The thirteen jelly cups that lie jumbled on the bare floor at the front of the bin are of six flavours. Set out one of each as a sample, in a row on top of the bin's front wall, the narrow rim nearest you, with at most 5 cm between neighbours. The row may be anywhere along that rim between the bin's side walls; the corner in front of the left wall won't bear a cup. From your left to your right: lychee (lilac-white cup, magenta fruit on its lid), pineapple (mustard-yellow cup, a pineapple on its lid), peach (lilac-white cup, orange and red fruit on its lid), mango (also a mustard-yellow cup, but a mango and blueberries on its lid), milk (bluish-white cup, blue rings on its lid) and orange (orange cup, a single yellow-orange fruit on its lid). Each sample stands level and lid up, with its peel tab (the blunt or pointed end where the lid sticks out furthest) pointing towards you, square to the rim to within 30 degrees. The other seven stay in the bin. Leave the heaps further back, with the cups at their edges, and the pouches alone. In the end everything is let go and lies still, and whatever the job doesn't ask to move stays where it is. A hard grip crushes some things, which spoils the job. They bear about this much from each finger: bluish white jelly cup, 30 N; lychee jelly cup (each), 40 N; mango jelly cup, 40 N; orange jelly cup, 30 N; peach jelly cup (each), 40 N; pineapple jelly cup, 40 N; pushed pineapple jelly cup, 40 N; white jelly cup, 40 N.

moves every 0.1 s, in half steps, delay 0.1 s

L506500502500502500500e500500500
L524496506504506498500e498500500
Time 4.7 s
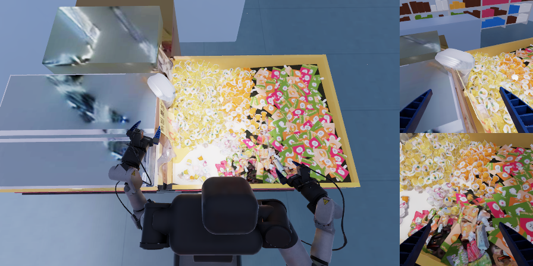C571 R616773295468560573592503539102e610726185 L436741343526526593596502472102e433765232

L548494512508514496500e498498498
L570496515510520494500e496498496
L588496517512524490500e494498496
L604498513512528486500e492496494
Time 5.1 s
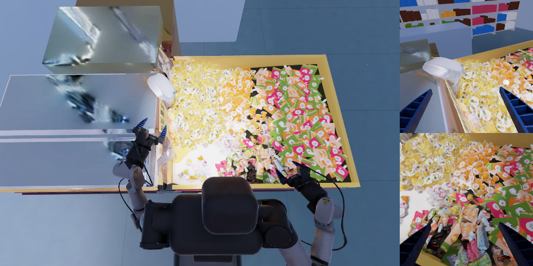C571 R616773295468560573592503539102e610726185 L449738346539517590592500460102e433765231

L612502509512528482500e492496494
L614506503510526478500e492496492
L612514497506524472500e492496490
L604524493502520470500e492496488
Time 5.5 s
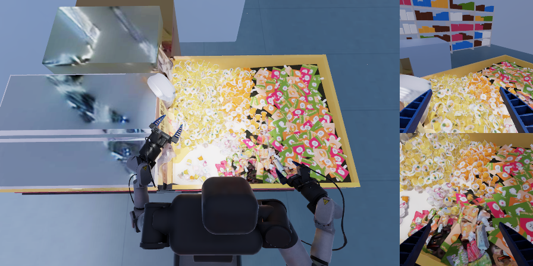C571 R616773295468560573592503539102e610726185 L472738347557501582582491443102e431764229

L596540489496514468500e492496486
L584556487492508468500e492496484
L572576485484504470500e492494484
L560596482476498474500e490494484
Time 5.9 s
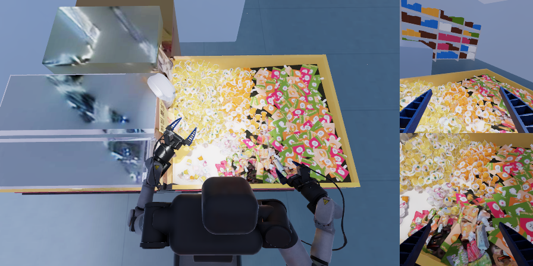C571 R616773295468560573592503539102e610726185 L489747345561490579574470439102e429763227

L550612476472492480500e490494482
L540628468468490486500e492494480
L530640458466488492500e492494480
L520646450464486496500e492494480
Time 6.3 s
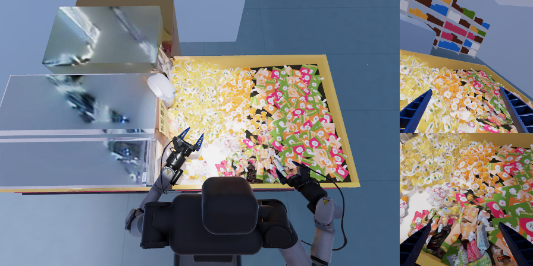C571 R616773295468560573592503539102e610726185 L497771340553500585574450454102e428762224

L514646440464488502500e496494480
L508636436466488506500e496496482
L502618436470490508500e494494486
L500598442474494508500e496496488
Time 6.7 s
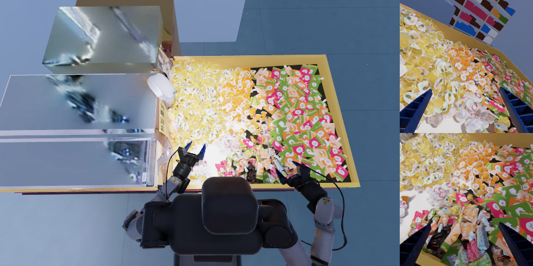C571 R616773295468560573592503539102e610726185 L499798328545522587578444473102e426761221

L496572454482496506500e496496490
L496542472490496504500e498498494
L498518488e500500498
L500506496
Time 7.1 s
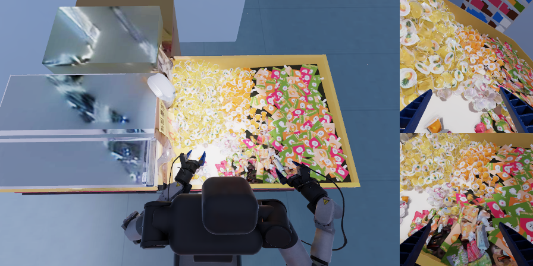C571 R616773295468560573592503539102e610726185 L498807322542530586581444480102e426760219

hold
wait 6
R496498504502500500500e500500500
R482488518508496504500e502500502
R460476534516492508500e506500504
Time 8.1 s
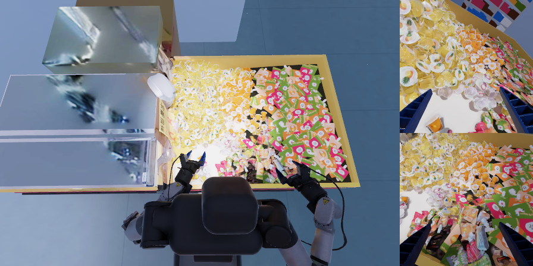C571 R615772296467559574592503539102e610726185 L498808322542531585581445480102e426760219

R448466548524492512500e508500506
R436456556530494516500e510500508
R434450560532496520500e512500510
R438450558530500522500e514500512
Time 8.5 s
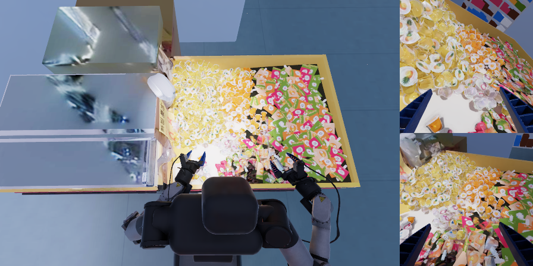C571 R603762308458537583590504544102e612725187 L498808322542531585581445480102e426760219

R450456556526508524500e514500514
R462468552522514524500e514498514
R476488546514520524500e516498514
R488516536502524524500e516498514
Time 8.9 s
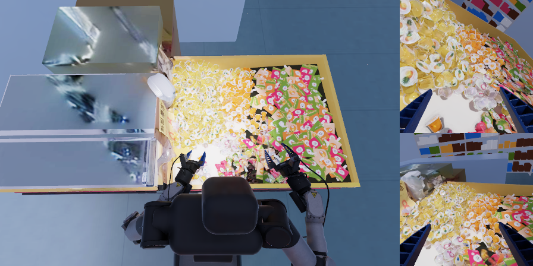C571 R597755318462517591592511537102e615725189 L498808322542531585581445480102e426760219

R492546524490526522500e514498514
R494574510480526518500e514498514
R490596494470522514500e514498512
R484612476462518512500e514496512
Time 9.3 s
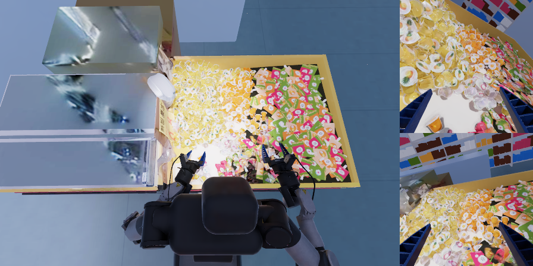C571 R597768322480524595595528513102e618725192 L498808322542531585581445480102e426760219

R476616460460514508500e510496510
R468614446458508506500e508498508
R464602440460504504500e508498508
R466582444466500504500e506498506
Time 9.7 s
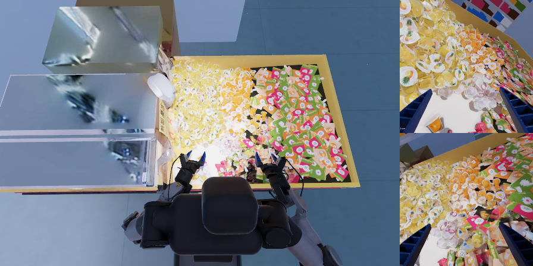C571 R593792312486551585594533496102e620724194 L498808322542531585581445480102e426760219

R470560454476498502500e506498506
R482534472486498500500e504498504
R490514488494500500500e502500502
hold
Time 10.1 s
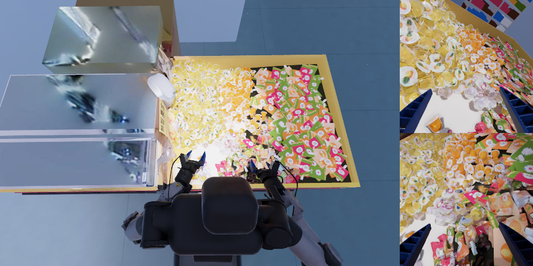C571 R589800305486560579594533492102e620724195 L498808322542531585581445480102e426760219

hold
hold
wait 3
R498498498488494498500 L498506490490500506500
R498498498476490496500 L496514482482500514500
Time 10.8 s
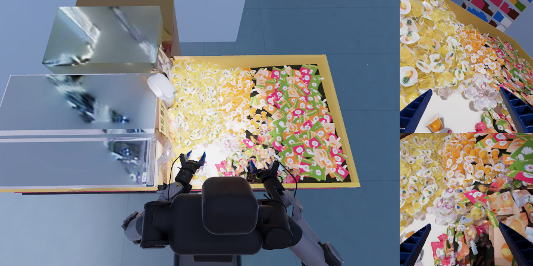C571 R589801304485564576594533491102e624720200 L497810321540535585582446483102e424759222

R496492502466482492500 L502510474474502520500
R496490502458478490500 L502512468466502526500
R498486504454474488500 L504514462462504530500
R500486502452474488500 L502514460460504532500
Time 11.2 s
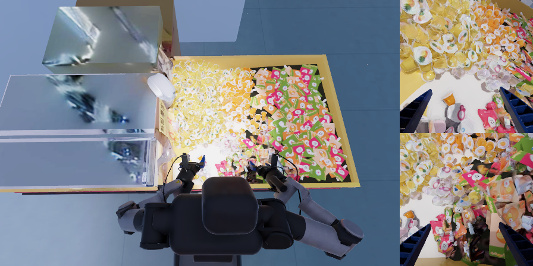C571 R587800302479584550596527494102e636705223 L496815314531561573592460495102e418756234

R506488508458476488500 L502514460458504530500
R506486514464478492500 L504512462456506528500
R500488516474484496500 L502512464458506528500
R498490516482490498500 L500510470462506528500
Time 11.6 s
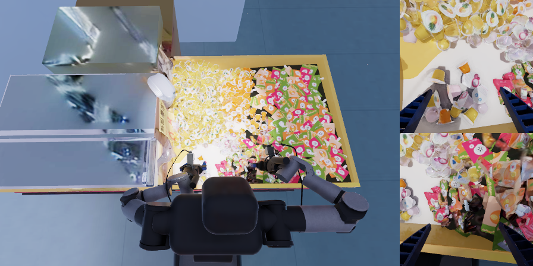C571 R588799302480596520598520503102e638697243 L494819303515587546598482502102e423757249

R496496508490496500500 L500510474466504524500
R498498510 L500508480470504518500
L500508484476504514500
L498506490482502512500
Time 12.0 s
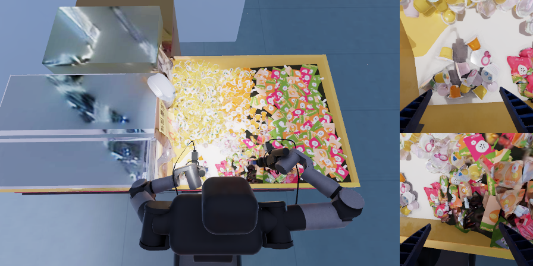C571 R588798303480597516598520504102e638700245 L494822297502597524600497502102e431758259

L500502496490500506500e512492528
L502498502e502490518
L500498504
hold
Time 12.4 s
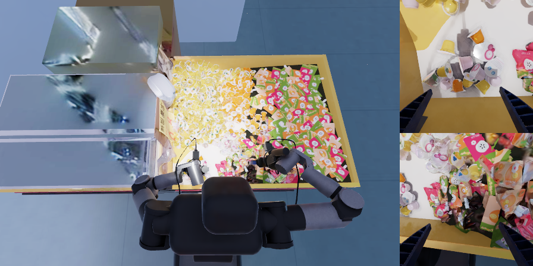C571 R588798303480597516598520504102e638700245 L494823296500598520600500502102e433757262

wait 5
L486516516500506500494
L472534530500512500494
L448556548498518500488
L440568556496524500488
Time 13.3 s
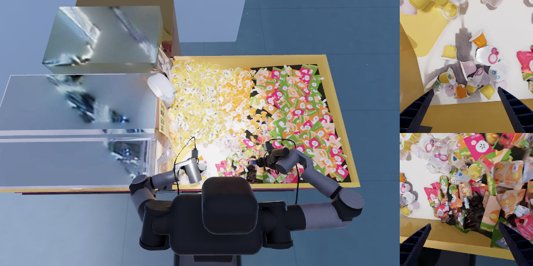C571 R588798303480597516598520504102e638700245 L491828301502598519600499495095e431755263

L442572554498520502488
L458572544498516500488
L478566524498508500488
L490556512500500502488
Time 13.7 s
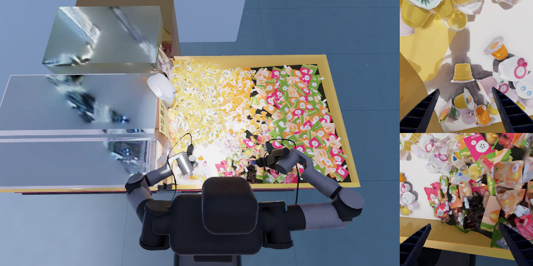C571 R588798303480597516598520504102e638700245 L480844311505598517598499481075e427753264

L504530502500502500488
L500510498500502500488
L500502498500500500489
L500500498500500500494
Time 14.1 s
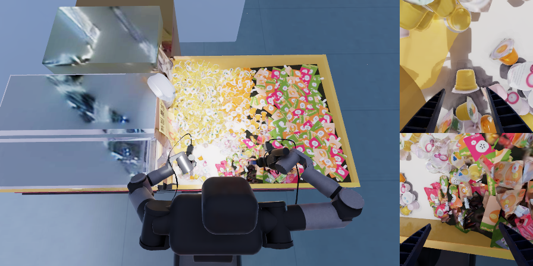C571 R588798303480597516598520504102e638700245 L480847312505598518598499480058e429754264

hold
hold
hold
R500500500500500500494 L500510498
R500500500500500500494 L500518498
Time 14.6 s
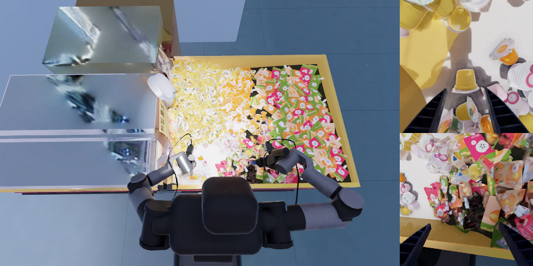C571 R588798303480597516598520504100e638700245 L480848312505598518598499480056e429754264

R500500500500500500488 L500522496498500500500
R500500500500500500488 L500520496
R500500500500500500488 L500514496
R500500500500500500488 L500516498
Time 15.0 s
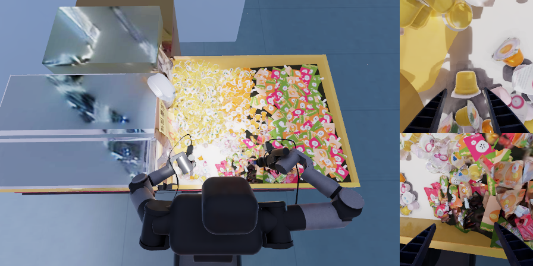C571 R588798303480597516598520504084e638700245 L480851311505598517598498480056e431755263

R500500500500500500488 L502520500
R500500500500500500488 L500522500
R500500500500500500488 L502520500
R500500500500500500488 L500514500
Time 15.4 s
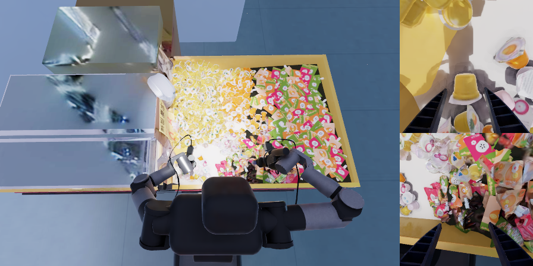C571 R588798303480597516598520504068e638700245 L480855312505598517598498480056e432756263

R500500500500500500492 L502514500
L502518502
L502520502
L502512502
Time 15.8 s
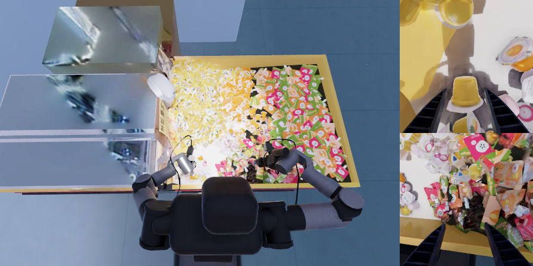C571 R588798303480597516598520504059e638700245 L481858312505598517598498481056e434757263

L500504502500500500494
L502500504500500500494
L502500504500500500488
L502500502500500500488
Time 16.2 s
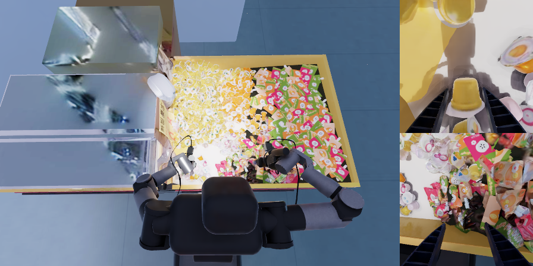C571 R588798303480597516598520504059e638700245 L481859312505599516598498481047e435757263

L500500502500500500488
L500500502500500500488
L502500502500500500488
L502500502500500500488
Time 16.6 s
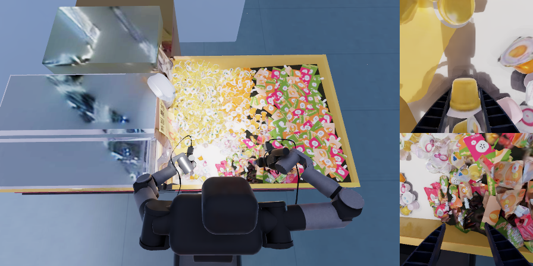C571 R588798303480597516598520504059e638700245 L480859312505599516598499481040e435757263

L502498502500500500494
L502498502500500500494
L502498502500500500494
L502500502500500500504
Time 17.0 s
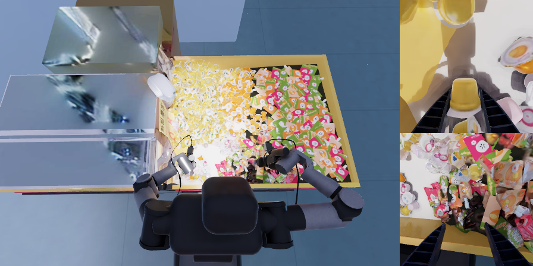C571 R588798303480597516598520504059e638701245 L481859312505599516598499481040e434757264

L502500500
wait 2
R476500498502506504500 L500474500
R452500496502512510500 L498450500
R420498491502516516500 L508424496498492494500
R406498491502520518500 L516408492494486490500
R388498487500522522500 L540410490484472484500
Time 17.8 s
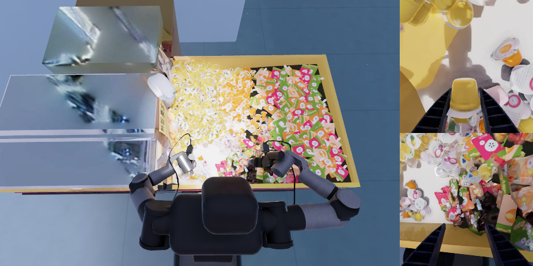C571 R575798302474594520595529491059e636708245 L482845310507599514599495486040e431754265

R378498487500524524500 L556422488474460480500
R374496487500530528500 L562436494472458480500
R374494485498534534500 L554450494472458484500
R380498483498528532500 L550460494468458486500
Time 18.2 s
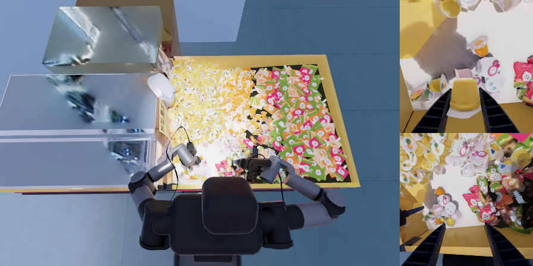C571 R550797301461588528584546470059e631725245 L493832307518598497597483519040e433753268

R386500483496524528500 L550460494466458486500
R398500485496518520500 L560454494466456490500
R412502489496510514500 L568448490464458492500
R432508498498504508500 L572446489464462492500
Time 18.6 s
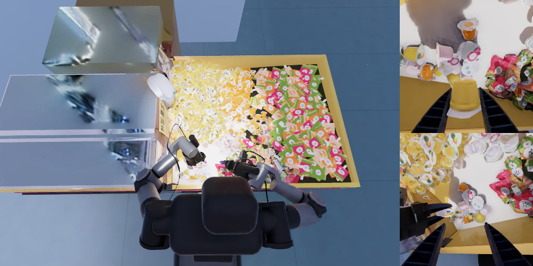C571 R533798299454583532572556459059e623740243 L503825305528594481586485549040e440754271

R454518504500502504500 L566448490466462496500
R476512502 L558456490468468498500
R492504500 L552460492472474498500e526480530
L540470494478480500500e514476530
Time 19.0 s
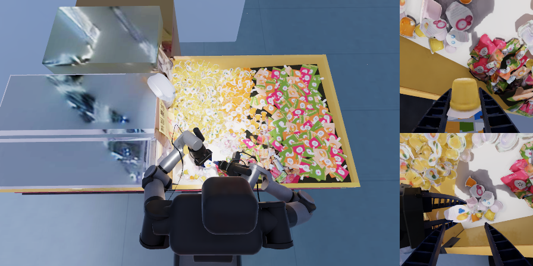C571 R525800299452582532570558458059e616747244 L516815302537587467569498572040e449753276

L528478498484486500500
L514488500490492500500
L506496500
hold
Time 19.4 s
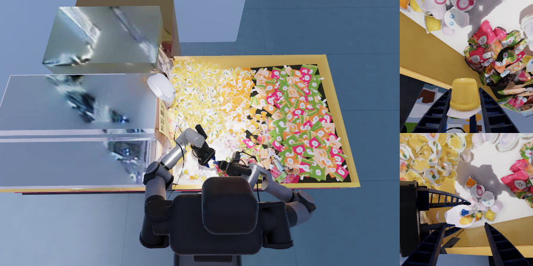C571 R525800299452582532570558458059e616747244 L521811301540583462563505578040e451750279

hold
hold
R492508506498506500500
R482518510496512500500
R476526508494508500500
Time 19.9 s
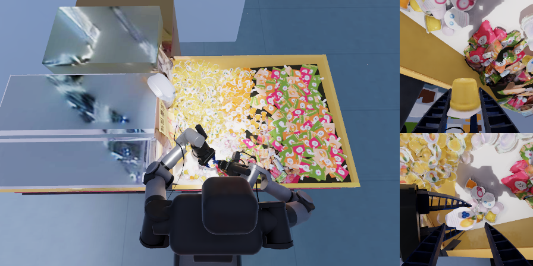C571 R524801300453582534569557455059e615749244 L521811301540583462563505578040e451750280

R478528508496506500500
R484526510
R484524506
R490518506
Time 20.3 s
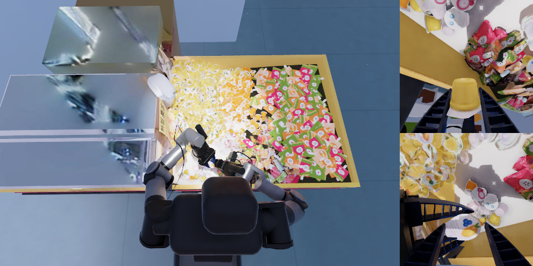C571 R520807302455583534567556451059e609753245 L521811301540583462563505578040e451750280

R492512504
R496504500500498500494
R498500498500498502494
R500500498500500500488
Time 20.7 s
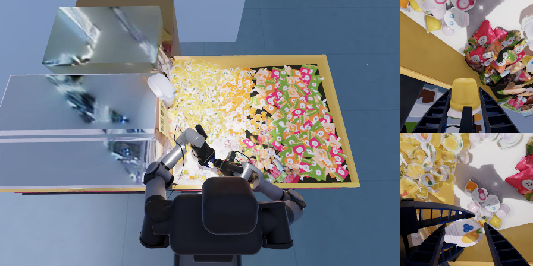C571 R518808303454582533567557452054e608754245 L521811301540583462563505578040e451750280

R502502500500500500488
R500500498500500500488
R498500498500500500488
R498500498500500500488
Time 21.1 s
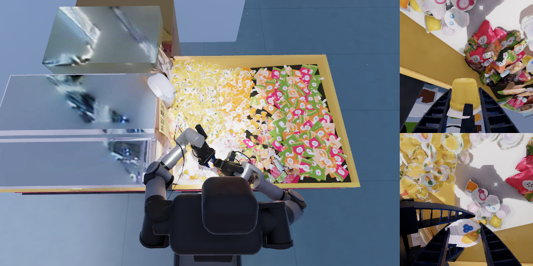C571 R519808303454582534567557452040e608754245 L521811301540583462563505578040e451750280

R500500496498500500488
R500500496498500500494
R500502496498500500494
R500502498498500500494
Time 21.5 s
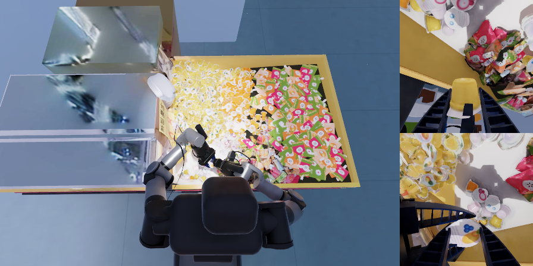C571 R519808303454582534567557452040e608754245 L521811301540583462563505578040e451750280

R500500498498500500504
hold
hold
hold
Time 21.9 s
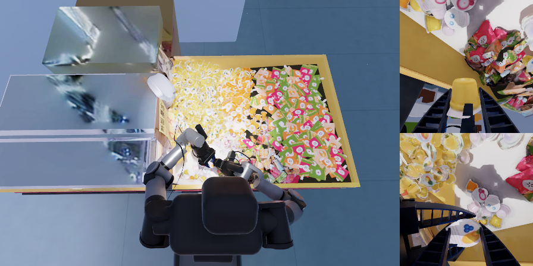C571 R519808303454583533567556452040e608754246 L521811301540583462563505578040e451750280

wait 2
L500500500502500500514
L500500500500500500514
R516486488502496498500 L488482510500500502505
R534470480504492498500 L476466520502502502500e474470524
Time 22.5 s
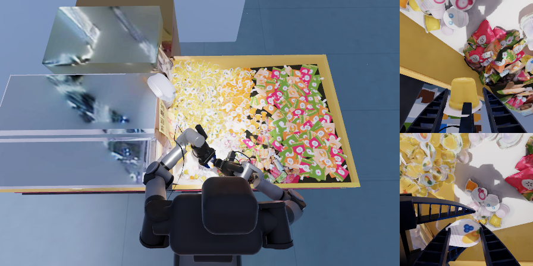C571 R519808302454583533568556452040e611751245 L520810302540583462563506578052e450749280

R574486479508478486500 L462504536516504508500e468474518
R602506483512466478500 L450554542528508516500
R604518485514458472500 L456574528536510522500
R592518485514452468500 L464572520542512528500
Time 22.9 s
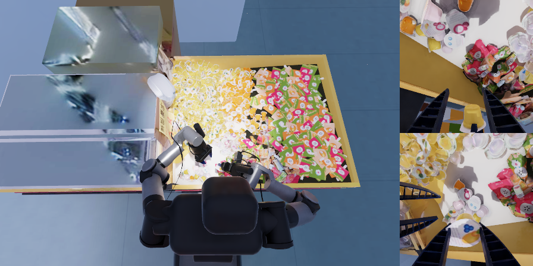C571 R537807297459586529583549473040e622741245 L512816310531592477565497576050e446747281

R574514485514448468500 L470566514544516530500
R564508486514448470500 L472562514544516530500
R556506484510446472500 L470568514540516532500
R552506484508446474500 L470576514538516532500
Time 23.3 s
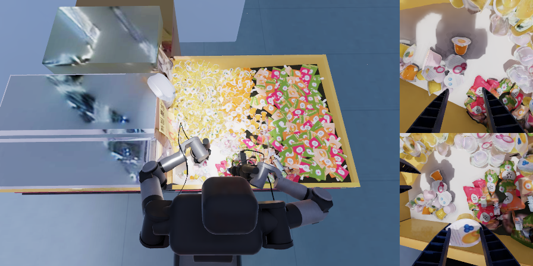C571 R550810293468592522595530513040e629729248 L506829315508599507574490566050e446750278

R552504486508446474500 L476576514528510524500
R552502484506444474500 L478578508516508518500
R548498482506444476500 L484564508508504510500
R546498482504444476500 L490552502
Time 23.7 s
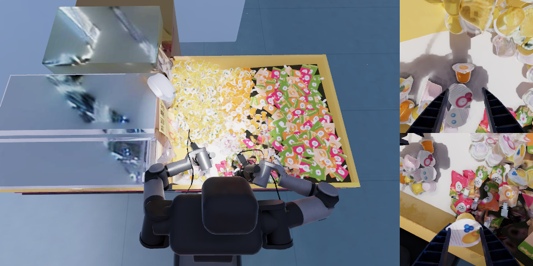C571 R561811290478596515585511551040e631721252 L503844318496598522579490560050e450753276

R548498474502442478500 L494530502
R548496476500442480500 L494512498
R554496470498444480500 L498502498
R556494470498444480500 L496502498
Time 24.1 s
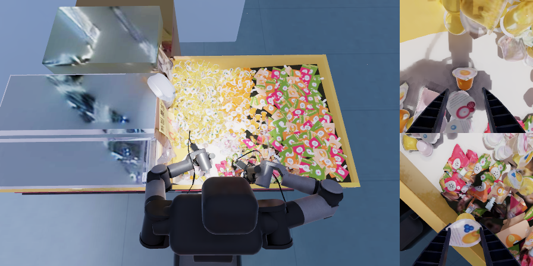C571 R571810284488599508557500582040e633714254 L502847319496598522579490560050e452754275

R566492458496442482500 L496502498
R574490451494444484500 L496502498
R578494447494456488500 L496502498
R576502445494466490500 L496502498
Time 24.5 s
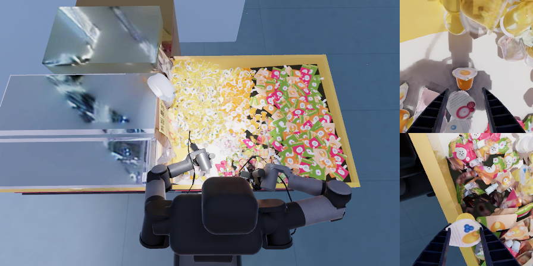C571 R584809275497600502520499598040e636705251 L502847319496598522579490560050e452754275

R554522460496480494500 L496502498
R526540476498492498500
R510528490 Le500494508
R502510494 Le502494508
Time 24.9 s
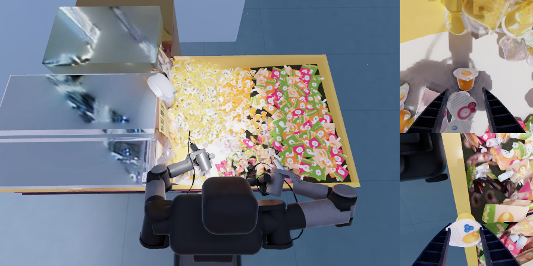C571 R592814270500600500511500599040e637701248 L502848318496598521579491560050e452754275

L502496504
L504496504
L504498502
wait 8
R500504500 L500508502
R500508500 L500516504500502502500
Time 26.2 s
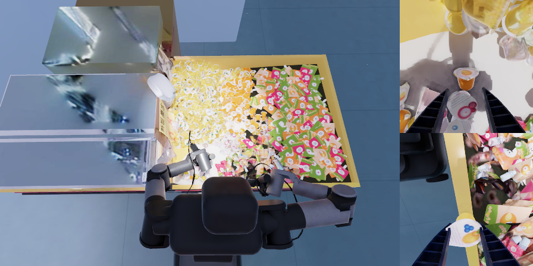C571 R592814270499600500511500599040e637702248 L502848318496598522579490560050e452754276

R498510500 L498518506500504504500
R498510500 L500518506500506504500
R500506500 L500512504
R502506500 L498512502
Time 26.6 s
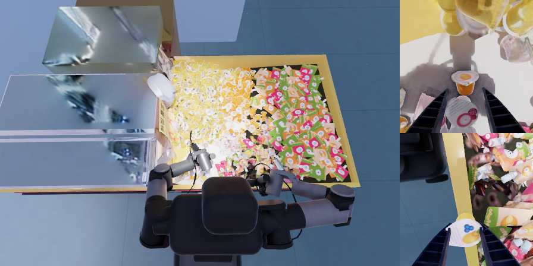C571 R591816270499600500511500599040e637704248 L502851319494598521581492558050e456754276

R502506500 L498516504
R502506500 L498520504
R502506500 L498520504500502500500
R500506500 L498514502
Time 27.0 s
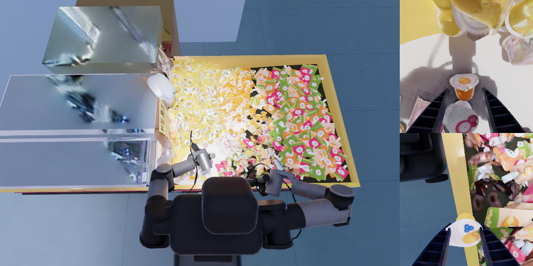C571 R592817270499600500511500599040e637705248 L502855321495597522582491557050e458754275

R500504500 L496514502
R500504500 L498518502
R502504500 L496520502
L498514500
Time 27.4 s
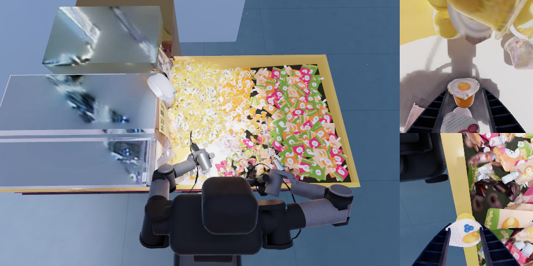C571 R591818270499600500511500599040e637705248 L502857321495597522582491557050e459754275

L498506498500500502494e504494508
L500502498500500500494e500494508
L498500504502502500488
L496500502500500500488
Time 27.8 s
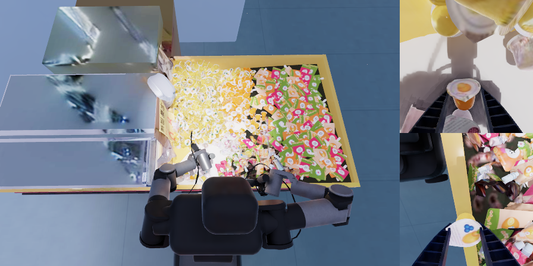C571 R591818270499600500510500599040e637705248 L502859321495597522582492557043e461754276

L500500498500500500488
L498500500500500500488
L498500500500500502488
L498500500500500502488
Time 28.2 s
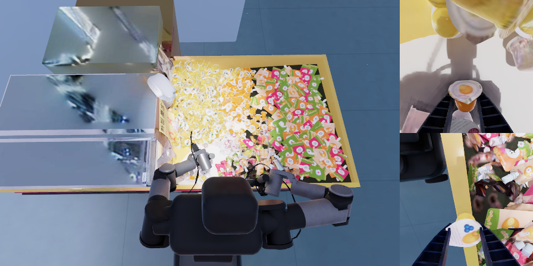C571 R591818270499600500510500599040e637705248 L502859321495597522581491557030e460754276

L498500500500500500494
L498500500500500500494
L498500500500500500494
L500502500500500500504
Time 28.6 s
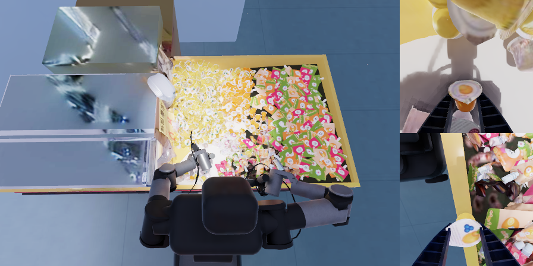C571 R591818270499600500510500599040e637705248 L502859321494597522581492557030e461754276

L500502498
L498500498
hold
hold
hold
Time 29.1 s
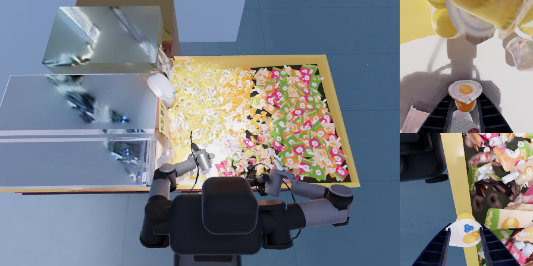C571 R591818270499600500510500599040e637706248 L502858321495597522582491557030e460754276

hold
R502502498500502498515 L498476494
R502502498500502498515 L500450490
R500502498498500500510 L510420484500514498500
L516398478500526496500
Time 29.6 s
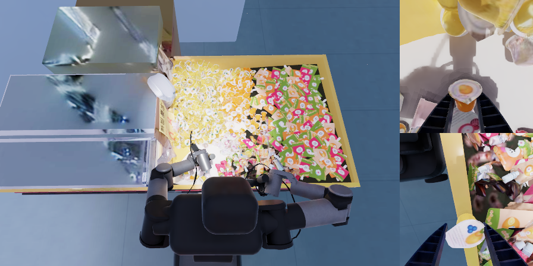C571 R591818270500600500511500599054e637705248 L502850318495598522583492555030e453752278

R502476502 L526398466500542494500
R500452502 L532406456500556492500
R476432518496508504500 L532424454500562490500
R450424528488518510500 L526436460504560490500
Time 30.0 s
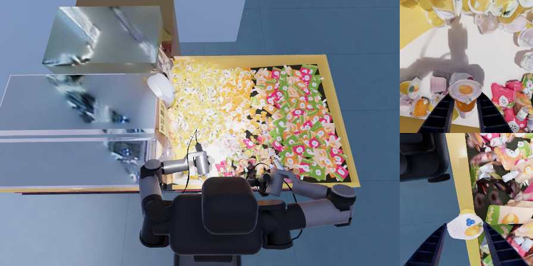C571 R590811269498600496514505599054e637702249 L508831310508598520597488521030e442745281

R426436549482526518500 L524442464506560490500
R416454555474534522500 L526444462508560488500
R420470555470538522500 L530436456510560488500e466472504
R432476548468538522500 L534428446512560490500
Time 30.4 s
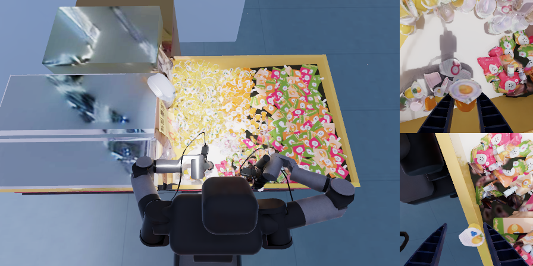C571 R574801275481595477534528589054e634706257 L513819301524595519595480476030e433739283

R442482542464536518500 L536422446514556488500
R446484538460536516500 L534424446516556488500
R442482536458534516500 L530434452516548490500
R444484534456534512500 L528442458514542490500
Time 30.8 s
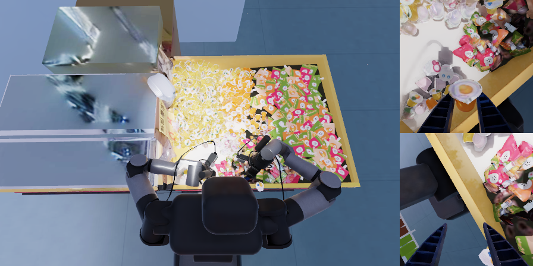C571 R562797281461582458549557565054e627717266 L520804290538591516577478440030e429733285

R440482534454532510500 L522454470512534492500
R436482534452530510500 L516464476510526494500
R426480537450526508500 L508482486506512496500
R418478539450522506500 L504494496
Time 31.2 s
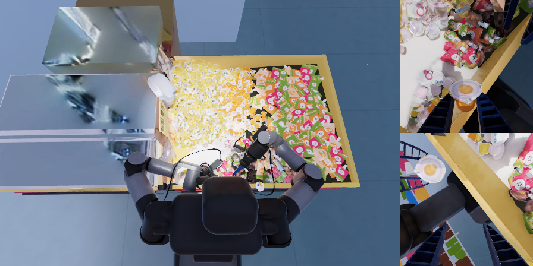C571 R548793287445560442556578529054e614727276 L523797285545588515564480426030e428730286

R414480539462516506500
R420482535472512504500
R436490518482506502500e442500536
R450498502490502500500e466496522
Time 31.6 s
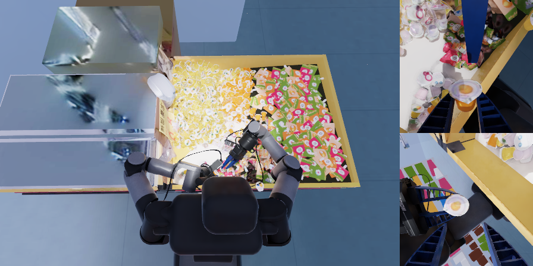C571 R534790292438545436554584507054e599733285 L523797285545588515564480426030e428729286

R478506496
R492500500
hold
hold
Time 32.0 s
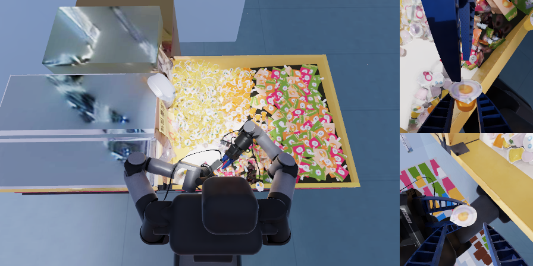C571 R530791292438544435555583504054e596733287 L524797285545588515564480426030e428729286

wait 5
R490504490504500502500
R482510480508498504500
R482514474506498504500
R480516476
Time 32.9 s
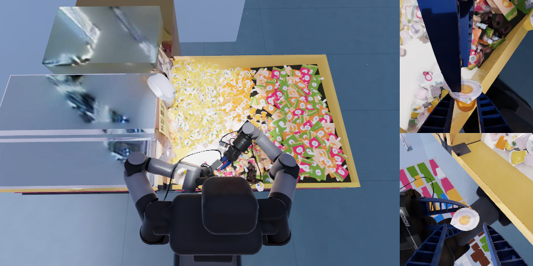C571 R527791290438545436553584508054e597734286 L524797285545588515564480426029e428729286

R482516478
R482514478
R488512484
R492508488
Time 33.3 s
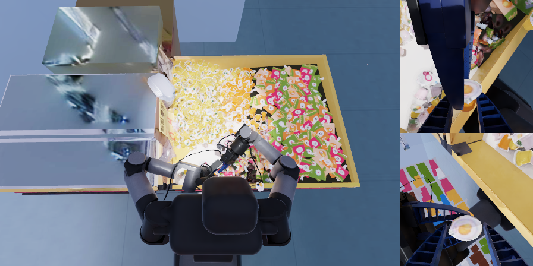C571 R523794286438545436553585508054e598735284 L524797285545588515564480426029e428730286

R496506494502500500494e502494502
R498502496502500500494e502492504
R502502500500498498488
R500500502500500500488
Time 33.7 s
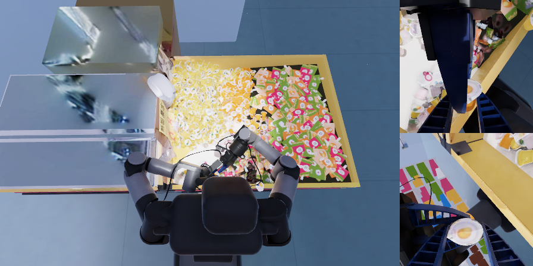C571 R523795285438545436553584509045e598735284 L524797285545588515564480426029e428730286

R500500502500500500488
R500500500500500500488
R500500500500500500488
R498498500500500500488
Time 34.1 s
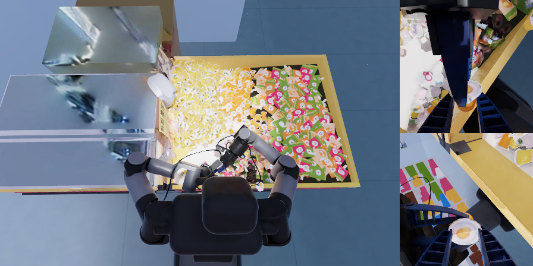C571 R523795285438546436553584509034e598735284 L524797285545588515564480426029e428730286

R498498500500500500488
R498498500500500500494
R498498500500500500494
R498498500500500500494
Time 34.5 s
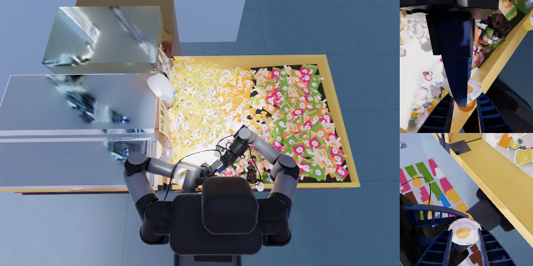C571 R523795285438546436554584509034e598735284 L524797285545588515564480426029e428730286

R498498500500500502504
hold
hold
L500500500500500500525
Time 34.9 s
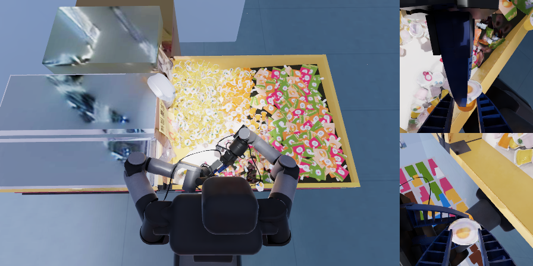C571 R523795285438546436553584509034e598735284 L524797285545588515564480426029e428729286

L500500500500502500525
R520494512502500500500 L482484500500502502508
R542488524 L464468500500500504494
R574494519510500496500 L452510518502506508495
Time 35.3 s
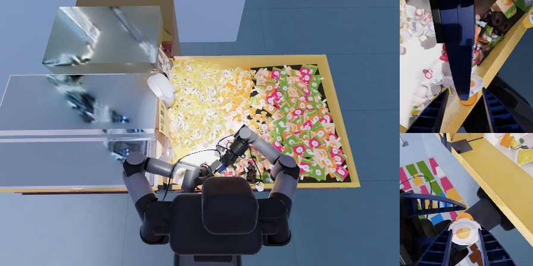C571 R525794286438545436552585509034e599734284 L521795284545588514563479425049e427728286

R596502505518498496500 L446560534502512512500
R616510489526492494500 L436596540498518526500
R620516481530490492500 L436606540496526536500
R620516477538484490500 L442604544494534540500
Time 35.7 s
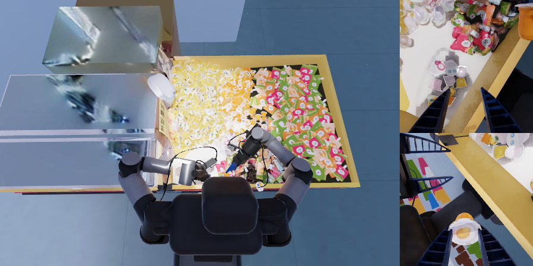C571 R547795286443558442554580527034e614726277 L508811291531595507554489416046e426725287

R620518475544480486500 L444602544492538542500
R612514475548476486500 L448602546492532534500
R606514475548474484500 L448602544492526528500
R600512475546472482500 L458592532494516520500
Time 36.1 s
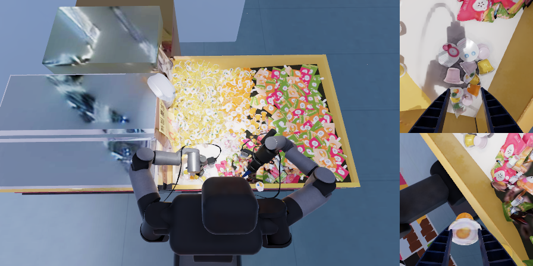C571 R570799282458581458553559561034e629712265 L497832299507600496533494406046e437728291

R598512475544470480500e543428428 L470582520496510512500
R600512475542468478500e533424430 L482568508498504506500
R602512471540468478500 L492556502
R612514467534468476500 L498530498
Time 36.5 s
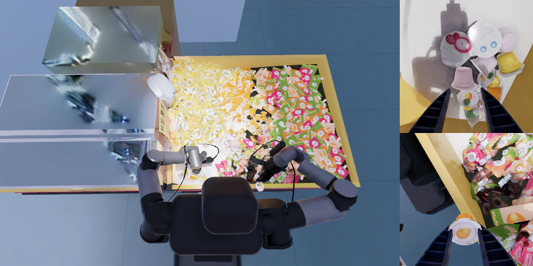C571 R591801279479596481542527587034e636696252 L494846302501600494529494405046e444734290

R620516463528470476500 L498510498
R618520461520478480500
R616520461514484482500
R600526467510488486500
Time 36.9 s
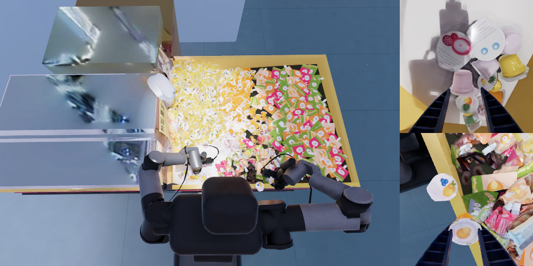C571 R614805275495600497527504596034e636682244 L494847302501600494529494405046e445736289

R586530471506492490500
R552538478502496494500
R530542486
R506528494
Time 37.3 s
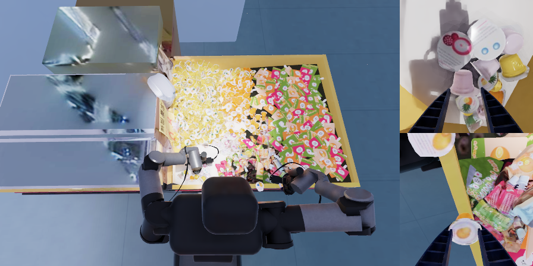C571 R625812271499600500523500597034e636680243 L493848302501600494529494405046e445736289

R506510496
R504500498
R504500498
hold
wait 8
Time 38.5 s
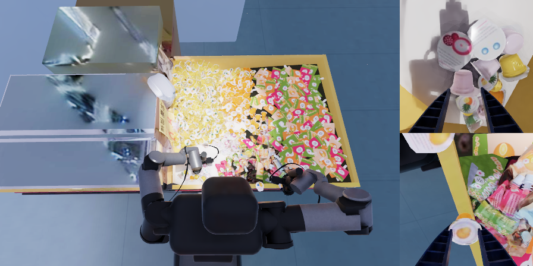C571 R626813271499600500524500597034e637683243 L493848302501600494529494405046e446737289

R500504500 L498508502500502500500
R502508500 L498516502
R500512498 L496520500498502502500
R500512498500500498500 L496520498
R498508500 L498514500498502500500
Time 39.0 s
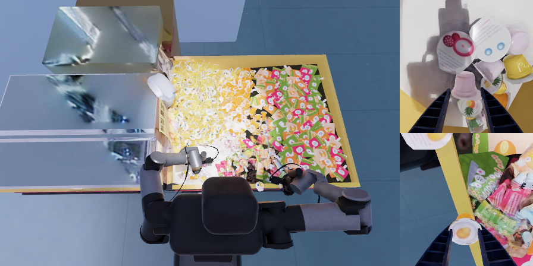C571 R627815271501600500523500597034e637684243 L493851303501600494528494404046e447738289

R496508498 L498514498
R498508498 L500518498
R500508498 L500520496
R500508500 L498520494
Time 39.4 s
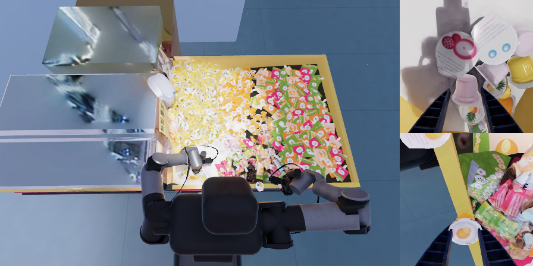C571 R627817271501600500523500597034e637686243 L493854303501600494526494404046e449740288

R498506500 L498512496
R498506500 L498514496
R498506498 L500518498
R498506498 L500520494
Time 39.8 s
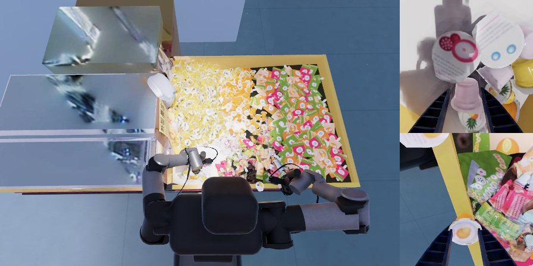C571 R626818271501600500523500597034e637687243 L493857303501600494526494404046e450742287

L500514496
L500506496500500500494
L500500498500500500494
L500500496500500500488
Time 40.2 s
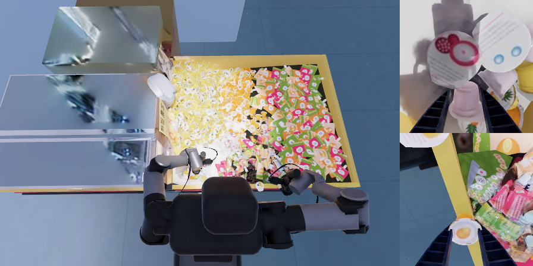C571 R626818271501600500523500597034e637687243 L493859302501600494526494404041e451743286

L500500498500500500488
L500500498498500500488
L500500498498500500488
L500500498500500500494
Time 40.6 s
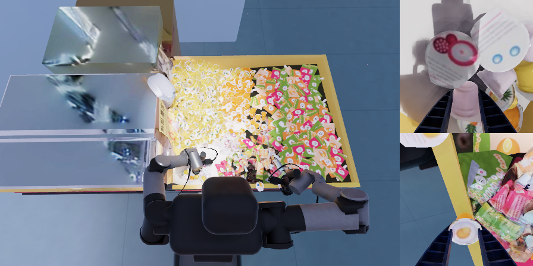C571 R626818271501600500523500597034e637687243 L493859302501600493526493404035e451743286

L500500498500500500494
L500500498500500500494
L500500498500500500504
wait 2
R498502498500500500517 L500472498
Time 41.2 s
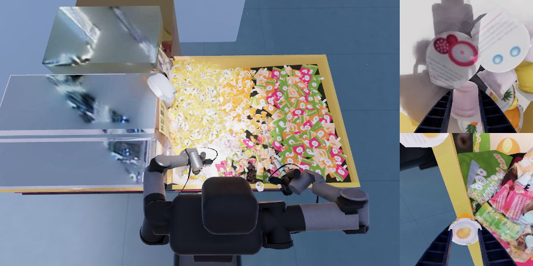C571 R626818271501600500523500597034e637687243 L493859302501600494526494404035e450742286

R498502498500500500517 L502444498498498500500
R498502498500500500511 L516416512500482494500
L532402520500466488500
R492478500500502502507 L546414528498454482500
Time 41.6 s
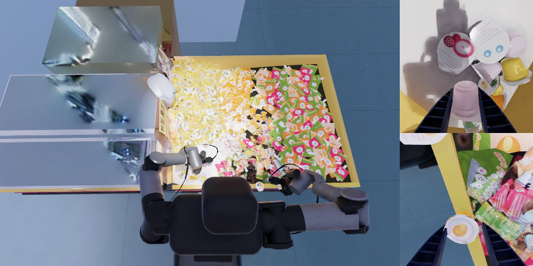C571 R627818271501600500523499597050e637686243 L495844303505600493539491408035e444737289

R490454502500502502507 L556434530498446480500
R472438522502506502505 L554452526494442480500
R450432540504512504500 L548464518492444478500
R422446559508522508500 L540472516488444480500e476518482
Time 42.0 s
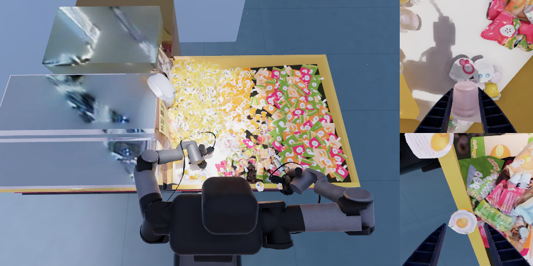C571 R623809272500600500528500596057e636680243 L505834308520598495567482428035e440733289

R407460569510530510500 L538474514486444480500e480522480
R397472571512538514500 L536476514482444478500
R399478571514546518500 L532478514482446478500
R408482563512548520500 L530480516480446478500
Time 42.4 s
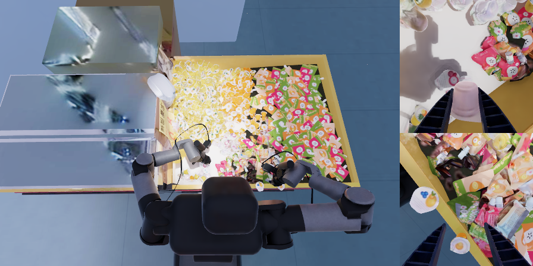C571 R603801286492599509557497582058e636682245 L514829312539592497587462468035e435737285

R418484555510548520500 L530480512476448478500
R422486553510548522500 L536476516474448478500
R424486551508548524500 L542472522472448478500
R424484551506548526500 L550470522470450478500
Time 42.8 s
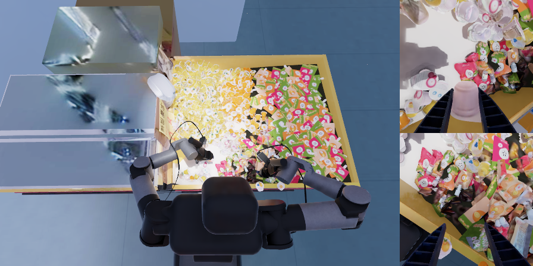C571 R588799297483597519584504555058e637689247 L521824315554584498584446510035e434740282

R422484551506548526500 L550470522470452478500
R412484557506546528500 L550468522468454478500
R406482561504546528500e496586518 L550468522464454476500
R402480565502538526500e486602526 L550468524462456476500e524528486
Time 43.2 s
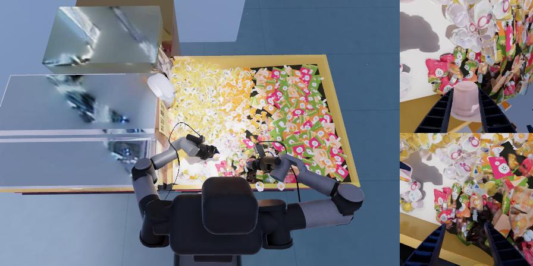C571 R572796308474592530596520522058e636700251 L532817320567574500564442550035e437744281

R402482565500532524500 L548470522462458476500e528528486
R412486561502522518500 L550468520460460476500
R422488555502514512500 L548470522458464476500
R442502540500508508500 L542472522462468480500
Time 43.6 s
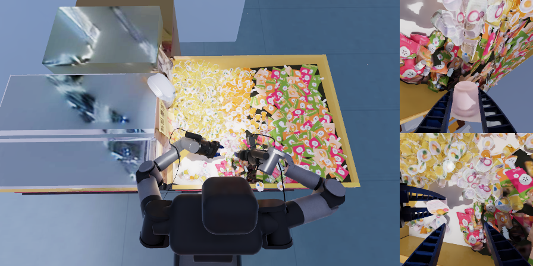C571 R555794319469588535595532504058e631717257 L542811324579561502535452580035e442748279

R456510532502504506500 L536476518466472482500
R480510516 L530480512474480486500
R492502504 L522486510480486488500
L512492506490492494500
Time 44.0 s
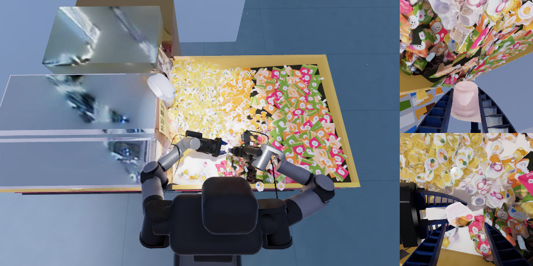C571 R550796323467587536594534503058e627723262 L548807327585553503518467593035e447750279

L504498502
hold
hold
hold
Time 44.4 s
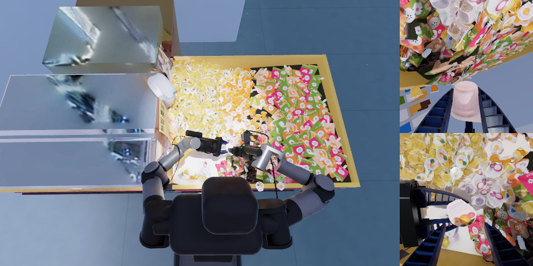C571 R550796323467587536594534503058e627724262 L548806328585553503516468593035e447750279

R492510506498506500500
R484520512498514502500
R482528514498512504500
R484530512498506504500
R488530512
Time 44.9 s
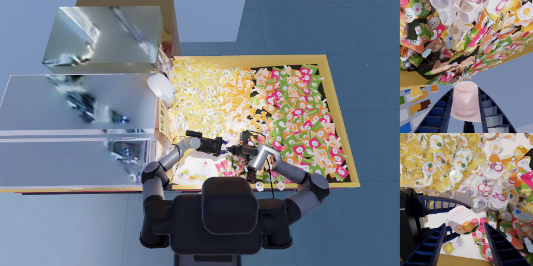C571 R547800326468587538593536496058e624728263 L548806328585553503516468593035e447750279

R490526508
R494518506
R494512506
R496506504500500500494
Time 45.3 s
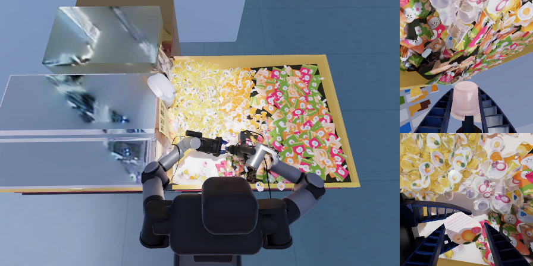C571 R546804327468587537593536495058e622731264 L548806328585553503516468593035e447750279

R498502502500500500494
R500500500500500500488
R500500500500500500488
R500500500500500500488
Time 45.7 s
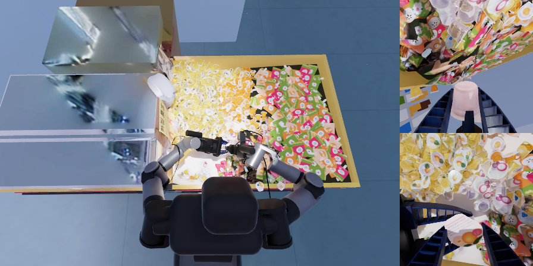C571 R546804328469587537593536495044e621732264 L548806328585553503516468593035e447750279

R500500500500500500488
R500500500500500500488
R500500500500500500488
R500500500500500500494
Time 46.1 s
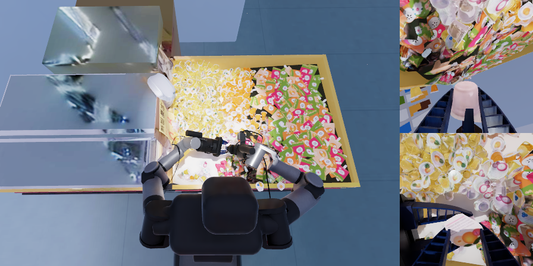C571 R545804328468587537593536495040e621732264 L548806327585553503516468593035e447750279

R500500500500500500494
R500500500500500500494
R500500500500500500504
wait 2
L500498498500500500519
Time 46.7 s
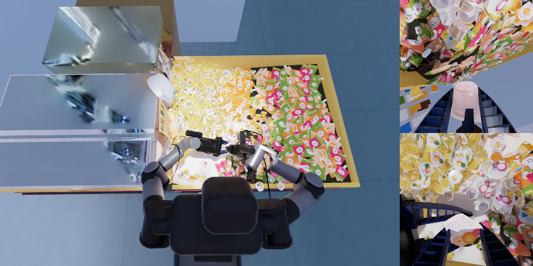C571 R545804328468587537593536495040e621731264 L548806327585553503516468593035e447750279

L500498498500500500519
R512484484502496496500 L478490498502502500500
R522466470504490494500 L452486496502502502490
R532474448506474486500 L426506479512510510488
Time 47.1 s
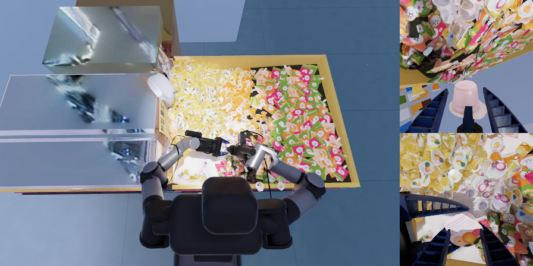C571 R547801325469587538594534498040e624728263 L545804327585553503517467593049e443749278

R538490432508458476500 L416528459522518516493
R535502430506450472500 L418546449528528522500
R528504438506448472500 L426550447534534526500
R522504450506446474500 L438544456534538526500
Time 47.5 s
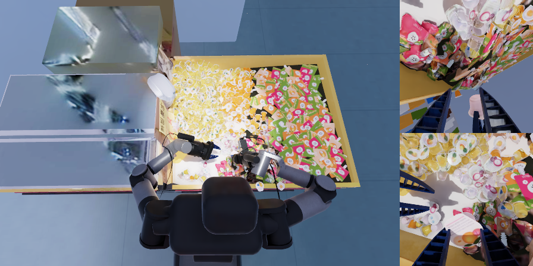C571 R554800312473591533593516532040e629720260 L529811318576565499540454579042e432747275

R520504458506444474500 L446540462532540526500
R520504462504446474500 L454532468532542526500
R516504464504446476500 L458530470530544526500
R514504468502444478500 L458530472528546524500e498492508
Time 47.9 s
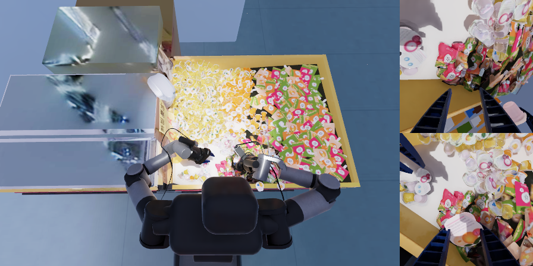C571 R558801304478594527574498568040e630715261 L519819310562578494569449551042e427744275

R516504468502444478500 L458530474526548524500e500494506
R516502470502444478500 L460528472522548522500
R514502468502442478500 L460530470522550522500
R512502470500442482500e498498504 L452534470520550522500
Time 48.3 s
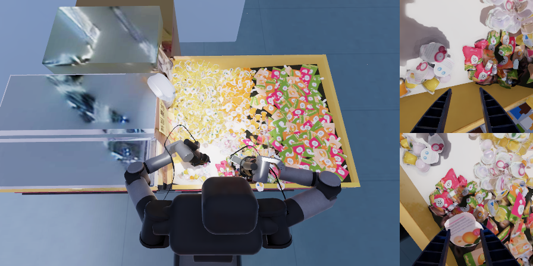C571 R561802298483596521543488590040e630713263 L511824304547588490587455519042e428742277

R514504470500442482500 L448538466518552522500
R516504470498444484500 L440546460514550522500
R514504466498442484500 L434554452510548520500
R516504468498444484500 L440560456506538516500
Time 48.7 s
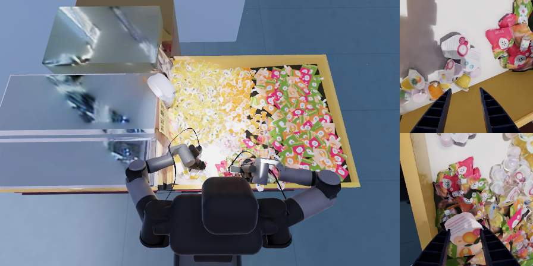C571 R564803291489598514494486599040e630712264 L499835295526595486592471475042e428741278

R516504464496442484500 L452562462504526510500
R518506460494442486500 L476558476502512506500
R520506456494442488500 L492552486
R524508450494442490500 L502528496
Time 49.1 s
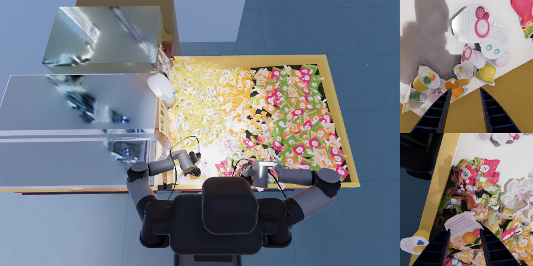C571 R568804284495600507451492587040e630710265 L493846290520597485590476464042e429743277

R526510446494442490500 L498512498
R528518438492450492500
R530526434492458492500
R520538452494476496500
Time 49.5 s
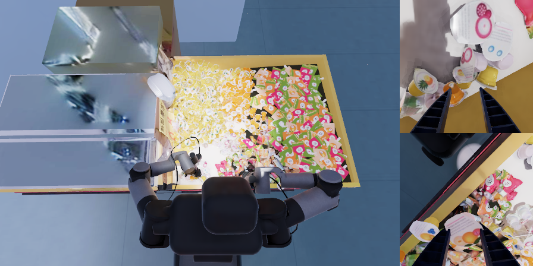C571 R574808273500600503422498563040e631709263 L493847289520597484590476464042e430745276

R508546472494490498500
R504530488
R500510492
hold
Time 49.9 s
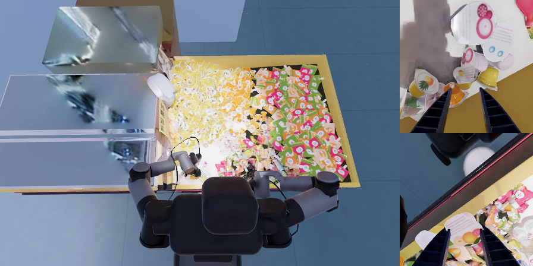C571 R575813270501600500419500559040e631712261 L493847290520597485590476464042e430745276

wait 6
R500504500 L500508498502504500500
R500510500 L502516498502506500500
R500512500 L504518494502506500500
R500512498502500502500 L504518496504506500500
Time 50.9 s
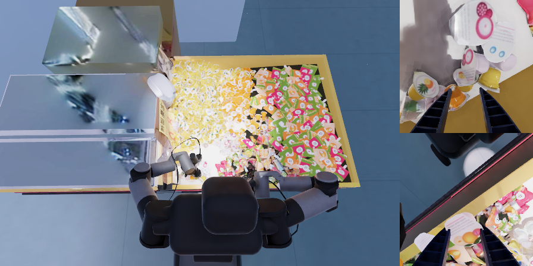C571 R575815270501600500419501559040e631712262 L494850289519597486589477461042e431746276

R500508498e496488516 L502512496
R504506496e494486522 L502512496
R504504506 L504516498
R502506506 L504520496
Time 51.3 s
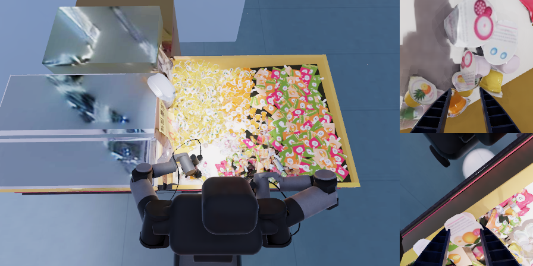C571 R575816269500600500419499559040e630711263 L494852289519597487588477459042e432747275

R500508504 L504520496500502500500
R500506504 L502512498
R500504502e494492518 L502512498
R500504500e492490520 L504516498
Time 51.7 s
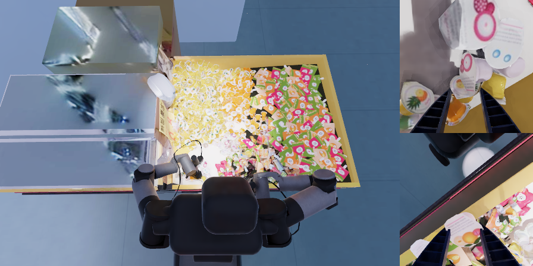C571 R575818269499600500420499559040e630712264 L495856289519597487588477458042e435749275

R502504504 L504520494
R502504504 L502514496
R500502504 L500506498500500500494
L500500500500500500494
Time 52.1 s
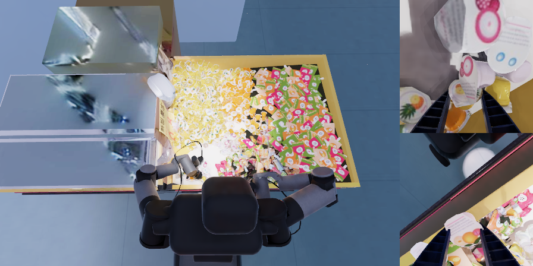C571 R575818269500600501419499559040e629711266 L495858288519597487588477458040e436750274

L500500500500500500488
R502500504 L500500500500500500488
R502500504 L500500500500500500488
L500500500500500500488
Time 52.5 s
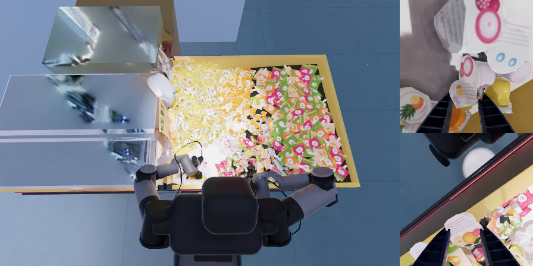C571 R575818269500600501419499559040e629711266 L495858288519597487588477458032e436750274

L500500500500500500494
L500500500500500500494
L500500500500500500494
L500500500500500500504
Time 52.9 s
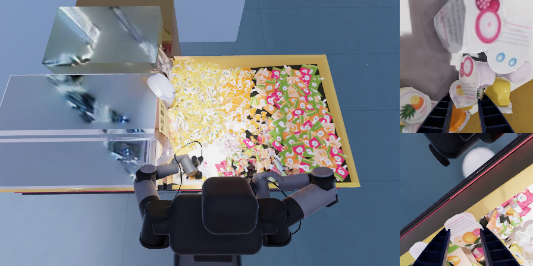C571 R575818269500600501419499559040e629711266 L495858288519597487588477458032e436750274

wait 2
R500500500500498500515 L498472502
R500500500500498500515 L496446504500500502500
R500500500500500500510 L504412520506502498500
L512394530512506492500
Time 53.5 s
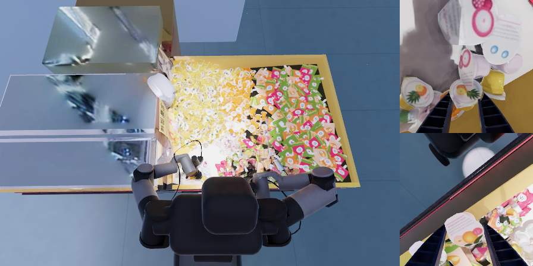C571 R575818269500600501419499559054e629710267 L495849288519597487588478458032e431746276

R498474502498500498500e496476514 L526386550526512484500
R498448502e498458516 L538386562536516478500
R478432532500512506500 L548394566542520476500
R460432552498526510500 L550402568546520476500
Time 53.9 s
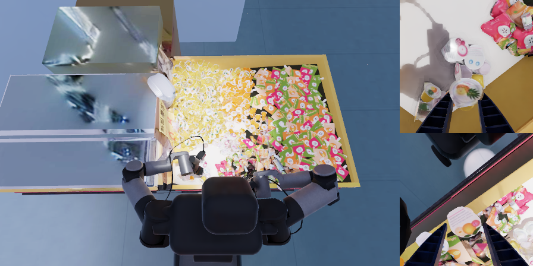C571 R574810269499600497422501562054e628705269 L502827300531595507580478444032e423737277

R441450582502540516500 L557416574544518478500
R437470588500550520500 L561426580540516482500
R445484578496552522500 L561448580534514486500
R454488568494552522500 L559466576530510488500
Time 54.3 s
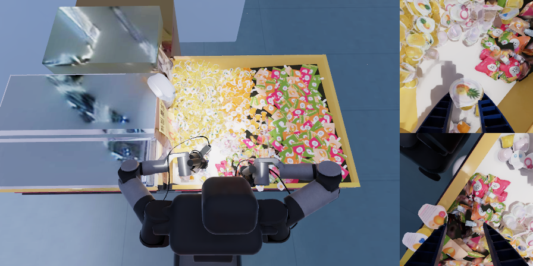C571 R562803284485599497447495585054e627700272 L514812316546584529569487429032e422735278

R462492556488554520500 L546482562524506492500
R464494550486552520500 L536486548520506494500
R466496546484552520500 L520490526510504498500
R468496542482552520500 L506494510
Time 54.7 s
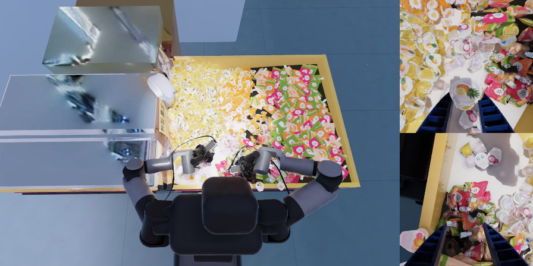C571 R554801294469595496484500599054e627701272 L521810325550578538566494425032e425737280

R468496544480550518500 L502496504e500506496
R468496544478550518500 Le500506494
R466496544476550520500e494532504
R468498544474548520500e492538504
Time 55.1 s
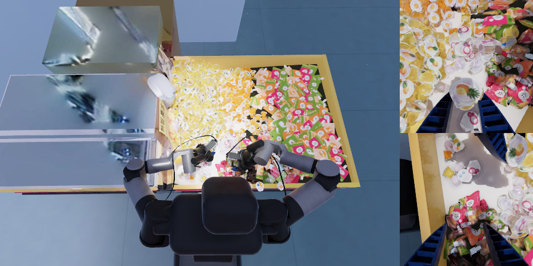C571 R547800303454589495520516597054e625704274 L521810326550578538566494425032e426738280

R464498548470546518500
R460496552468546518500
R452494560468544518500
R448496566468542516500
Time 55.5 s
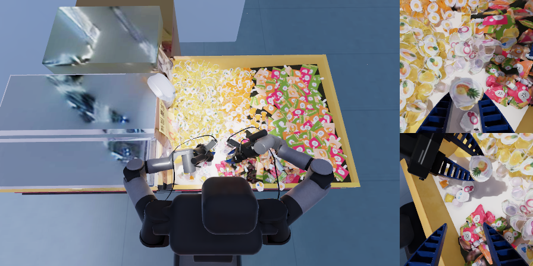C571 R539799313441580492546542578054e621711277 L521810326550578538566494425032e426738280

R444496568474532514500
R442496568478524512500
R450504548486516508500
R458512530492510504500
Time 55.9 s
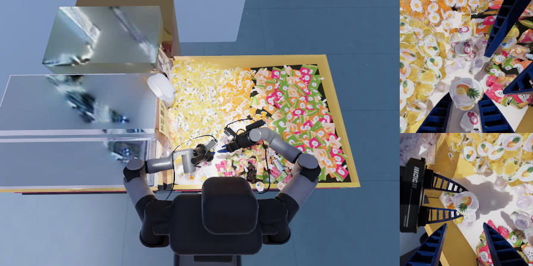C571 R528799325433574492556557560054e613718283 L521810326550578538566494425032e426738280

R476510512e478524506
R490504502e492516500
hold
hold
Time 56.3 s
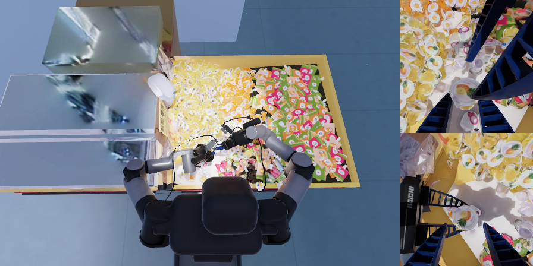C571 R526800327433573492557558558054e609721285 L521810326550578538566494425032e426738280

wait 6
R492510498500506500500
R486520498500512498500
R482526494498510498500
R480526494498506498500
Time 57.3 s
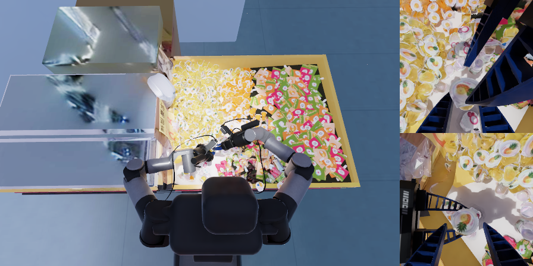C571 R523802327433574496560558555054e609722285 L521810326550578538566494425032e426738280

R480524498
R484522498
R490516502
R494512500
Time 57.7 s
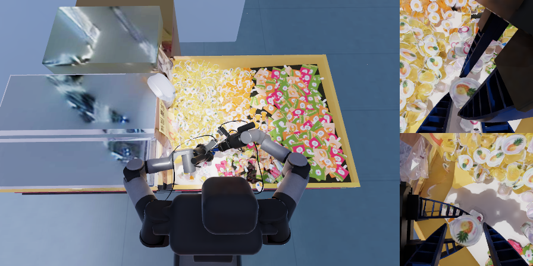C571 R519807326433574496561558553054e606725285 L521810326550578538566494425032e426738280

R498508502500500500494
R500504500500500500494
R502502500500500500488
R502500500500500500488
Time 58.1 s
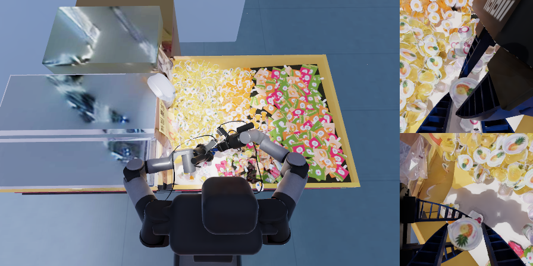C571 R519808326433574496561558553045e605725286 L521810326550578538566494425032e426738280

R502502500500500500488
R500500500500500500488
R500500500500500500488
R502500500500500500488
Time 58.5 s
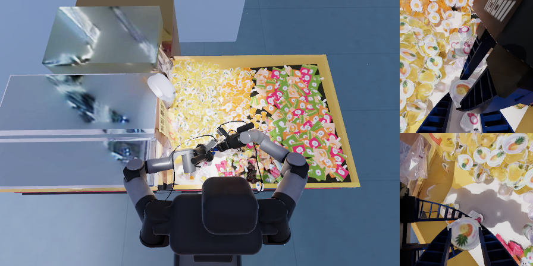C571 R519808326433574496561558553037e605725286 L521810326550578538566494425032e426738280

R502500500500500500494
R502500500500500500494
R502500500500500500494
R502500500500500500504
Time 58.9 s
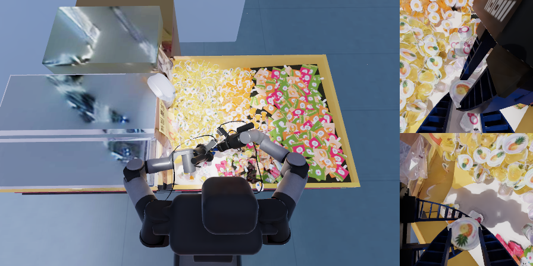C571 R519808326433574496561558553037e605725286 L521810326550578538566494425032e426738280

R500500500
R500500500
L500500500500500500522
L500500500500500500522
R502502502 L486484490500498500515
R502502504500502500500 L474466482
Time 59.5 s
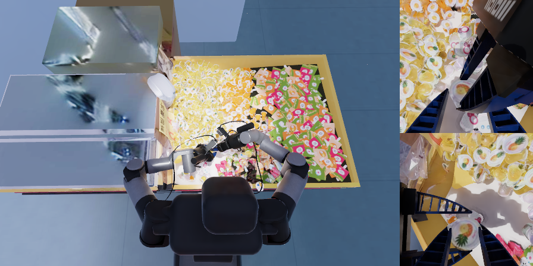C571 R519808326433574496561558553037e606725285 L521809325550578538566494425052e425737279

R520486498502500498500 L448462468492490500500
R538468490504498498500 L430464455484480502500
R554474456512486496500 L420476451476468506500
R561486422520474494500 L422480453470460506500
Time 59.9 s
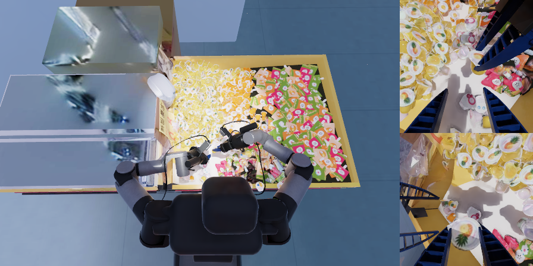C571 R526803323434575497560555558037e612721282 L507802317543583536577488437053e416732275

R557500406526460492500 L424484455470456506500
R551504408530452490500 L428484459472454508500
R543504420530450490500 L424486455476456508500
R539502428528448490500e528486468 L416482453478458508500
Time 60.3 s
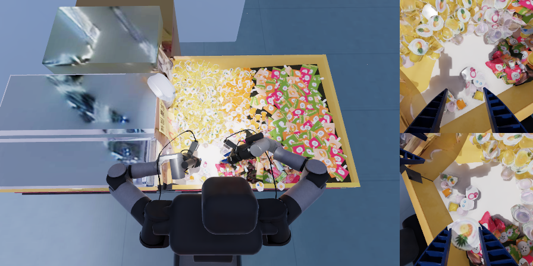C571 R537804305441581493539536585037e622715274 L491799309527592530594482470053e410727272

R534502436526448492500e522490472 L420486453482462510500
R530502438526448494500 L432488462486466508500
R534504436526446494500 L450492468488474506500
R537504428524446492500 L458492476492480506500
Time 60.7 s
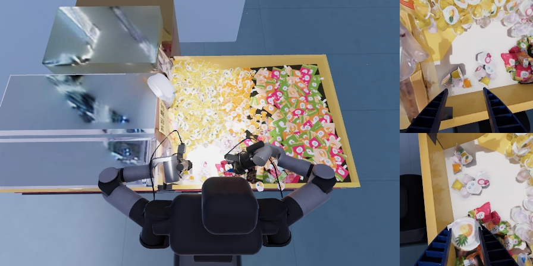C571 R544804292449586488503515599037e627711269 L476797300515596524599486497053e405723268

R543506418522448494500 L480494486496490502500
R547508406518448496500 L494498494
R547516408512460496500
R543522416508472498500
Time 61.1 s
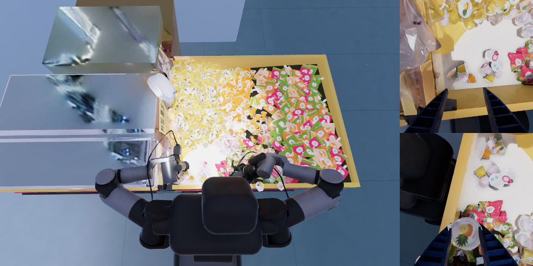C571 R553806276458589485468501595037e631707263 L474796299512597523599487502053e403721266

R526534446504486498500
R512544472
R500530492
R500512496
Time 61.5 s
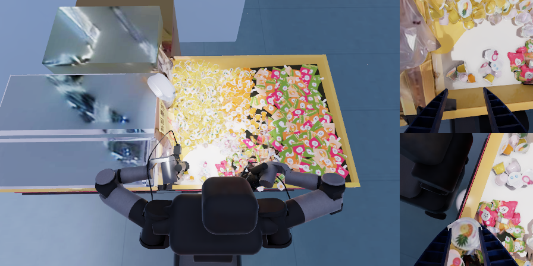C571 R557812269460590484462500593037e633707259 L474796299513597523599487502053e403721266

hold
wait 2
R498508500500498502500
R500516500
R500516500
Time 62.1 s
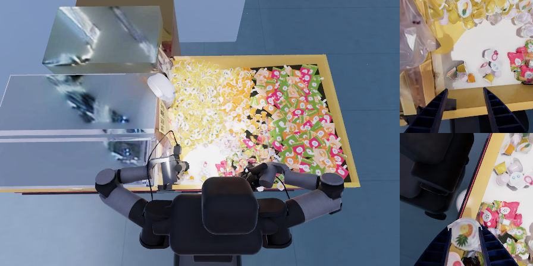C571 R556815269459590484462500592037e633709260 L474796299513597523599487502053e403721266

R500514500500498500500
R498516500
R500514500
R500510498e494498516
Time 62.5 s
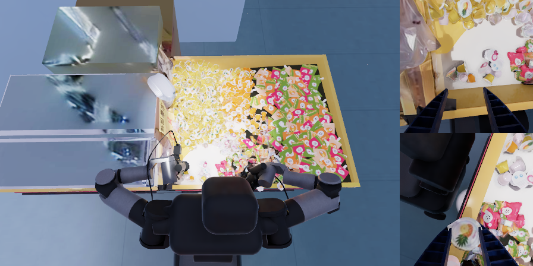C571 R556817269459590483461500592037e632710260 L474796299513597523599487502053e403721266

R500504500e496494514
hold
R502502502
hold
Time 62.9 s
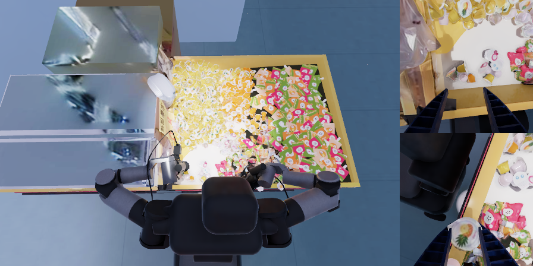C571 R556818268459590483461500592037e631710262 L474796299513597523599487502053e403721266

R502502502
R504502502
R504502502
R502502502
R502502502500500498517
R504502502500500498517
R502500502500500500511
hold
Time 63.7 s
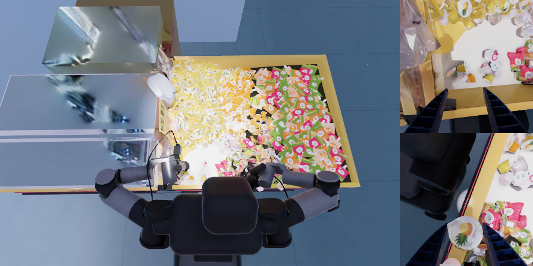C571 R556818268459590483461500592052e631710262 L474796299513597523599487502053e403721266

hold
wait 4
R508476506500500498505
R514452510498500498505
R482462536500510494500
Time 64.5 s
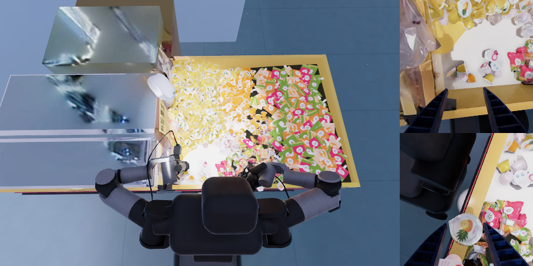C571 R558814269460590482461502592057e631710263 L474796299513597523599487502053e403721266

R450482558500520492500
R420512563498532492500
R418538565498544486500
R422542551496550486500
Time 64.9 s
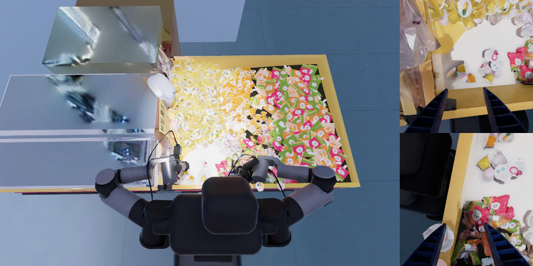C571 R546816281465593490487506599057e625716270 L474796299513597523599487502053e403721266

R430536543496552488500
R440534540498554490500
R444534534498556490500
R446534530498556492500
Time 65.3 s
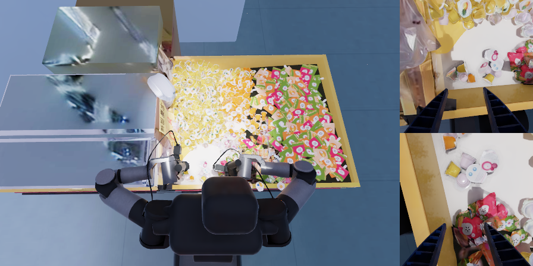C571 R535824290472596501528507596057e612731276 L474796299513597523599487502053e403721266

R444534532500556494500
R442538534500556494500
R438540538500556496500
R430548543502554498500e408566485
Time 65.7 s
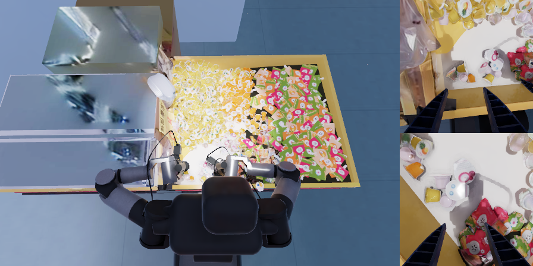C571 R523831298479597512565504576057e597743276 L474796299513597523599487502053e403721266

R426556549504550498500e396560483
R432560538502538500500
R446558532500526500500
R470554520500514500500
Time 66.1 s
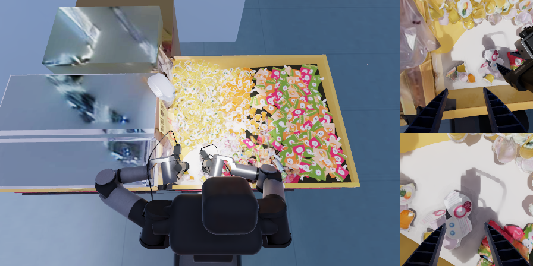C571 R510843307485597519583502555057e581752274 L474796299513597523599487502053e403721266

R484548514500506500500
R496528504
R498510498
hold
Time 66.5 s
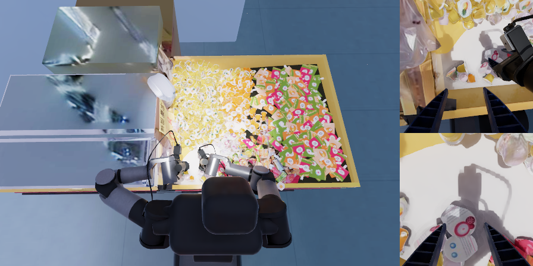C571 R509849309485597520585502553057e574754274 L474796299513597523599487502053e403721266

hold
hold
R494504494
R490506490
R492512494
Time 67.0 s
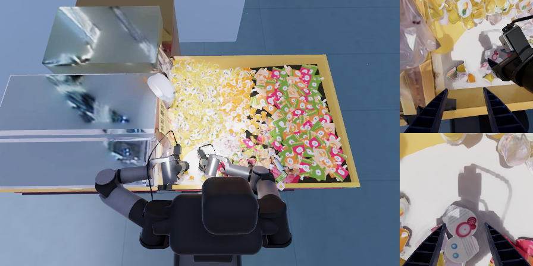C571 R507849308485597520585502553057e573754273 L474796299513597523599487502053e403721266

R494518500
R498520502
R498514500
R498514502
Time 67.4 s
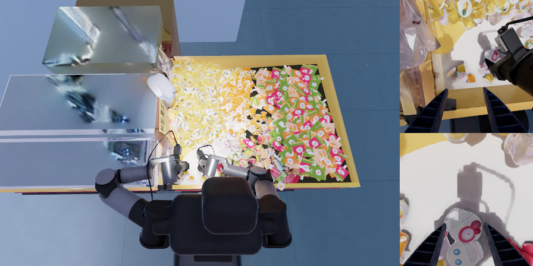C571 R507852309485597520585502553057e571754273 L474796299513597523599487502053e403721266

R498516502e492496506
R498518502e490496508
R498516506
R498510504500500502494
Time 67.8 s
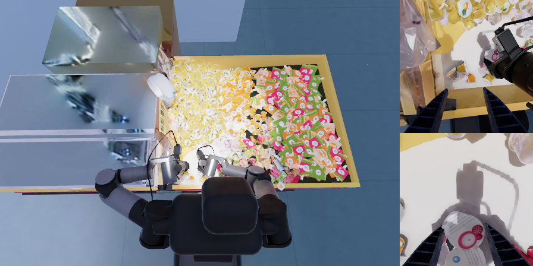C571 R506856309485597520585502553057e569754273 L474796299513597523599487502053e403721266

R498502502500500502494
R502500500500500500488
R502500500500500500488
R502500500500502500488
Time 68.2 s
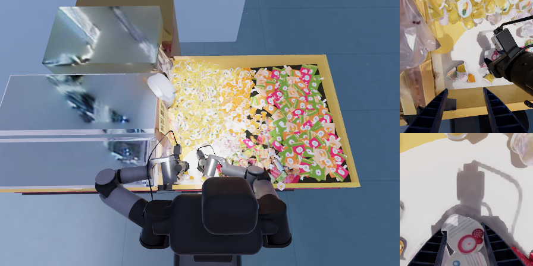C571 R506856309484597520585503553046e569754273 L474796299513597523599487502053e403721266

R502500500500502500488
R502500500500500500488
R502500498500500500488
R502500500500500500494
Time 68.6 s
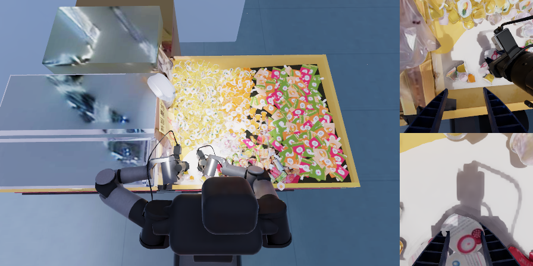C571 R506856309484597520585503553040e569754273 L474796299513597523599487502053e403721266

R500500500500500500494
R500500500500500500494
R500500500500500500504
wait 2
R504472500
R506446500500502498500
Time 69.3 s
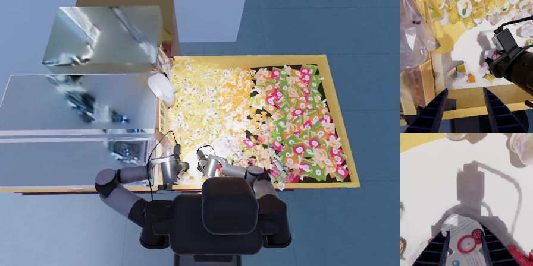C571 R507855309485597520585503553040e571753274 L474796299513597523599487502053e403721266

R504410498500498498500
R502386496500492500500
R510380486500470498500
R520384476500452494500
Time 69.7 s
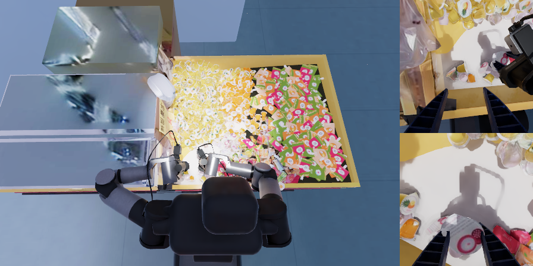C571 R509835306485598517579502561040e579748279 L474796299513597523599487502053e403721266

R530412468498442494500
R532438466498440494500
R538460464498440494500
R534470464498438496500
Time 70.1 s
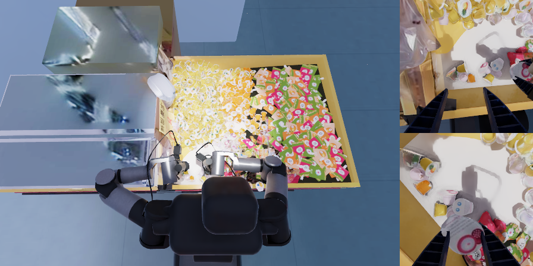C571 R514822299484598508551501586040e587741284 L474796299513597523599487502053e403721266

R534476464498438498500
R532478464498438500500
R532480464498440500500e534476502
R534480464498440502500e532478500
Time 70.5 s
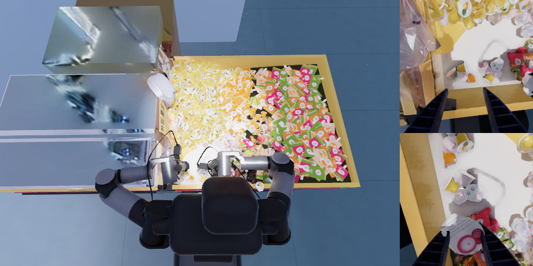C571 R521817290484599498501502600040e595733287 L474796299513597523599487502053e403721266

R536480458496440504500
R538480458496440504500
R544476450498440506500
R550474442498442508500
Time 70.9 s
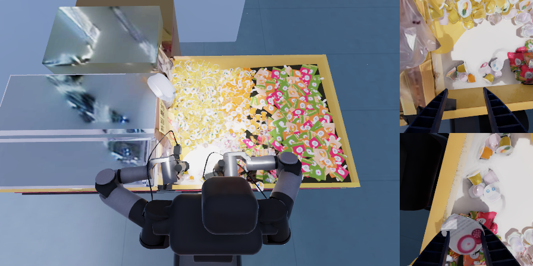C571 R529813281483598488456504590040e603728286 L474796299513597523599487502053e403721266

R556480434496452506500
R558484432498462506500
R540512452498480504500
R520536474498492500500
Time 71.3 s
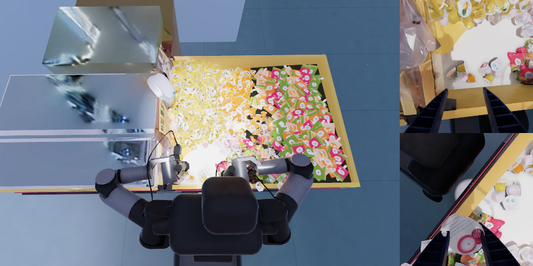C571 R538810270483597482434502575040e611723283 L474796299513597523599487502053e403721266

R508528490
R502510492e504514490
Re504508492
hold
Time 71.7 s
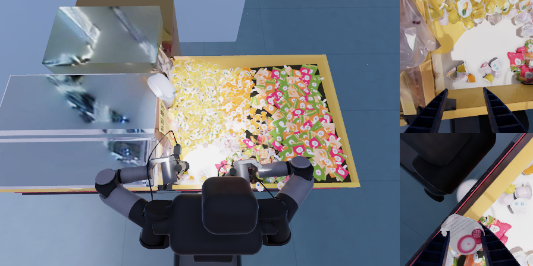C571 R540815268484597481432503573040e613725280 L474796299513597523599487502053e403721266

hold
hold
R500506504
R500514506
R500516504500500502500
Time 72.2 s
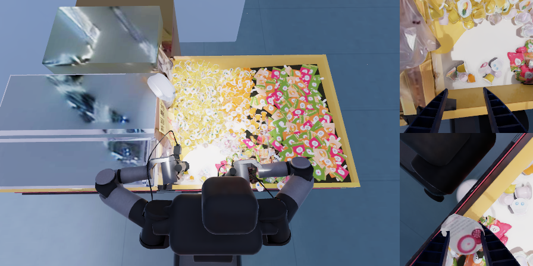C571 R540816269484597481432503573040e613726280 L474796299513597523599487502053e403721266

R500516500
R502516498
R502514498
R502510496
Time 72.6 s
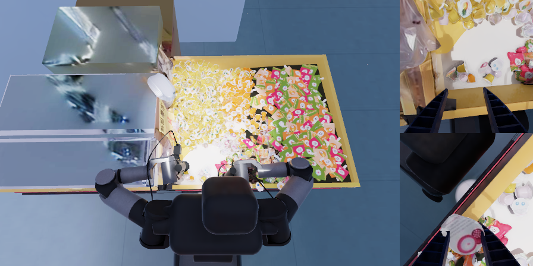C571 R540819269483597481432502573040e612727279 L474796299513597523599487502053e403721266

R500506498
hold
hold
hold
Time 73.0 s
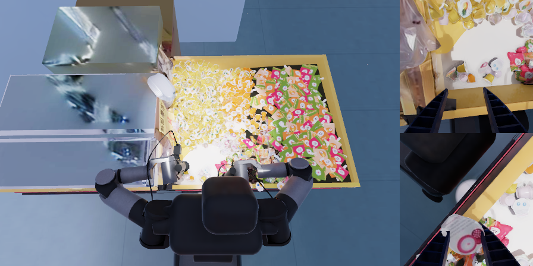C571 R540819269483597481432502573040e612727279 L474796299513597523599487502053e403721266

hold
R500500498498500500515
R500500498498500500515
R500500502500500500510
hold
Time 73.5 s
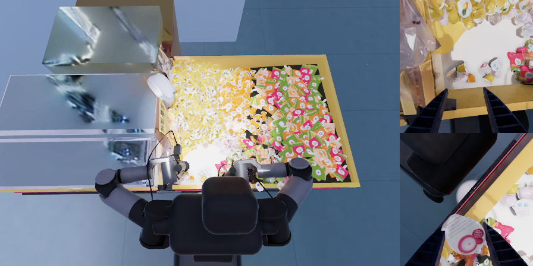C571 R540819268483597480432503573054e612727279 L474796299513597523599487502053e403721266

hold
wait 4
R504474502500500500508
R506448504498500500508
R482448534500514498500
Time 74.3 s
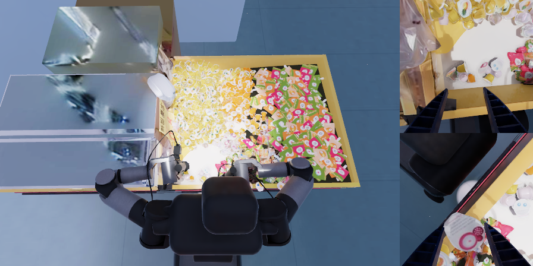C571 R541815268483596479432504573061e611726281 L474796299513597523599487502053e403721266

R456458564504528494500
R437498574504542492500
R433534570504554492500
R448550554502560492500
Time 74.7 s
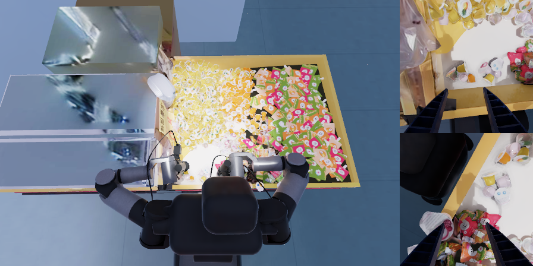C571 R530814282483598487458505590062e604727285 L474796299513597523599487502053e403721266

R458552540502560494500
R464558532500560494500
R466560528500560496500
R464572532500558498500
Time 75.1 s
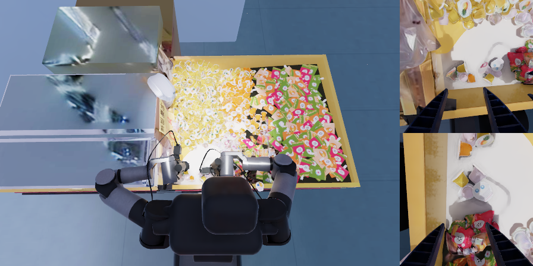C571 R522825291483599497501504600062e594738284 L474796299513597523599487502053e403721266

R460584534500558498500e444564466
R464586528500544498500e444558466
R468584518498532500500
R482572510498518500500
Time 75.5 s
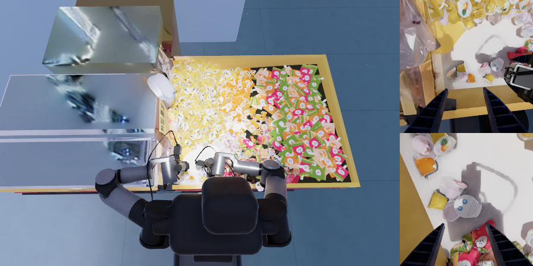C571 R514841298483599503533502595062e584747279 L474796299513597523599487502053e403721266

R492560502498506500500
R498532496
R502512494
R500502496
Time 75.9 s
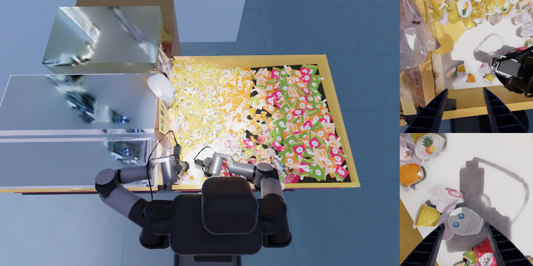C571 R513848299483599503535503594062e579751277 L474796299513597523599487502053e403721266

R502502496
R502502496
R502502496
R500502496
R500502496
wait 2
R500504496502498500494
R498506496506496500494
R496510494
R496516496
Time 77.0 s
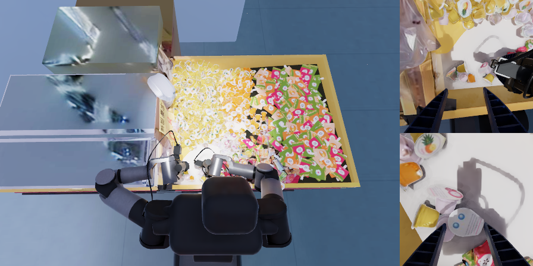C571 R512850298483598505533500594056e579751276 L474796299513597523599487502053e403721266

R496520500
R498516500
R498516498
R498518500
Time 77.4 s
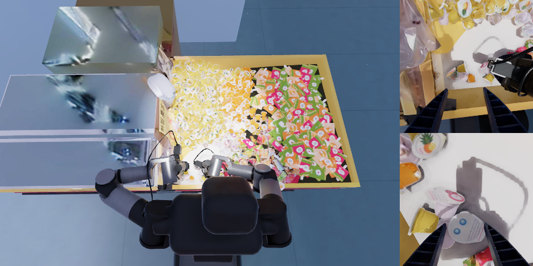C571 R512853298483598506533500594056e577752275 L474796299513597523599487502053e403721266

R498520500
R498520500
R500512498
R500504498498500500494
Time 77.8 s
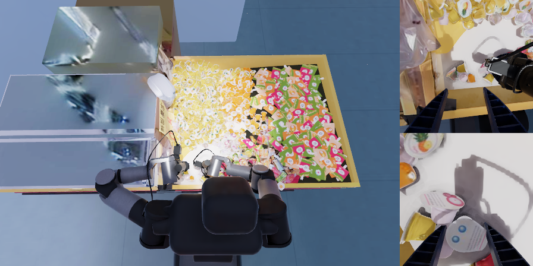C571 R511857298483598506533500594056e575753275 L474796299513597523599487502053e403721266

R500500498498500500494
R500500500500500500488
R500500502500500500488
R498498502500500500488
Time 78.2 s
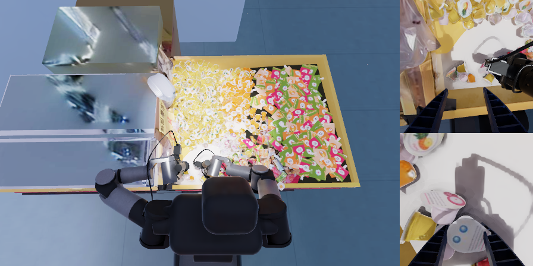C571 R511857298483598505533501594045e575753274 L474796299513597523599487502053e403721266

R500498502500500500488
R500500502500500500488
R500500502500500500488
R500498502500500500494
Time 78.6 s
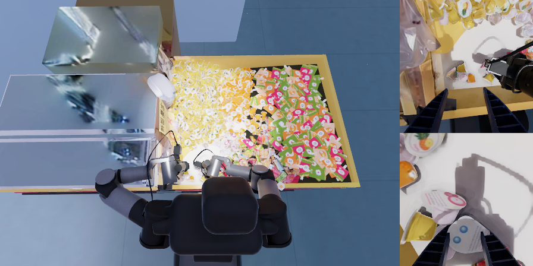C571 R511857298483598505533501594040e575753274 L474796299513597523599487502053e403721266

R500498502500502500494
R500500502500502500494
R500500502500500500504
hold
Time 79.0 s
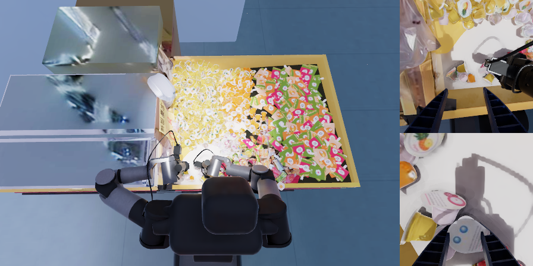C571 R511857298483598505533501594040e575753275 L474796299513597523599487502053e403721266

hold
R502470504
R502442504502500498500
R504406508502502500500
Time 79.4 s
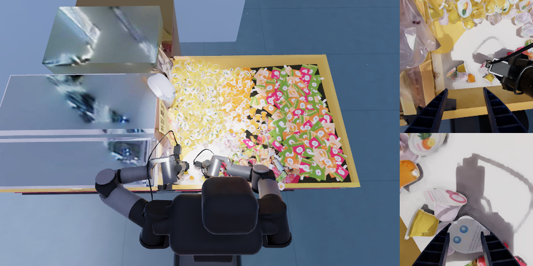C571 R512852298485599505534501594040e578751276 L474796299513597523599487502053e403721266

R506386506500504502500
R528378510500518500500
R546378508498530498500
R570392511496542498500
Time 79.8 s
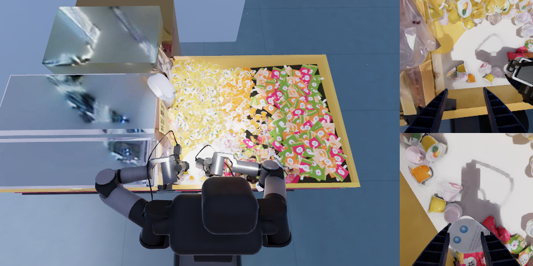C571 R518829298487599504546502589040e588745279 L474796299513597523599487502053e403721266

R584406515496552498500
R590428509496558496500
R584442505496560496500
R578454501496560496500
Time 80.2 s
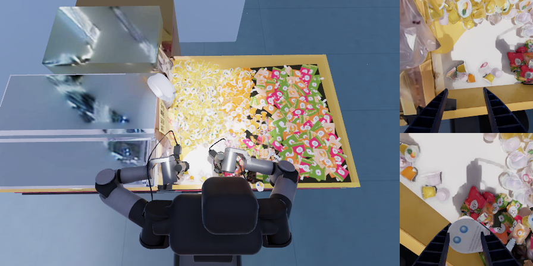C571 R535813299491599505578503562040e601740277 L474796299513597523599487502053e403721266

R576462501496560496500
R572470495496560496500
R570474495498562496500
R566476490500560496500e548466480
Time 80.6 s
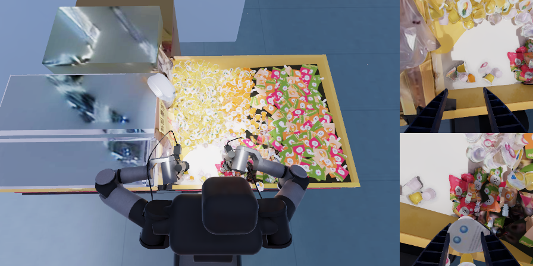C571 R550807299497600506598502521040e611737272 L474796299513597523599487502053e403721266

R568480486500560496500e550458482
R570484487502558494500
R568486482502560494500
R568490476502562496500
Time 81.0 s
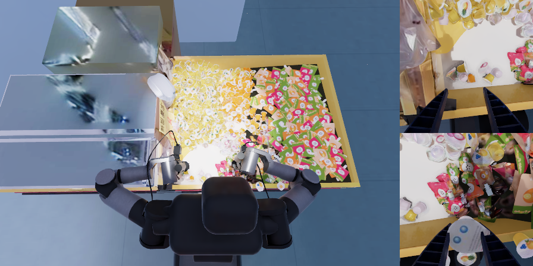C571 R563804295503600506597499476040e621730266 L474796299513597523599487502053e403721266

R570492475502560496500e548458460
R576496469504560496500e550448454
R580498467506560494500
R588504455504560494500
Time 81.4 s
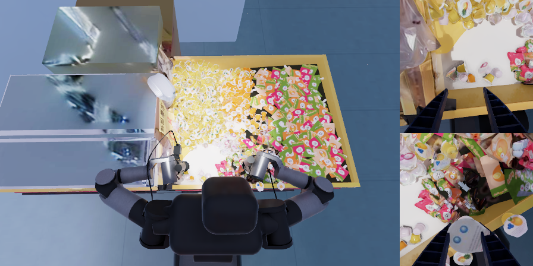C571 R578803290509599507576498435040e630722255 L474796299513597523599487502053e403721266

R596508449506560494500
R606514437506554494500
R611520429504548496500
R601526431502536496500
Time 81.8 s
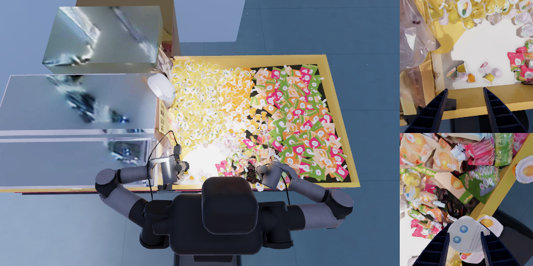C571 R597806280513599508544502410040e637709242 L474796299513597523599487502053e403721266

R586530439500524494500
R556538458498514496500
R532544476498508498500
R508530490
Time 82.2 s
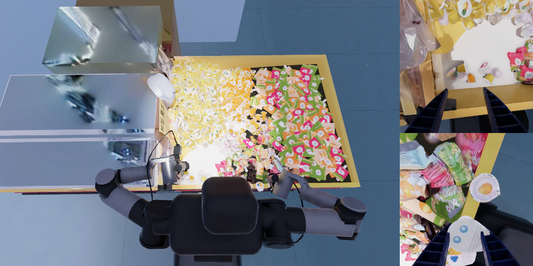C571 R609812272516598507534501406040e639698236 L474796299513597523599487502053e403721266

R500510494
hold
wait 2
R502508500
R500516502
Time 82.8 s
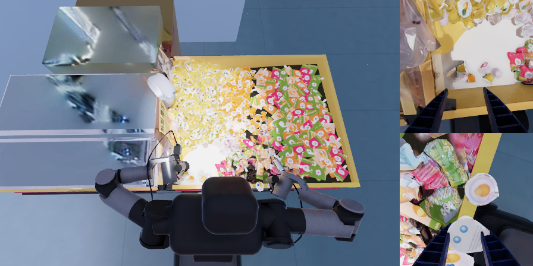C571 R610815271516598507533501406040e639702234 L474796299513597523599487502053e403721266

R500518500
R500518502
R502520500
R500512500
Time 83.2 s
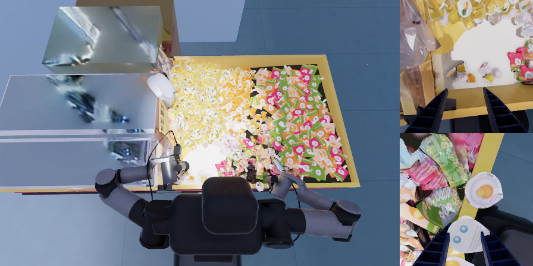C571 R610819271516598507533501406040e638705233 L474796299513597523599487502053e403721266

R500508500
R500508502
R500504500
hold
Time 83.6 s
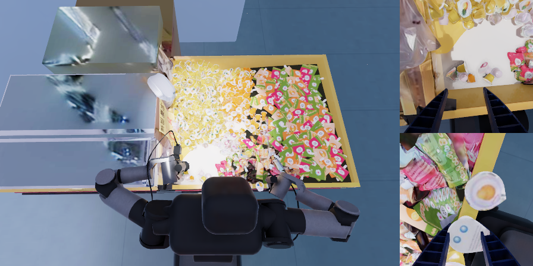C571 R610820271516599507533501406040e638707232 L474796299513597523599487502053e403721266

hold
hold
R500500500500498500515
R500500500500498500515
R500500500500500500510
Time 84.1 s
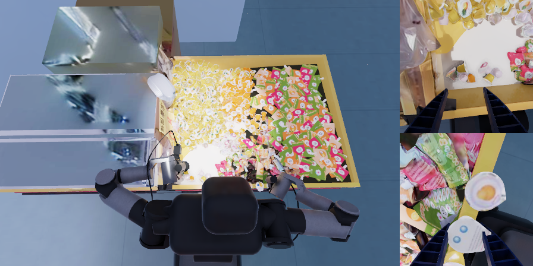C571 R610820271516598507533501406053e638707232 L474796299513597523599487502053e403721266

hold
hold
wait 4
R498480500
R496458500
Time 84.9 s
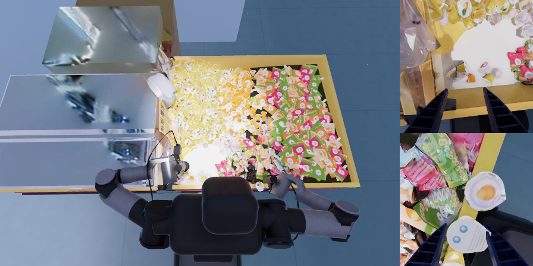C571 R609819271516599506533501405054e638704234 L474796299513597523599487502053e403721266

R496436508
R494424512
R500438536
R504456554
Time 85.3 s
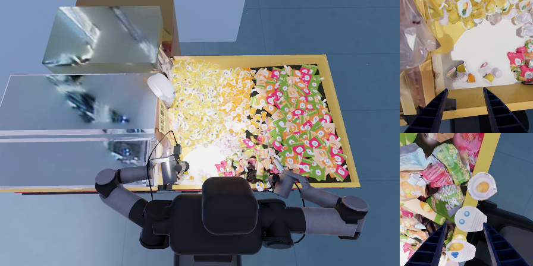C571 R608806273515599505533500405054e639694238 L474796299513597523599487502053e403721266

R506470560
R506478552
R502490530
R502496514
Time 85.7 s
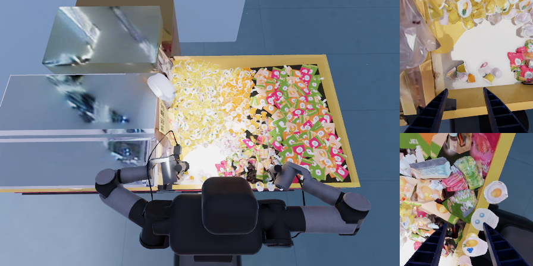C571 R609802281516599506533500406054e638692240 L474796299513597523599487502053e403721266

hold
hold
hold
hold
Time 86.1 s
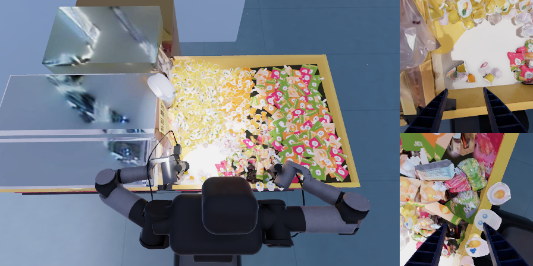C571 R609802282516598507533501406054e638693241 L474796299513597523599487502053e403721266

hold
hold
hold
hold
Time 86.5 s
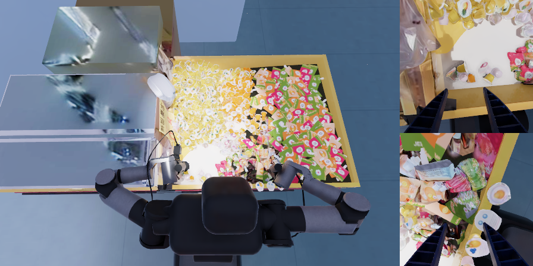C571 R609802282516598507533501406054e638693241 L474796299513597523599487502053e403721266

hold
hold
hold
hold
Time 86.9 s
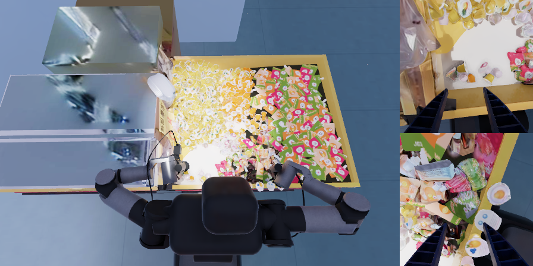C571 R609802282516598507533501406054e638693241 L474796299513597523599487502053e403721266

done
